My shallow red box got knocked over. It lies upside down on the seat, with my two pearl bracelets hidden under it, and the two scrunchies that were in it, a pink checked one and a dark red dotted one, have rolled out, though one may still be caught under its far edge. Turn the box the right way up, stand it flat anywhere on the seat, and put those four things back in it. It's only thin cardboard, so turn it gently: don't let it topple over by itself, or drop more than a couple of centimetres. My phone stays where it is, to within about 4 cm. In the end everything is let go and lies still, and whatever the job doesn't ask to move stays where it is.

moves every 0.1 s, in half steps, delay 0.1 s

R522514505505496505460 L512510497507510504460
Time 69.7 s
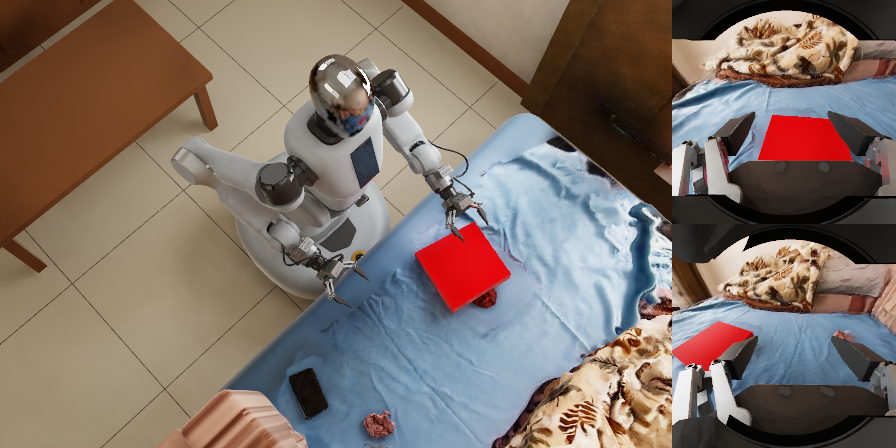C569 R530999392580524445443500418099e404962484 L624999444557529423420500440098e530995574

R545526507511492512460 L523520494513520509460
R575532512519486516460e505574424 L544526493519530511460
R595540515523484517460e522600403 L551538491527538516460
R607540516523480519460 L564540492528542513460
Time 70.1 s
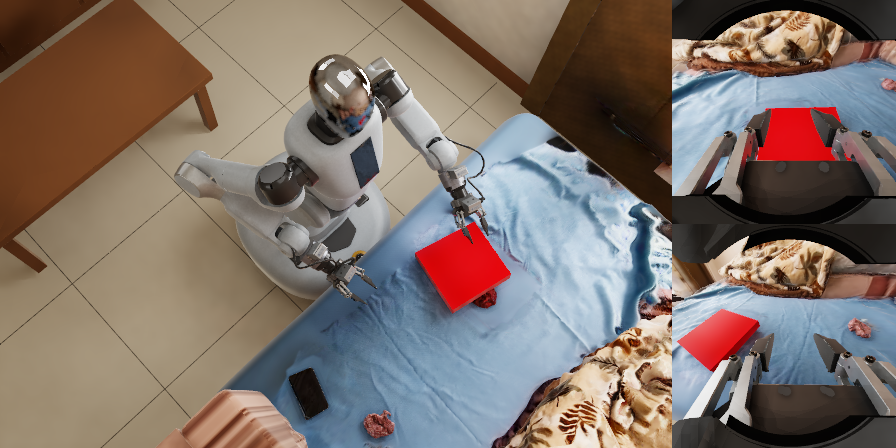C569 R540999394579539454448504415050e406973476 L627999442539543418410498456051e546995575

R610544517523480519460 L566542491529542515460e697460496
R607546514523482519471 L569548495530540519471e700438483
R607552516526482520486 L569550497531542517486
R609550513524482521500e556504151 L569554497531542517500
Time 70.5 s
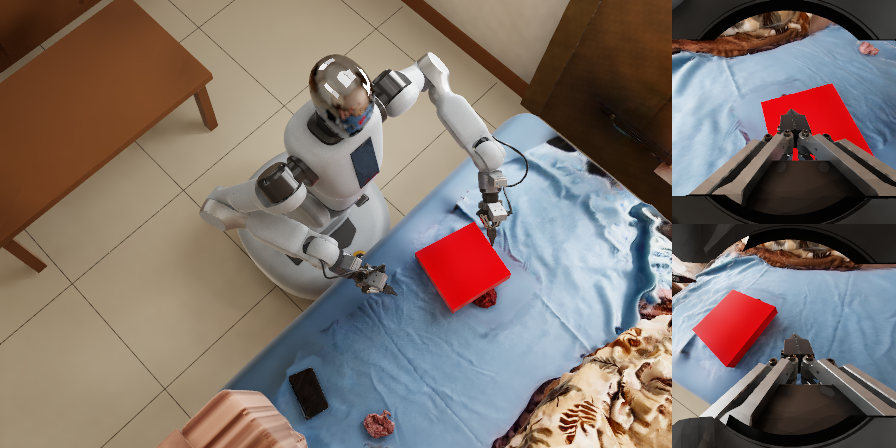C569 R561999398578557473458515410000e421994453 L638999439504562422401492488000e585988572

R601576515525476533500e597468142 L571552496532540519500
R602592511527474539500e644452194 L572550498532538519500e624454381
R603592498525476539500e672440253 L574546497529538517500e607456361
R585574486517482533500e651442333 L564540498524530514500
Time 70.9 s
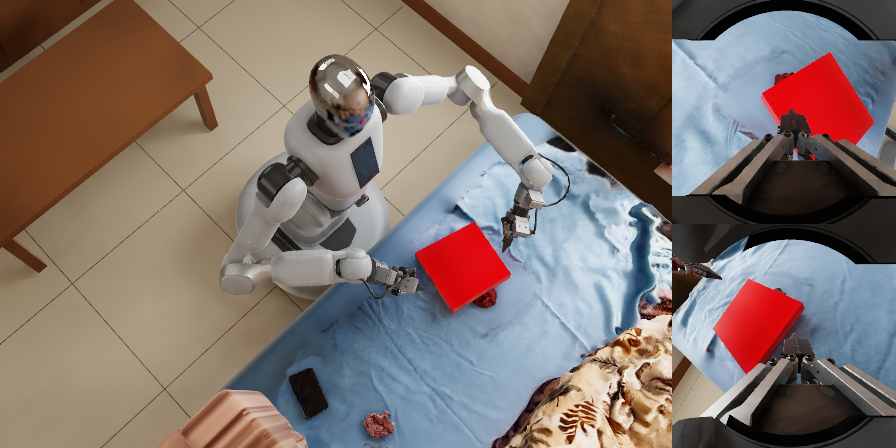C569 R582999404571571498468529410000e437994403 L649999437471576441404478518000e612978552

R566552485510488522500e618454403 L551532499519522511500
R532530496505494511500 L532520504512510505500
R507512494 L517506502
R498504499 L505504505
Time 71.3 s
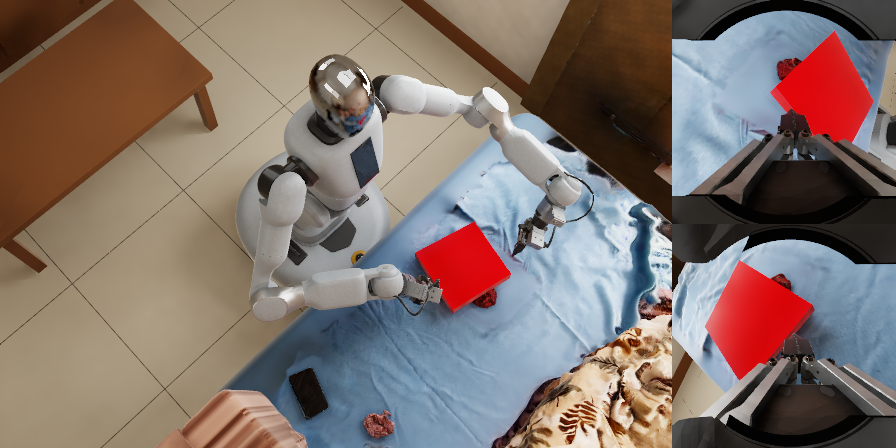C569 R593999403561579508471531409000e458986383 L656999436459579454409470529000e622974532

L501502504
R498504499
R498504499
hold
hold
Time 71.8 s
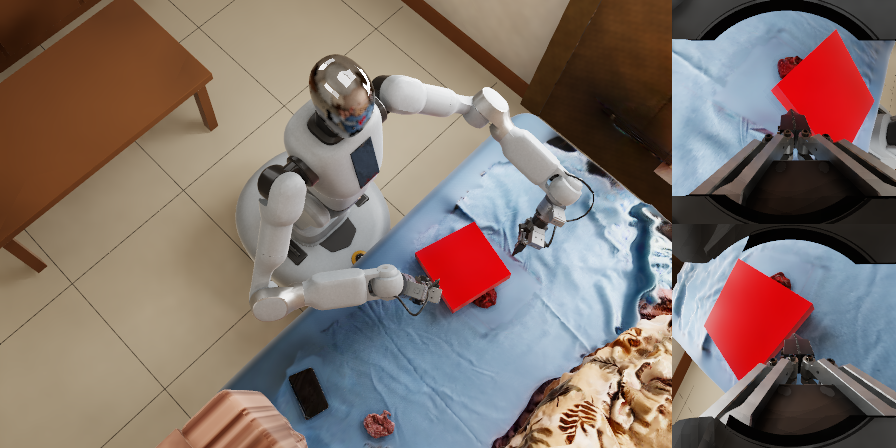C569 R593999403561579508471531409000e459986382 L657999436459579454409470528000e622974531

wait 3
R506524498507500502500 L498524494507498504500
R512546497512500507500 L496546491514498507500
R513564493515500511500e537490484 L492560484517500510500
R516568492517500510500e544484478 L496564486518498512500
R520558491510500508500 L491550488515496509500e506490434
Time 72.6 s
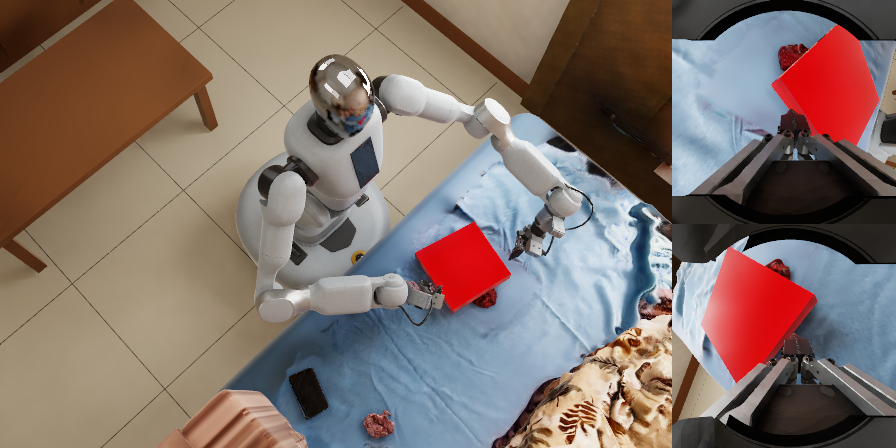C569 R595999403557581516470539413000e463985381 L655999434455581463411462525000e623975522

R525542500508500506500 L485536489510496506500e505490464
R525522510 L485520489
R523508509e534480481 L479508485
R514502507e521476478 L487500489
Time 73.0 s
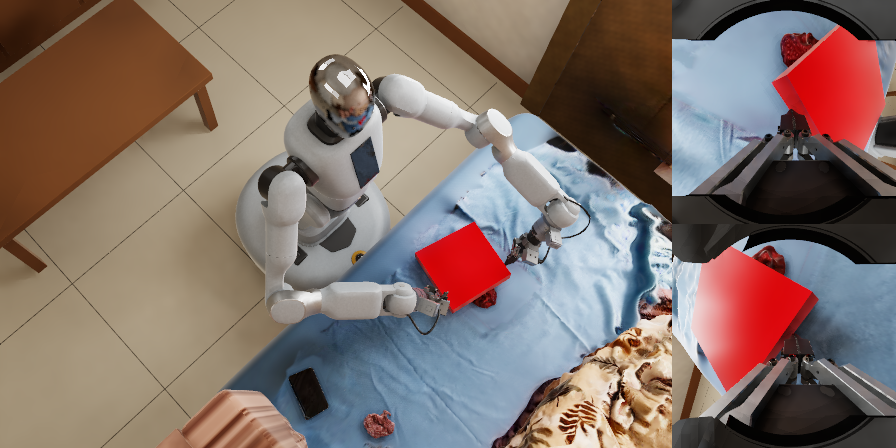C569 R599999403554582520469542415000e470985380 L653999432453582467412458521000e623974514

R507498502 L490498492
R505496503 L490498492
R505496505 L490498492
R505496505 L490498492
R505496505 L492498494
R505496505 L492498494
R505496505 L492498494
R508482508 L486486495
R510470514 L480474495
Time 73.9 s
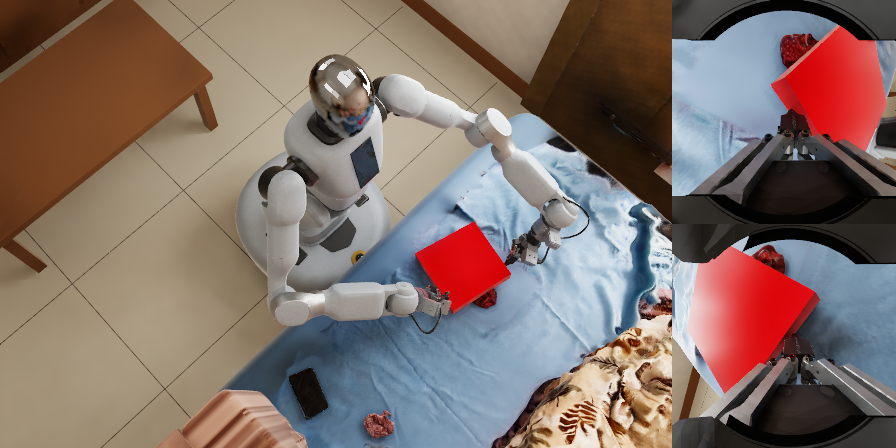C569 R599999403553582520468541415000e472982378 L652999432454582467411458520000e623974516

R505434528 L477444506
R497406538e491458467 L472416511
R489388554500498494500e488450462 L464400528e518450586
R478388566 L452398539496506501500e516440595
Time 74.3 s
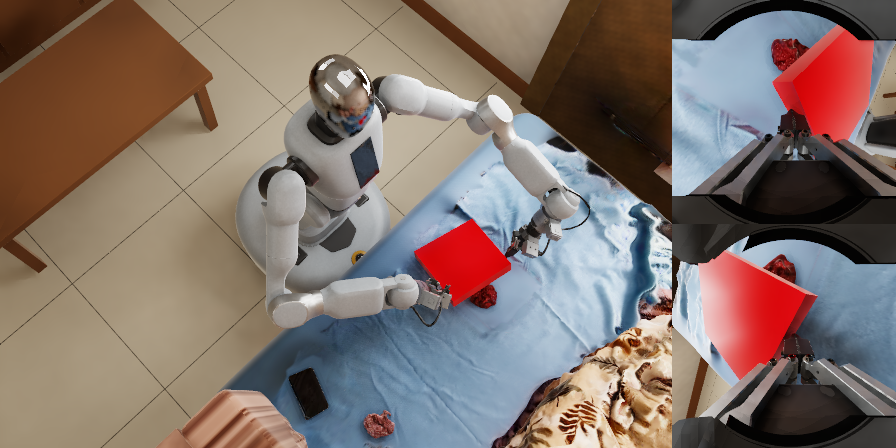C569 R598999406553583519466541415000e471978375 L650999437454582466411458519000e625970528

R469396589503496497500 L447410557500508500500
R466402591 L443416560498506501500
R466414585501496496500e499468480 L443428560
R470422582501496496500e507464478 L446438555
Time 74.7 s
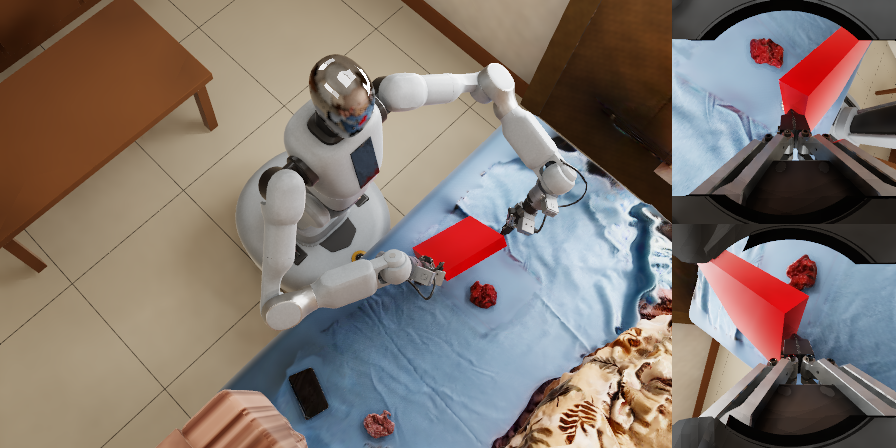C569 R591999421553583519466541415000e468973371 L643999451455583467411459519000e626958548

R478420559 L455430534499506502500
R488412542501496496500 L465420517
R502416522500498494500 L474424503
R505424517500498494500 L478436502
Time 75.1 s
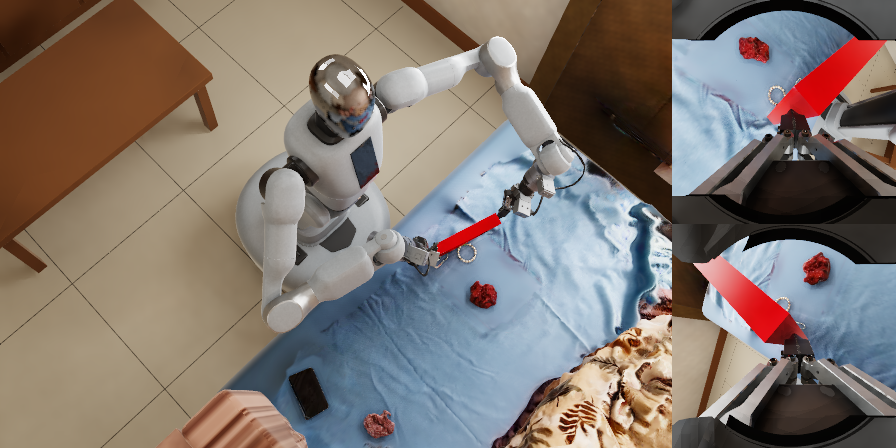C569 R585999430552583519467541415000e470967368 L639999459455583467411459519000e626941558

R505442513e516466483 L477450498
R507452513e516466483 L479460497
R504474509 L478476493497504505500
R504486509 L477486491497502505500
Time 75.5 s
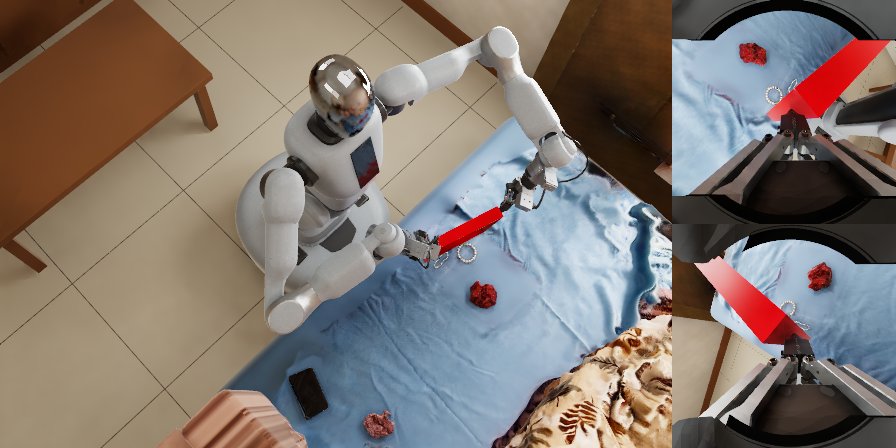C569 R585999431553583519467541415000e472962365 L638999460456583467410460519000e626932560

R504492507 L477490491497504505500
R506490507 L477490491497504505500
R506490507 L479490491497504505500
R506490507 L479490491497504505500
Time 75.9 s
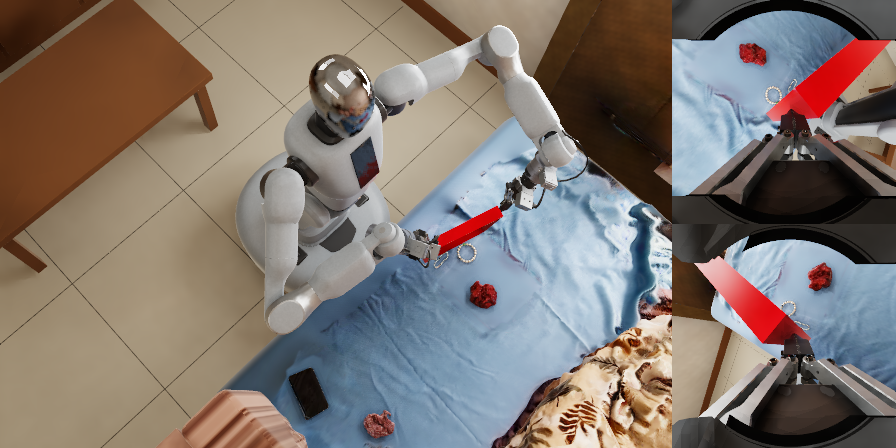C569 R585999431553583519467541415000e472962365 L638999460456583467410460519000e625931560

R506490507 L479492491497504505500
R506490507 L479492491497504505500
R508490490497496497500 L479490474493502504500
R512490474494496493500 L479488460490502501500
R517490438487496489500 L479488435484500496500
R517488415482492486500e459458486 L477488413478498493500
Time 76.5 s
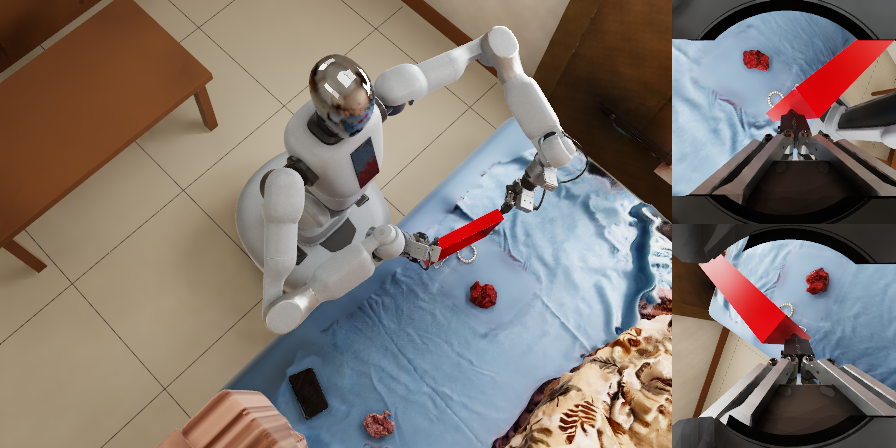C569 R586999427554582517471538412000e470960364 L639999456458583463409463519000e626931560

R519486392479492483500e450450484 L475488397475498492500
R517488384475492484500 L473488389475498490500e513500472
R515492382475492484500 L472486383472498489500e515500469
R518490386477490483500 L473488387472498487500
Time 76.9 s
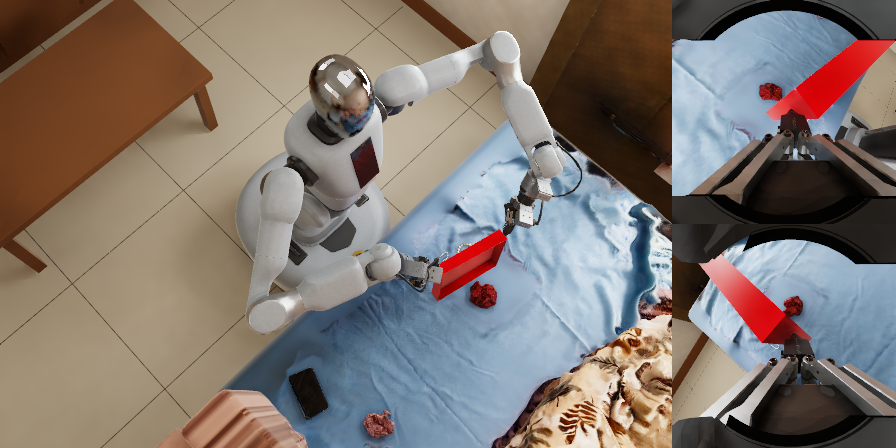C569 R589999404563578507480525405000e459952362 L640999436470579447405476518000e627933556

R517492384477492483500e460456496 L471488388474498486500
R517492382477492481500e466454496 L470488386474498488500
R516494384477490483500 L470486384474498486500
R516494386479490483500 L470488384474498486500
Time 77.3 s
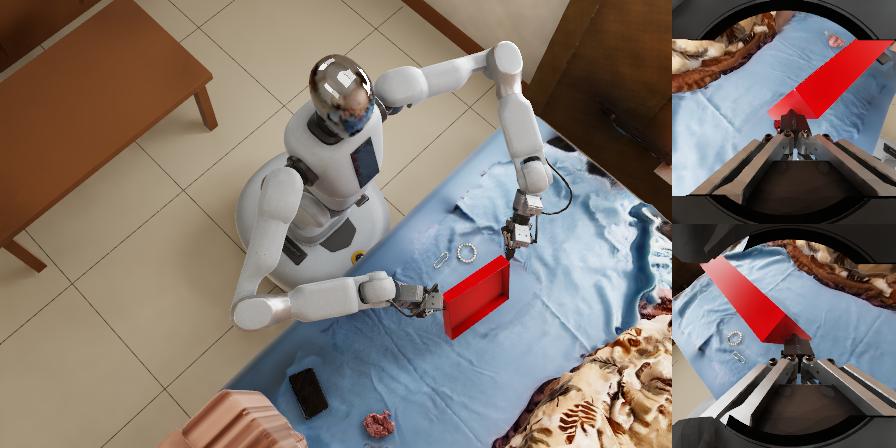C569 R592999378572569498489508401000e451945362 L641999414484571432401492515000e630936549

R517492384478490481500 L470486384474498486500
R517494384478490481500 L470486384476496486500
R518494388480490480500 L472488383475496484500
R518492388480490478500 L474488383475498482500
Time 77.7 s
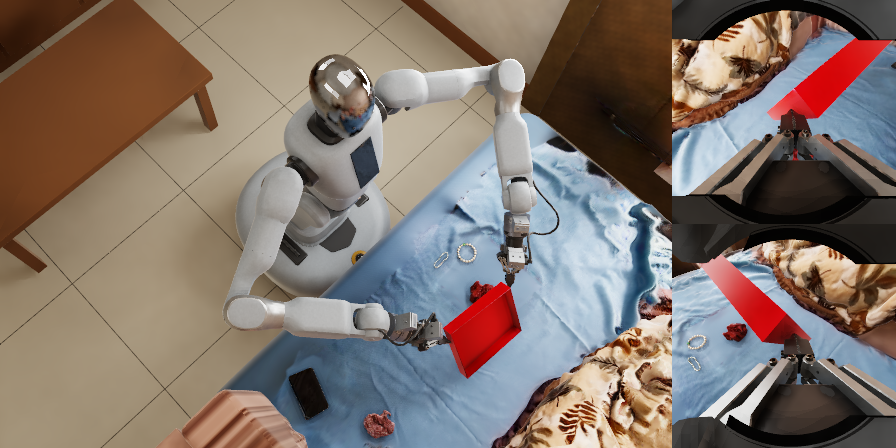C569 R595999352581558492496492400000e447943363 L641999391498560420401508509000e633942538

R517500407483492482500 L472494400478498485500
R516510428486492485500 L474498416481498489500
R512538468489492488500 L479526450485500491500
R506560492492494492500e516542506 L474548472490500492500e488552478
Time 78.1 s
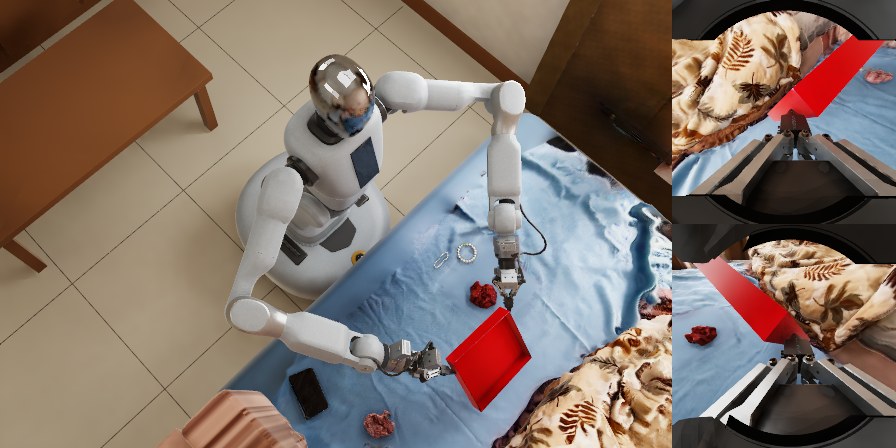C569 R597999331588546488498479402000e448945363 L640999374508547412402521503000e633949526

R501586520499494496500e515550511 L472578495e485558489
R496592526 L465586501
R480572544 L453566518
R465554563 L439546534
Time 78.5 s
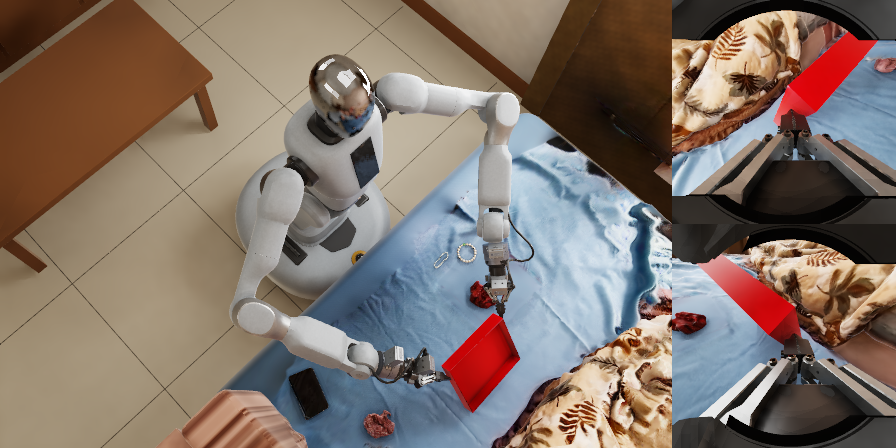C569 R595999331589543488498477403000e450952364 L637999375511545412403524501000e630958525

R445546582 L421538554497504503500
R434550596 L408542567497504503500
R430566599511494510500e450510523 L405558570507504511500e481528548
R435576591519496516500e462512520 L411566564515504519500e481526538
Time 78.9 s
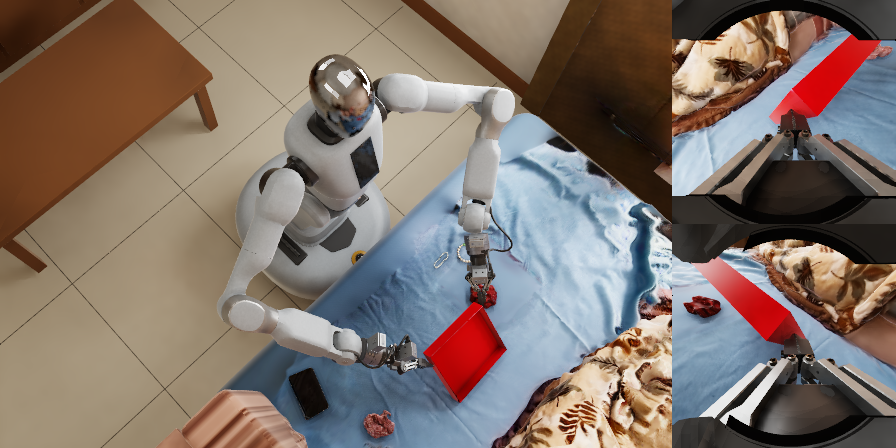C569 R582999344589545489499478403000e442953367 L624999388510546412403523501000e628962532

R449574575521498517500 L426568548516504523500
R458580569524496521500 L434574542519504524500
R470580559523496519500 L450576530518502522500
R479578547521496515500 L459570519515502519500
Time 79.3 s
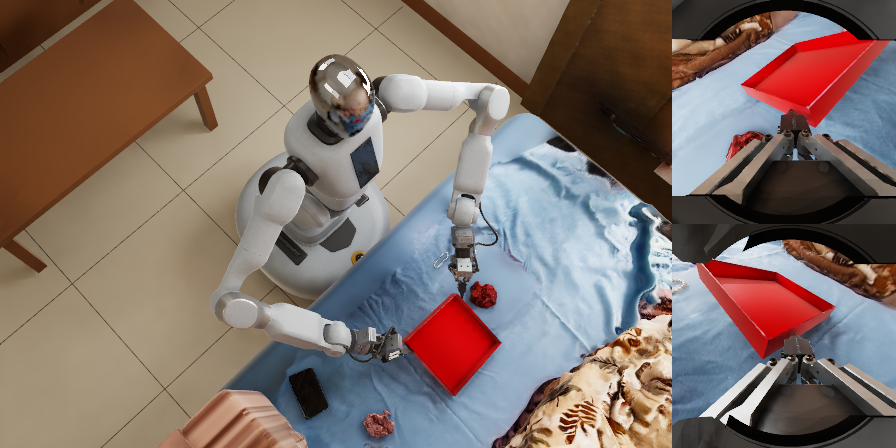C569 R571999356581558497501492400000e438955370 L612999400502559420400507504000e626966537

R488566534516496514500 L469558508512502515500
R495558528514498513500 L474550503510502514500e488528487
R502540522510498508500e514530507 L481536497507502511500e489526488
R504530522509498504500e510526508 L483526496504502507500
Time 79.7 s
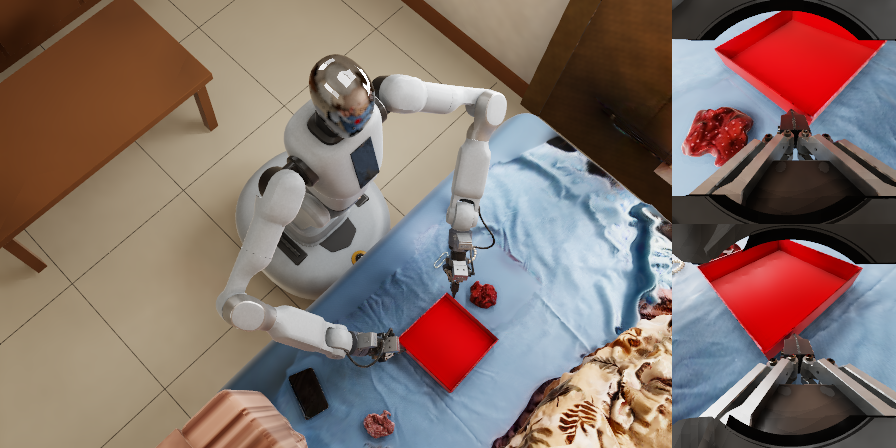C569 R567999360575566503502503400000e442959370 L608999404495567426400497504000e624970535

R506512517506498500500 L485508491
R508504516 L485500489
R508500516 L485496491
R508500516 L483496492
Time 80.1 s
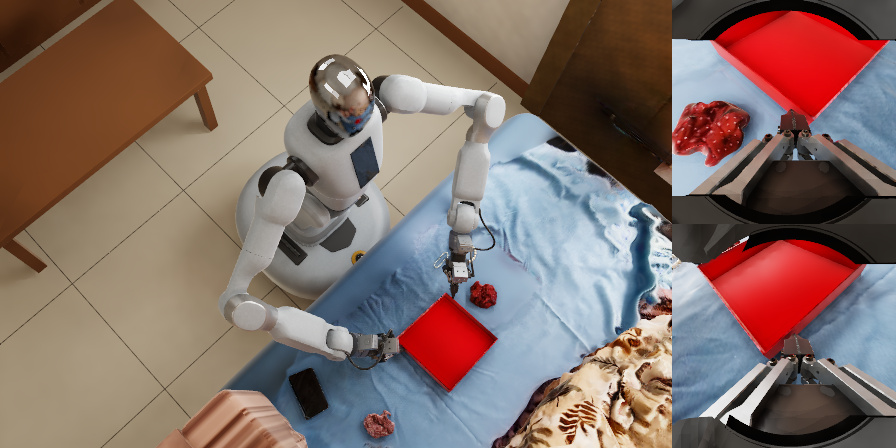C569 R566999360574567505502505400000e442961371 L608999404494568427400496504000e624971534

R508500516 L483496492
R508500516 L485496491
R506498517 L485496491
R506498517 L483496492
R495484503 L497484505
R481470490 L511472518
R480426480 L517428516
R482390472499502502500 L521394511
R475404442496502509540 L520402538506496500534
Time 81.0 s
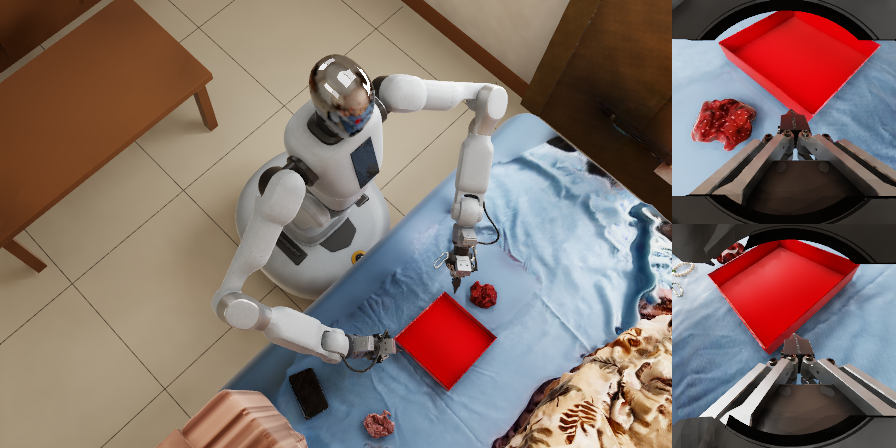C569 R562999358573568507503507400000e438956370 L610999408493569428400494504000e625966540

R460438417497502513540 L523434575515492500534
R444474388495506520540e486482502 L532474599520490497527e487460576
R438494373493508522540e498496501 L529494604520490497509e483466569
R440500373495510522540 L529508610522488498500
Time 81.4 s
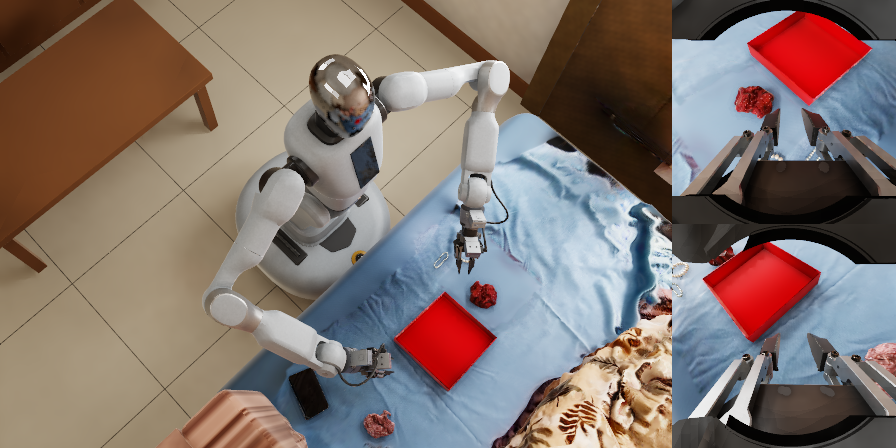C569 R553999342565576505501506400046e433948370 L616999424497576436400495498033e624955553

R438504373496510524540 L533510611522486498500
R443500374495508522530 L532508609522488498500
R439502377493508522516 L533510611524488498500
R446504394495508520506 L527508590518490499500
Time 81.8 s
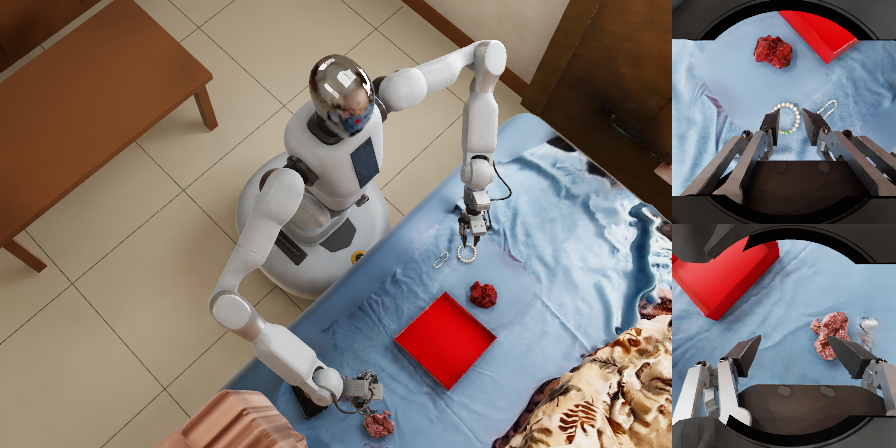C569 R541999318551586500495503400094e437947368 L623999448504587450401497488033e621947565

R458502416498506515500 L522504569514492498500
R475502453498504509500 L513502536508496500500
R488502478 L504500507
R497502497 L504498499
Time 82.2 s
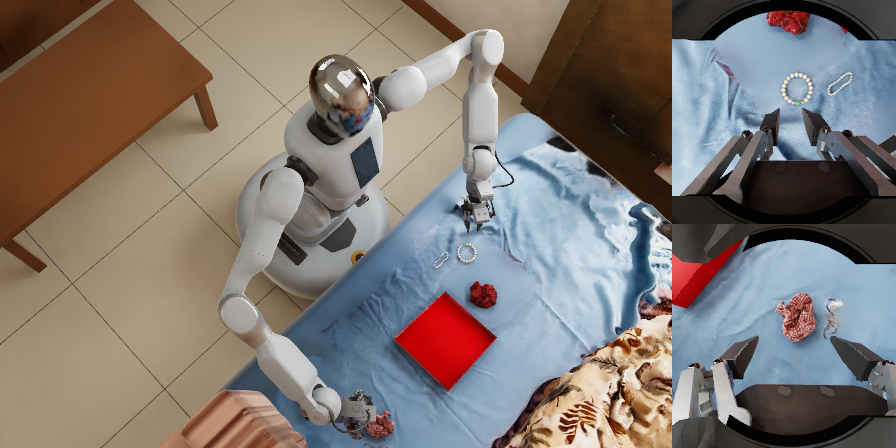C569 R535999305544590497492501400097e442947365 L626999460506591458401498483033e618943570

R498502499 L504500499
R498502499 L504500499
R498502499 L504500499
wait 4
R510522491498490501500 L511522485499498498500
R521542484498480501500 L519544468499496496500
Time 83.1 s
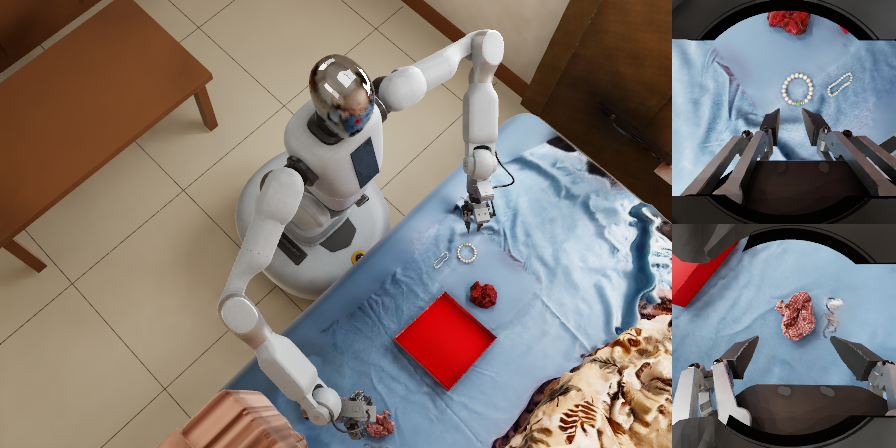C569 R535999305543590497493500400097e444948365 L627999459506590458401499483033e619944568

R529558484501480502500 L520564464501496498500
R526566479499484502500 L522572465
R521558484499492502500 L518560473
R510548491 L515548486
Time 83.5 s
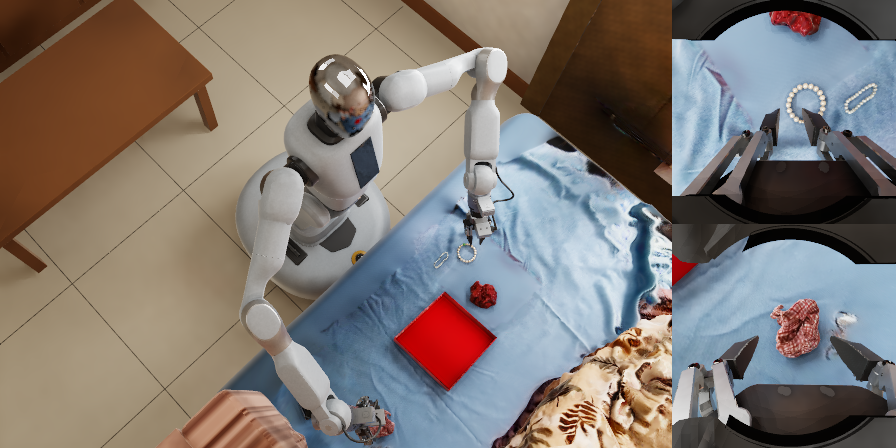C569 R542999303543590503508499400097e458954363 L630999451508590458402500481033e622952559

R507538494 L508534492
R508532498 L502526493
R506522498 L501520498500498500495e510498481
R504516499 L501518502500498500495e510494483
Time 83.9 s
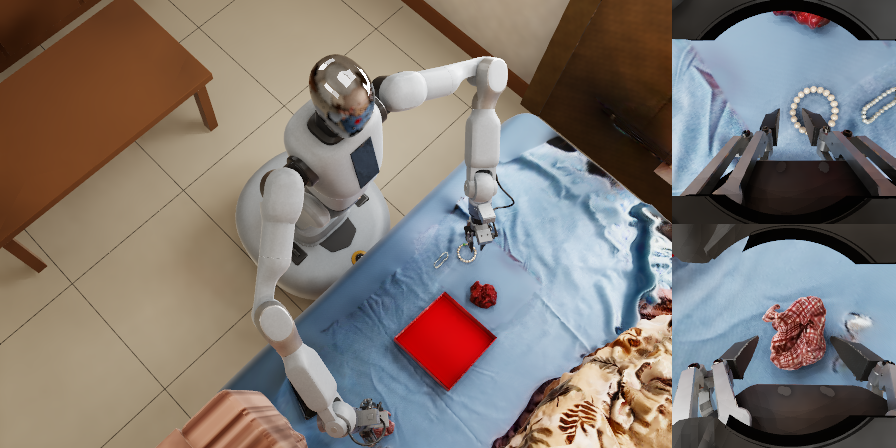C569 R544999302543590503508499400097e465958364 L632999448508590458402500480033e623956555

R501508498500500500460 L504508501501500498468
R500502500500500500460 L499506504502500499470
R498500499500500500460 L496506507502500499482
R498500501500500500460 L497504505502500499491
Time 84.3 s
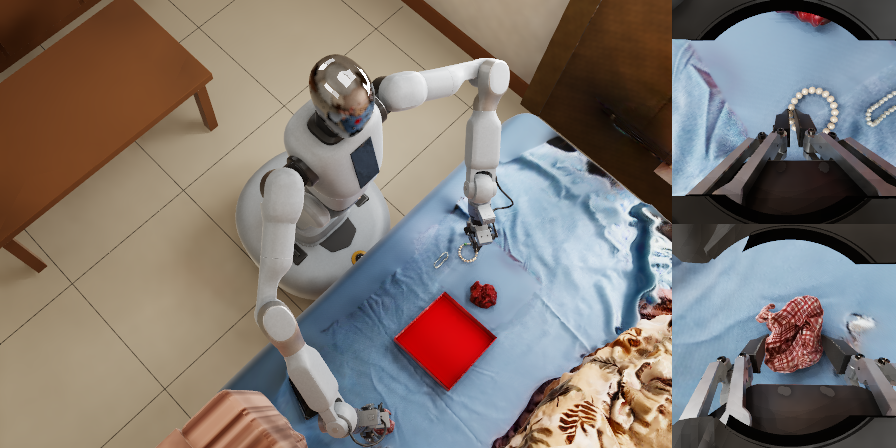C569 R545999302543590502508499400071e467959364 L632999448509590458402501480010e625955553

R498500501500500500460 L497504505502502499491
R498500501502500499460 L497504505500502500491
L497504505
L498504507
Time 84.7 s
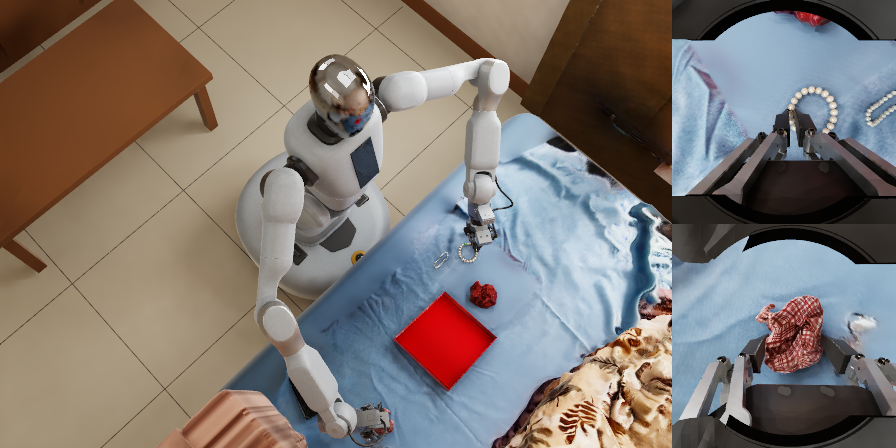C569 R545999302543590503508500400071e467959364 L632999448509590458402501480010e625955553

L500504506
L499504504
L499504504
L499502504
L499502504
L499502504
L499502502
L499502502
R505474511 L499474502
R511446520 L499446502
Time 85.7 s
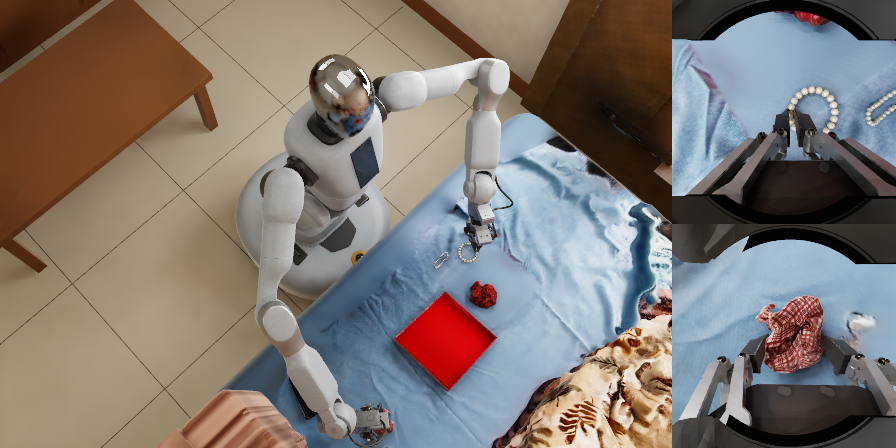C569 R544999302542591503508500400071e465958364 L632999449509590458402501481010e624954554

R526412537 L501404487
R539394554 L500374475
R556410582499500496490 L484390440496500499491
R568434602499502496490 L468416407
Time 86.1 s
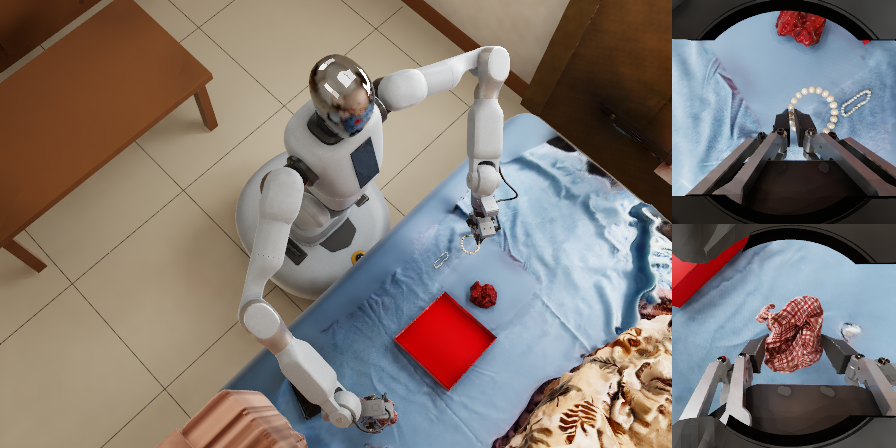C569 R548999309541591502505500400071e455951363 L632999449509591460402501479010e624949557

R571466624501500498490 L449452381
R572486626501502498490 L453478376496500499491e532524391
R567496623501502498490 L451490376e530520377
R569496623499502498490 L462488378
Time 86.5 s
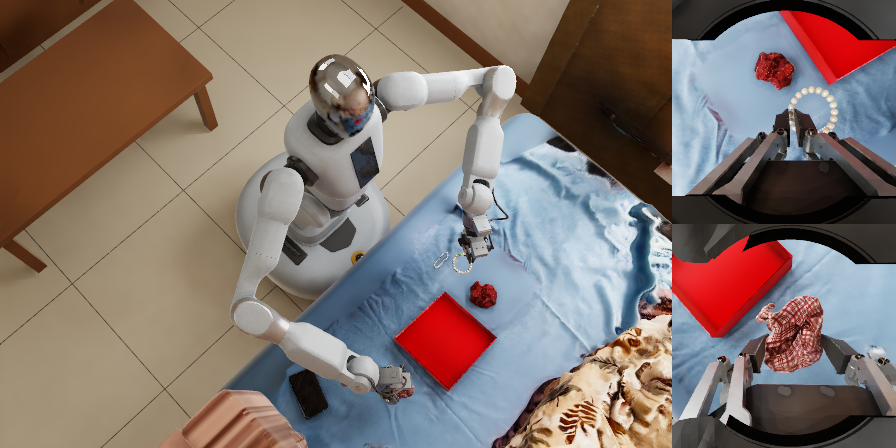C569 R561999331542591499500499400071e451950363 L621999428508591460402500479010e629954541

R569496623499502498490 L460490378498498501491
R560498621498500501490 L459492381
R558504619500502500490e558480485 L463496381e495506375
R558506619500502500490e564496492 L464500385498496499491e488496375
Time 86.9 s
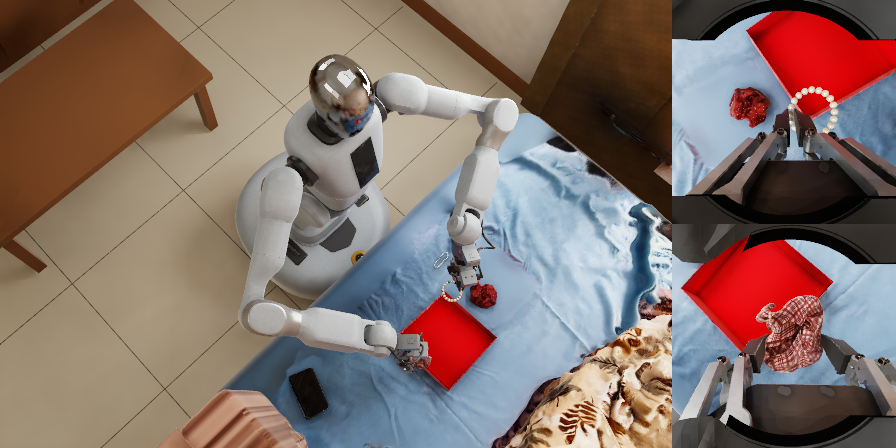C569 R575999354543590497495499400071e459946361 L611999404508591460402499479010e630960517

R540532585 L483526420
R527558555500500500490 L491552451
R505572519 L502568485
R498570507e533508502 L500560492e494496469
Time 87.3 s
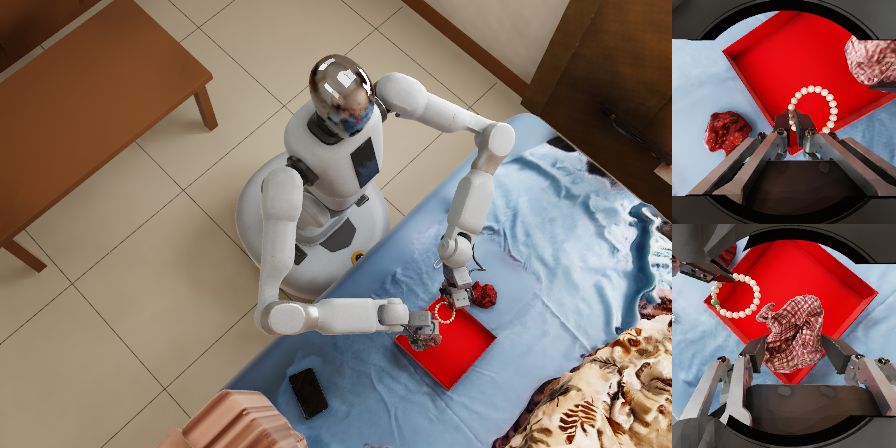C569 R583999369543590496494499400071e470949360 L606999391509591460403500478010e627962501

R497558495e532496498 L505546495e498482469
R494548493 L508534492
R498534494 L505522488
R498526499 L502516491
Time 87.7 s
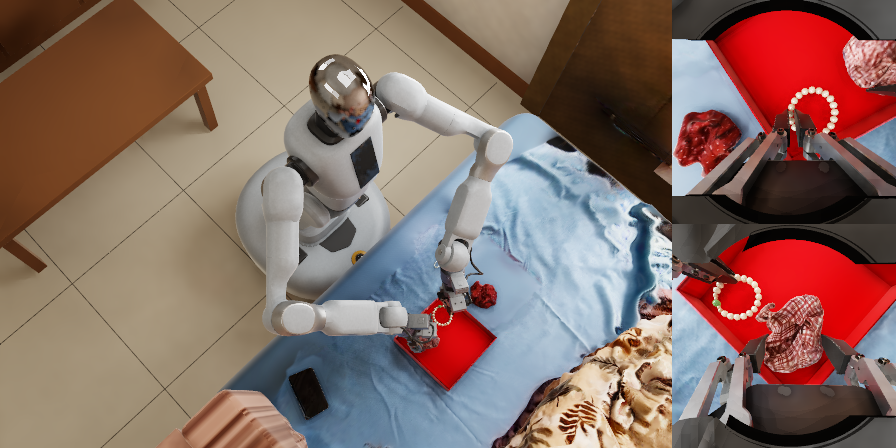C569 R583999369543590496494499400071e475950361 L606999391510591460403500477010e626962496

R499514498500500500519e514490498 L499504490498500501516e500486484
R499504498500500500519e512486497 L499496490498500501516e502482485
R499498496500498500516 L503488487498500499513
R499498498500500500505 L501490489
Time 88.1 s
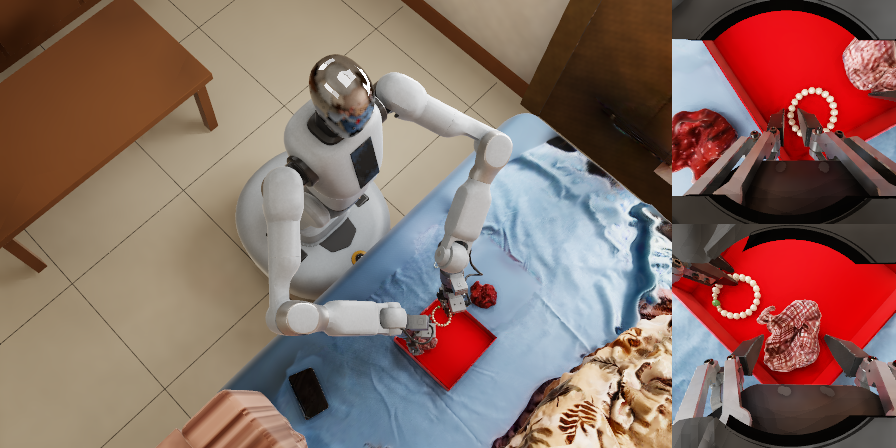C569 R582999370543590497494499400086e477950361 L606999391509591460403500477023e626961495

L499490490
L499490490
L498492492
L498494494
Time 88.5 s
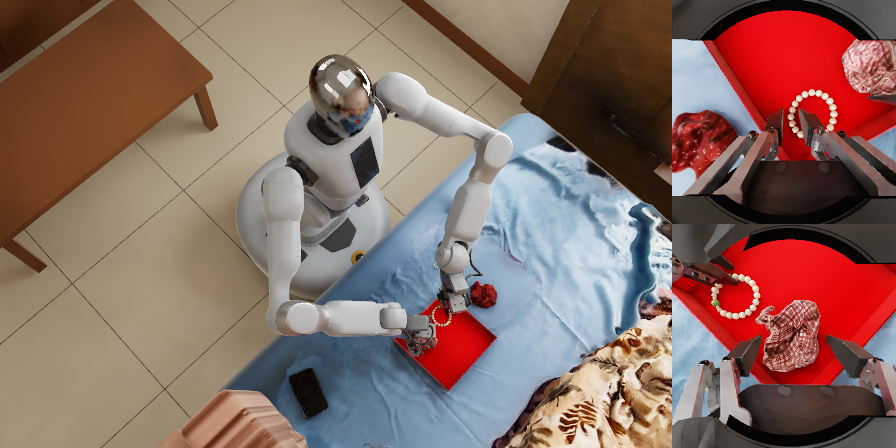C569 R582999369543590496494499400089e477950361 L607999390510591460403500477024e626961494

L499496496
hold
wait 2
R499472502 L500480500
R496442501 L499462502
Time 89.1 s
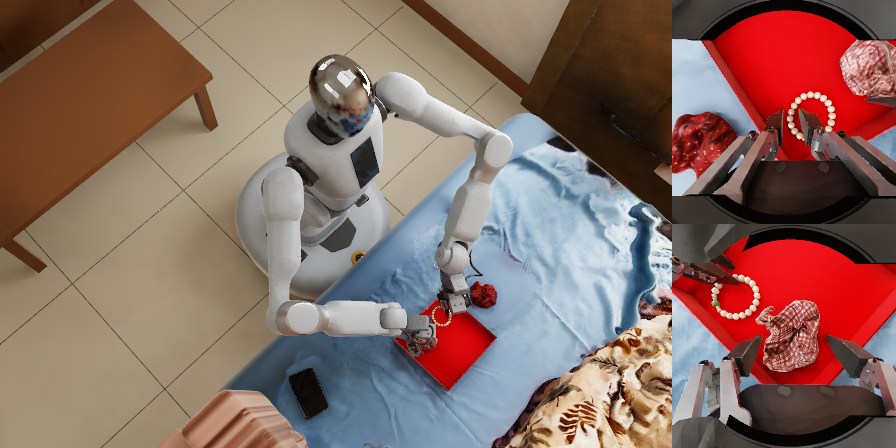C569 R582999370542590497494499400089e477949361 L606999390510591460403500477024e626960495

R501408512499494498460 L501436504
R503390526499488498460e478430485 L500420508e523442510
R513426573501470498469e510440489 L516420523500508500540e529426525
R518472609500454500488 L535432539499514498540
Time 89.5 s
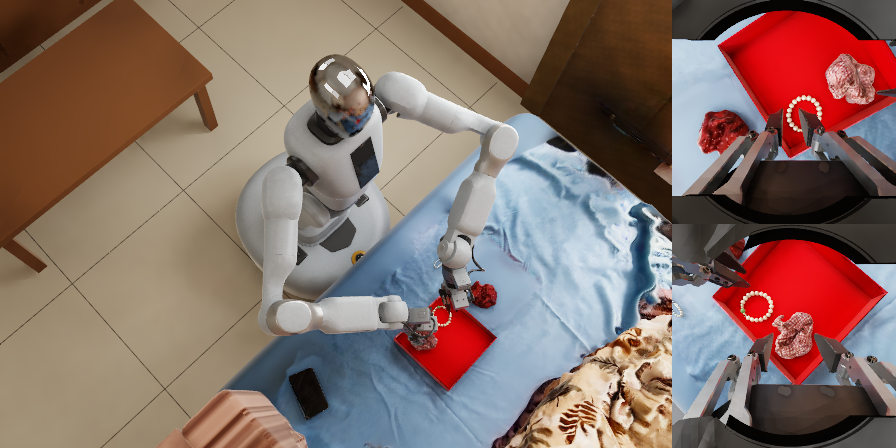C569 R583999373543590499501499400055e474940359 L606999391509591459402499478030e629952498

R513506631501448502500 L557470562499516498540
R519508627500450500500 L559496567500522500540e519446565
R518510624500450500500e585476509 L567512576502520499533e516444560
R520510625500448500500e597472514 L574508570499520498519
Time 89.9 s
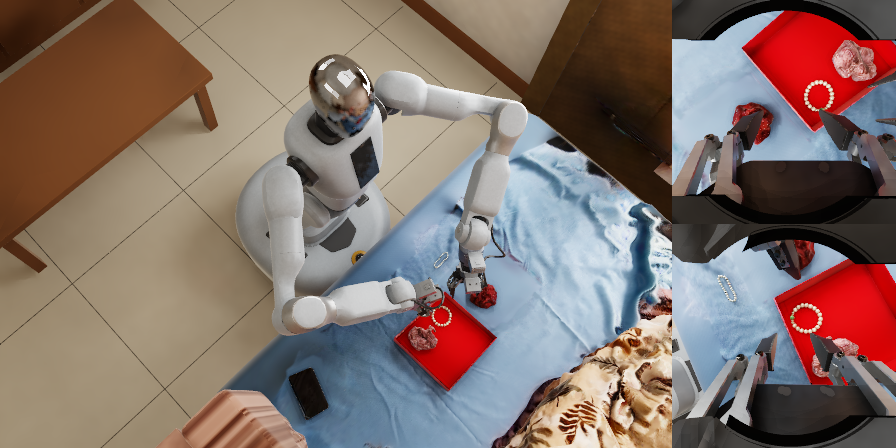C569 R587999399541590515536500407048e485936359 L617999402503591458400500492085e634941510

R518510617498450501500 L569510569502520499507
R517512615501452502500 L571512568502518499500
R516510595500460500500 L561508552500514500500
R517508572498468499500 L551508545502508499500
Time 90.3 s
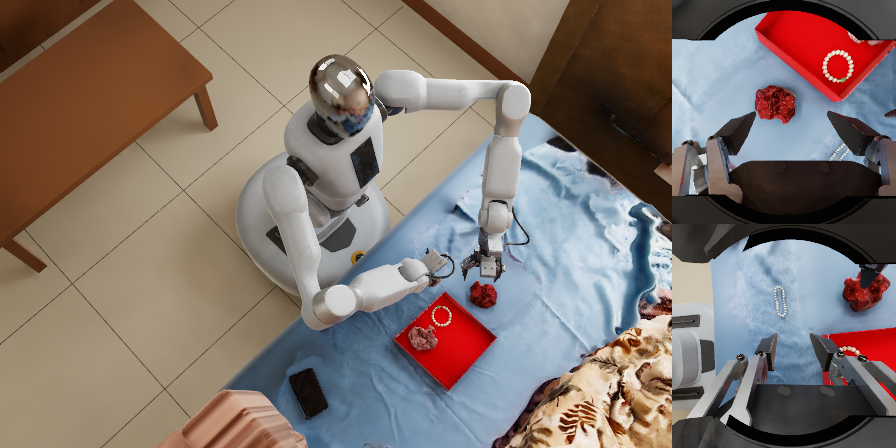C569 R590999425532590530567501426048e503933363 L630999415496591458400499507098e635934520

R509506533498484501500e544486518 L526504522e501482504
R506502507e521486509 L513502509e501486496
R501502489 L503502503
R501502496
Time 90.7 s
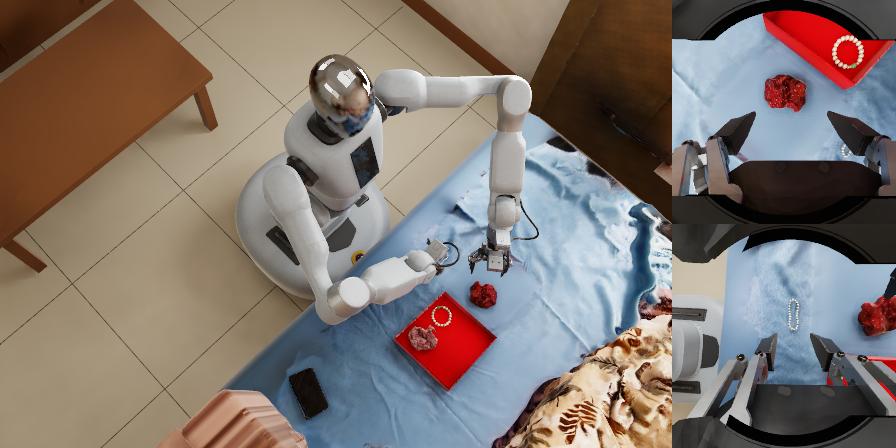C569 R592999432529590532574500433048e511932366 L634999419496591458401500510098e636931522

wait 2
R513524511 L505522488
R526548522500498500500 L506544476
R529566534 L507564471499500498500
R533574531 L510572468
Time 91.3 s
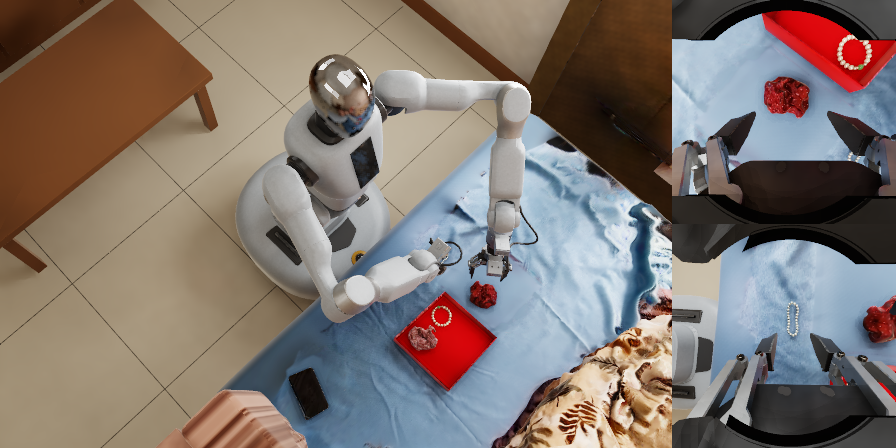C569 R595999435529590532575500434048e515936369 L635999416496591458401500510098e635934517

R524564523 L508564475
R516548514 L507550480
R512534505 L507536486
R510526506e501532510 L503530489
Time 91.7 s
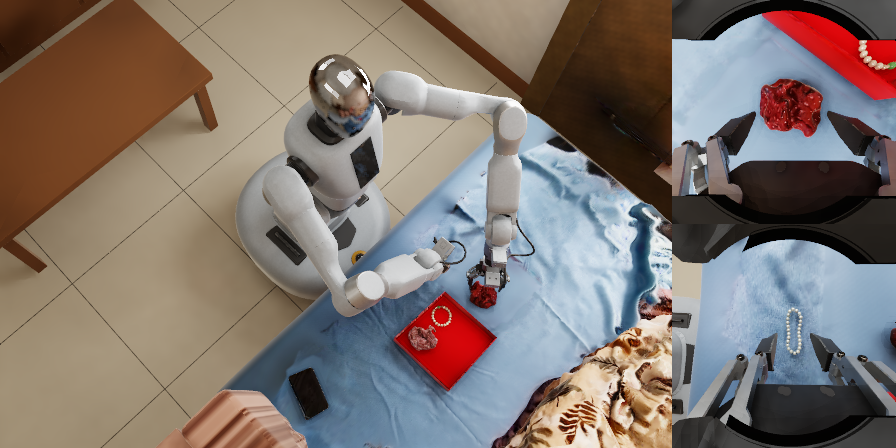C569 R600999439529590532575500433048e521945375 L635999410496591458401501510098e634942509

R503520503498498501494e495528505 L504522493
R503514505500500500494 L500518494
R500508500500500500460 L501510496500500500460
R496508501500500500460 L500504500500500500460
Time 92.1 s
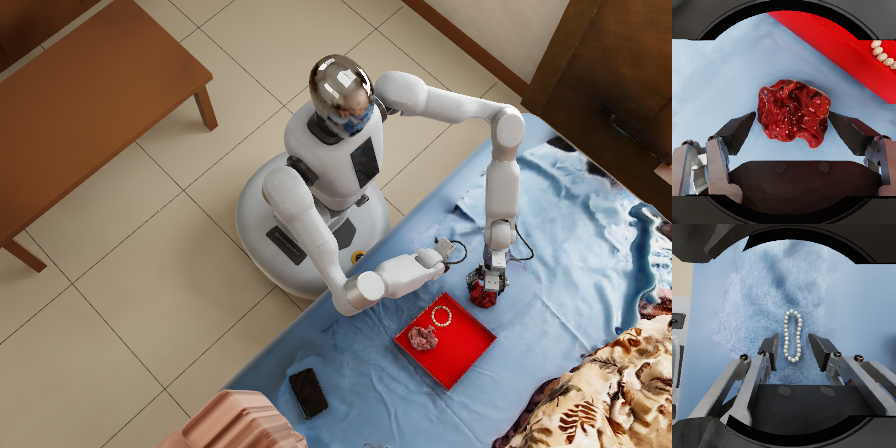C569 R602999440529590532575499434037e521949376 L636999409497591458401501510093e633945506

R491508504501500502469 L501502502500500500460
R492506502501500502487 L501502502501500502460
R492506502501500502487 L501502502501500502460
R492506502501500502487
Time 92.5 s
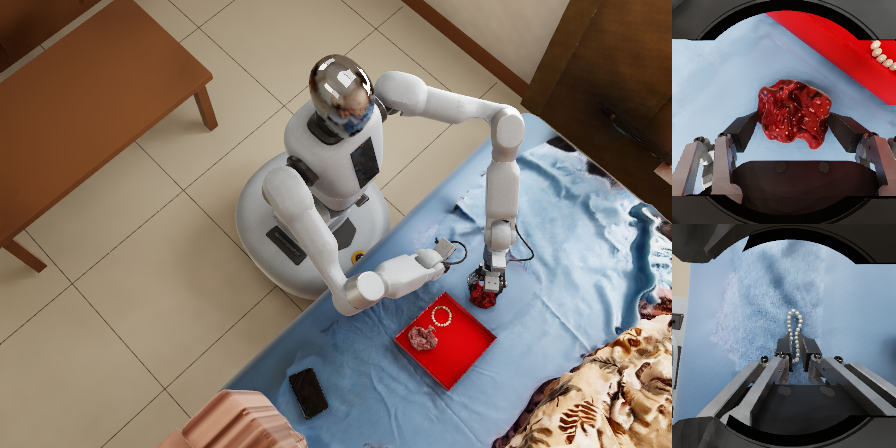C569 R602999440530590532575499434013e521949376 L636999408496590458401501510088e633945505

R492506502
R492506502
R493506504
R493506504
R492506502
R492506502
R492506502
R492506502
R490476494 L500480500
R488448487 L500462500
R490408470 L501432498
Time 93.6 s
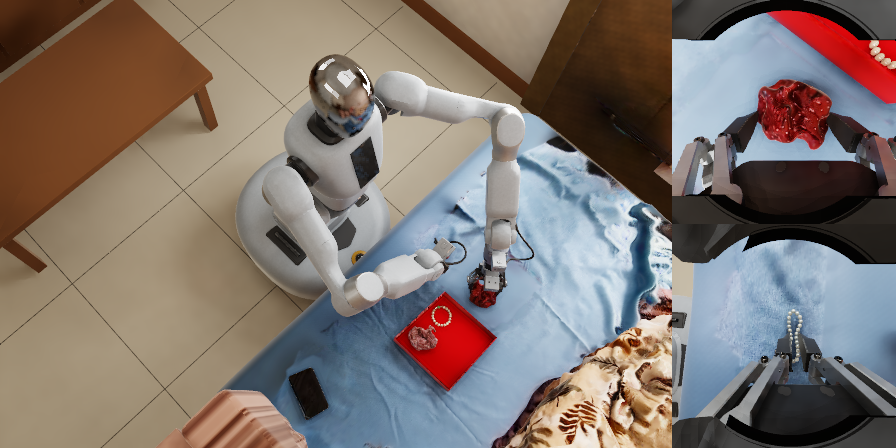C569 R600999438529590532575500434013e520947374 L635999409496591458401500510088e633944506

R488384462500502500490 L501414496
R482400430499518498490 L496402485
R475424409501530498490 L490402478
R463466390502540501490 L478428446
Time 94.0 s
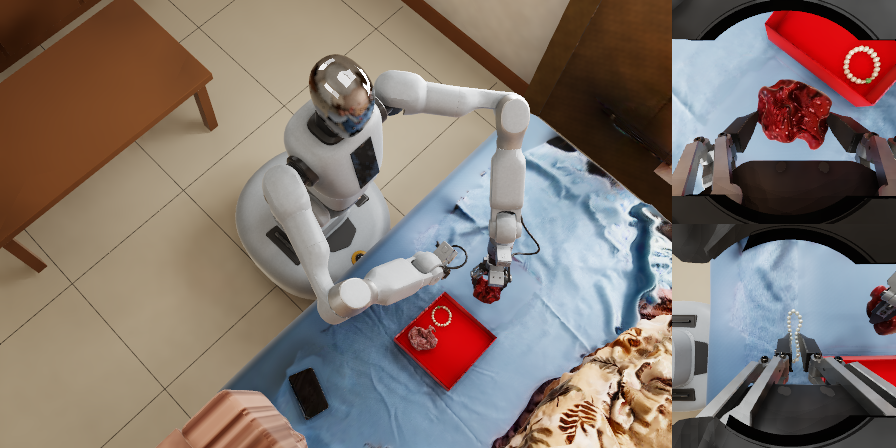C569 R597999426532590528568499427013e509934366 L635999408496591459400500510088e635935510

R470484384500544500490 L472456423
R475498378500544500490e430484479 L464480410
R479498379502544499490e445482485 L475490409
R493500368500542500490 L475498409e476498409
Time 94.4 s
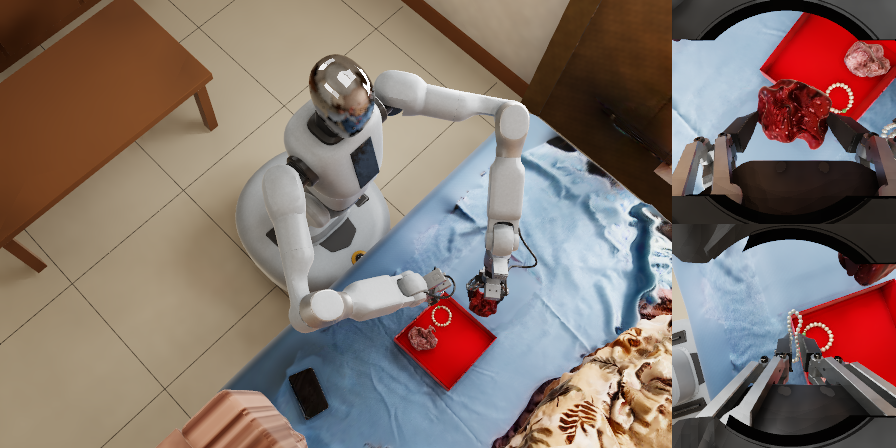C569 R591999401539590518542500409013e493932360 L628999393495591458401500511088e633933500

R504502363498542501490 L475498409e470494407
R521500364498538501490 L481502412
R530498368500534500490e513494501 L485508417
R540498366500534500490e526494506 L490532445
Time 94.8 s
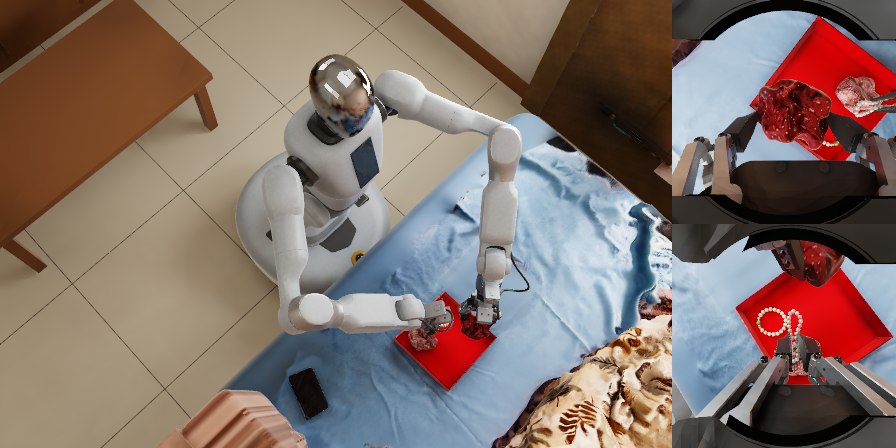C569 R593999374542591506514500401013e487931359 L621999375495591458401500511088e627935483

R542500365498532501490 L498548468
R531530395498526501490 L508556490
R522556426498518501490 L507552496e484524477
R508574469500508500490 L508544498e485520481
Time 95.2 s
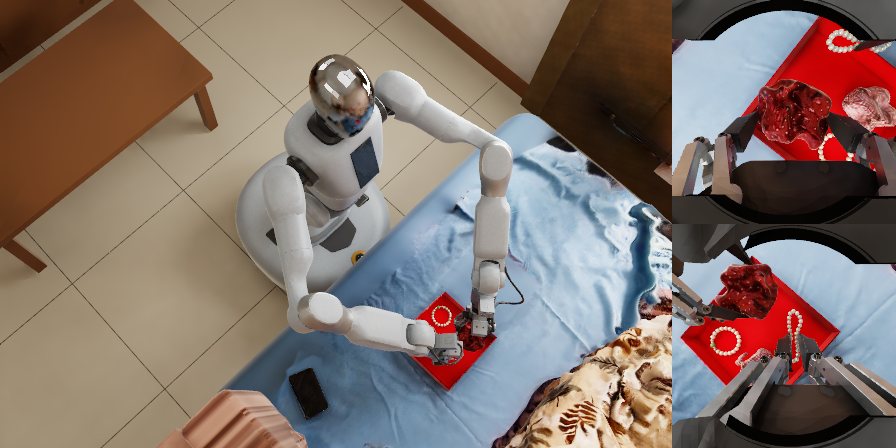C569 R600999351542591497494499400013e493933360 L620999369495591458401500510088e622942475

R503572487 L508538498
R495564497e530526513 L506532498
R496554499e528518513 L504528499
R497538497 L503520497
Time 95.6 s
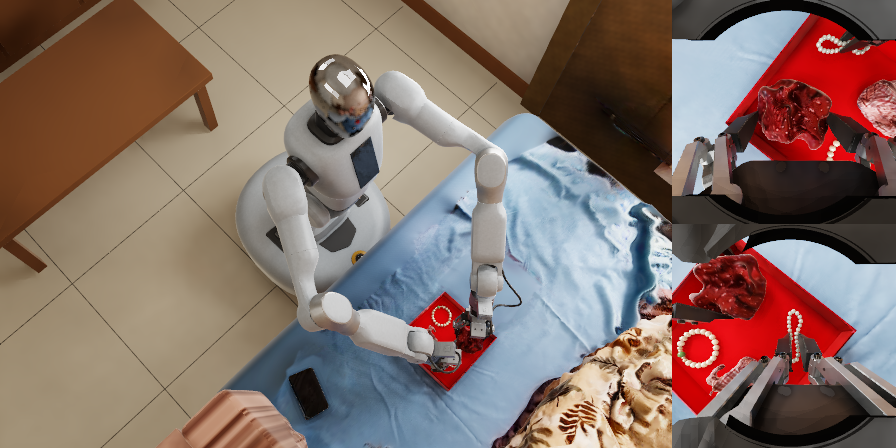C569 R601999349543590496492500400013e499941363 L620999369495591458401500510088e620946473

R498528499 L506514498
R500514500500500500516 L505504497499500498514
R502504501500500500516 L503500497499500498511
R500502500500500500513 L501498498499500498509
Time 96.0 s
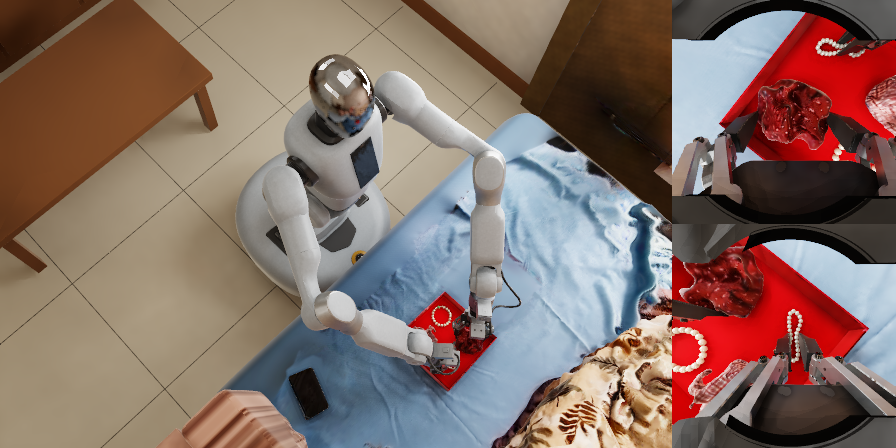C569 R600999348542590496492500400019e501943364 L620999369496591458401500510092e619948472

hold
hold
hold
hold
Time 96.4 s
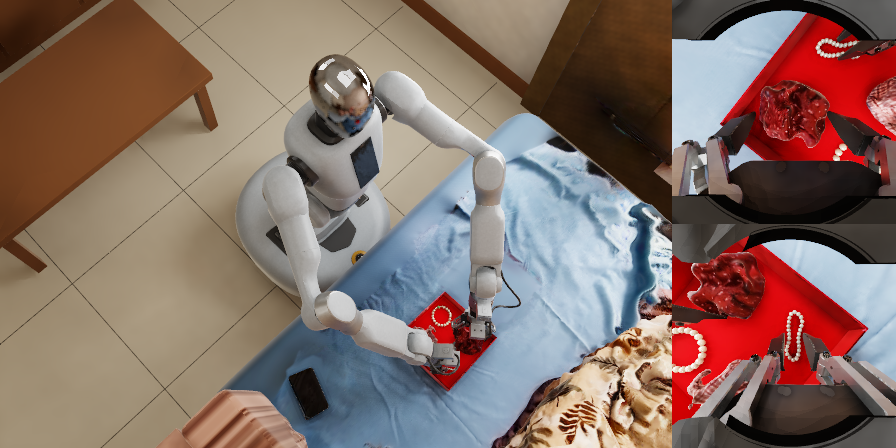C569 R600999348542590496492500400027e500942364 L621999369496591458400500510097e620947472

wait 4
R498468501 L501468502
R496436501 L501436504
R484396502499504498540 L499400519498496501500
R471378509499508496540 L491386537496492501500
R432404526498520492540 L473414579492484502500
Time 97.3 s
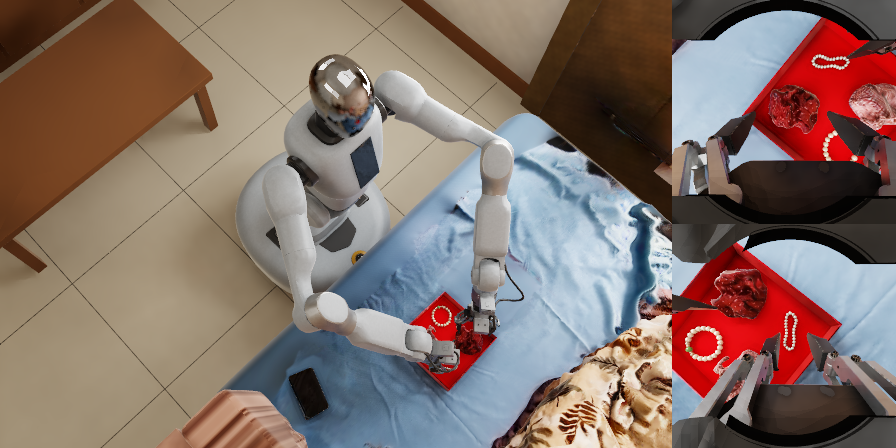C569 R597999347542591494489498401048e493935361 L622999372499590457400502507097e625939479

R397438541497530488540 L457448612490478501500
R370466556499532490528 L442474635492476502500
R375468559501532489515 L438470628490476503500
R378466556499534488500 L446468628488474503500
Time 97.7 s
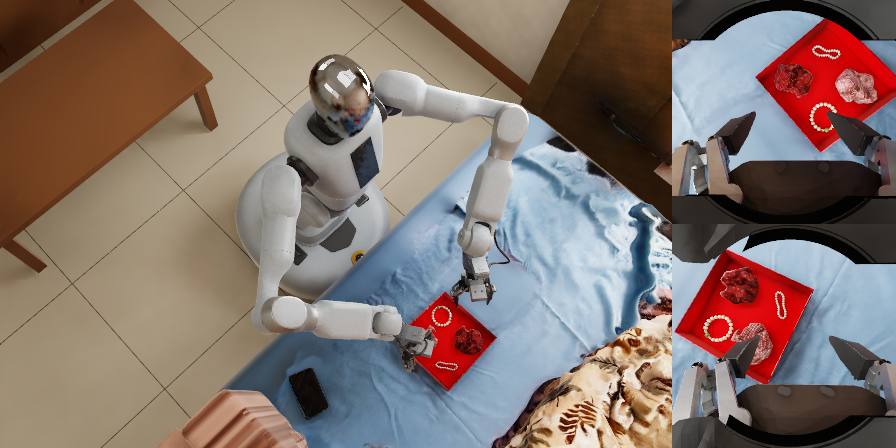C569 R575999351545587480465496406096e467929358 L619999394510587451401504487097e634933503

R375468553499534488500 L449472631488474503500
R374472555499534488500 L449474631490474503500
R374472549497536488500e378516546 L449476629490474501500e488528621
R399478547500528492500e402516544 L456480602490480503500e485530601
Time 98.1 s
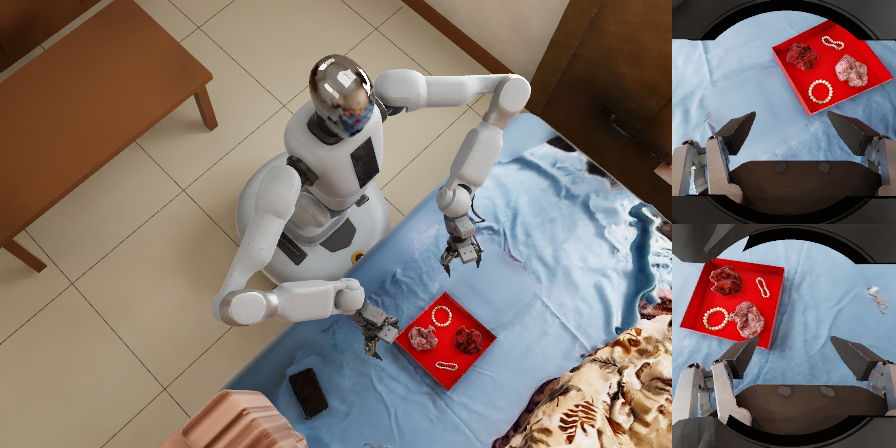C569 R549999358545581463441497420097e442929363 L613999420522582447406503465097e635933527

R425480536500520494500 L461486580493484504500
R465484517498510494500 L481488540496492501500
R490496511 L486500516
R501498504
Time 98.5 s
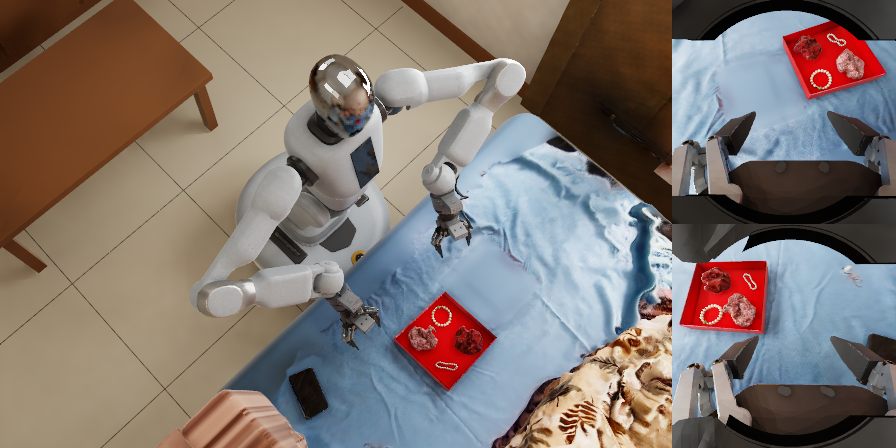C569 R536999363544579457431499428097e429931369 L607999434526580446410500457097e633937540

hold
hold
hold
hold
hold
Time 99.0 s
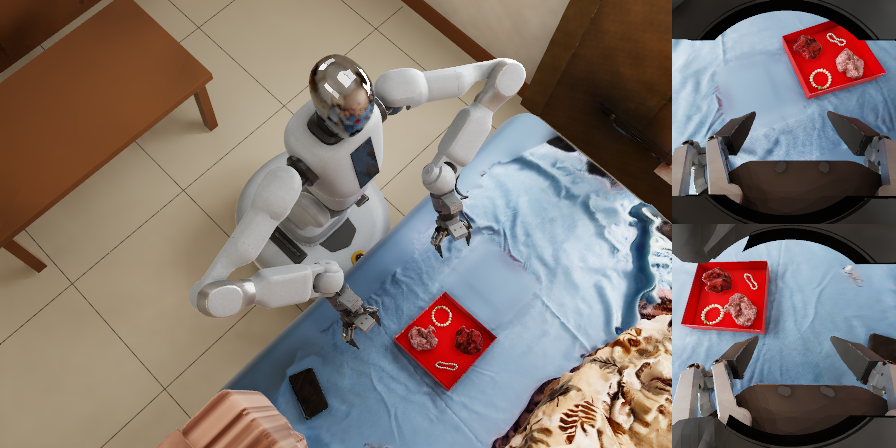C569 R536999363544579457431500428097e429931369 L607999434526580446410500457097e633937541

hold
hold
hold
hold
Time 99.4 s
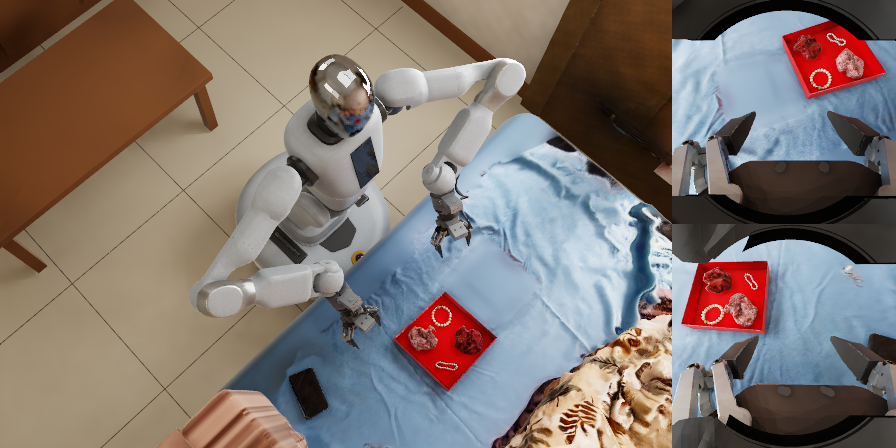C569 R536999363544579457431499428097e429931369 L607999434526580446410500457097e633937541

hold
hold
hold
hold
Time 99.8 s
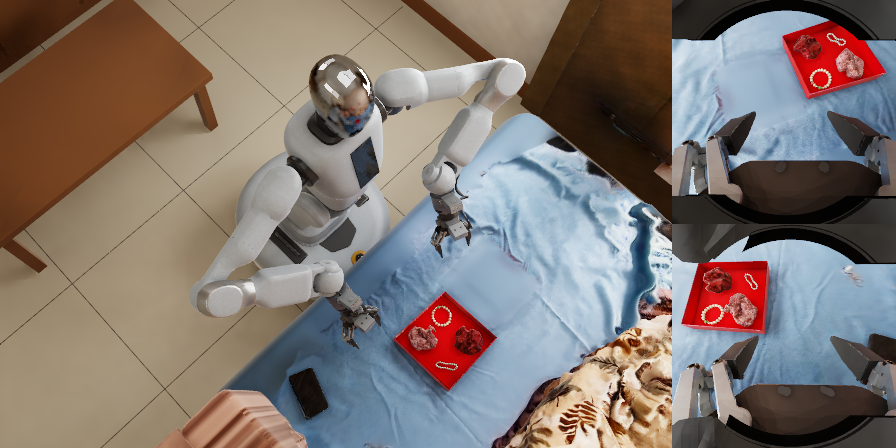C569 R536999363544579457431499428097e429931369 L607999434526580446410500457097e633937541

done
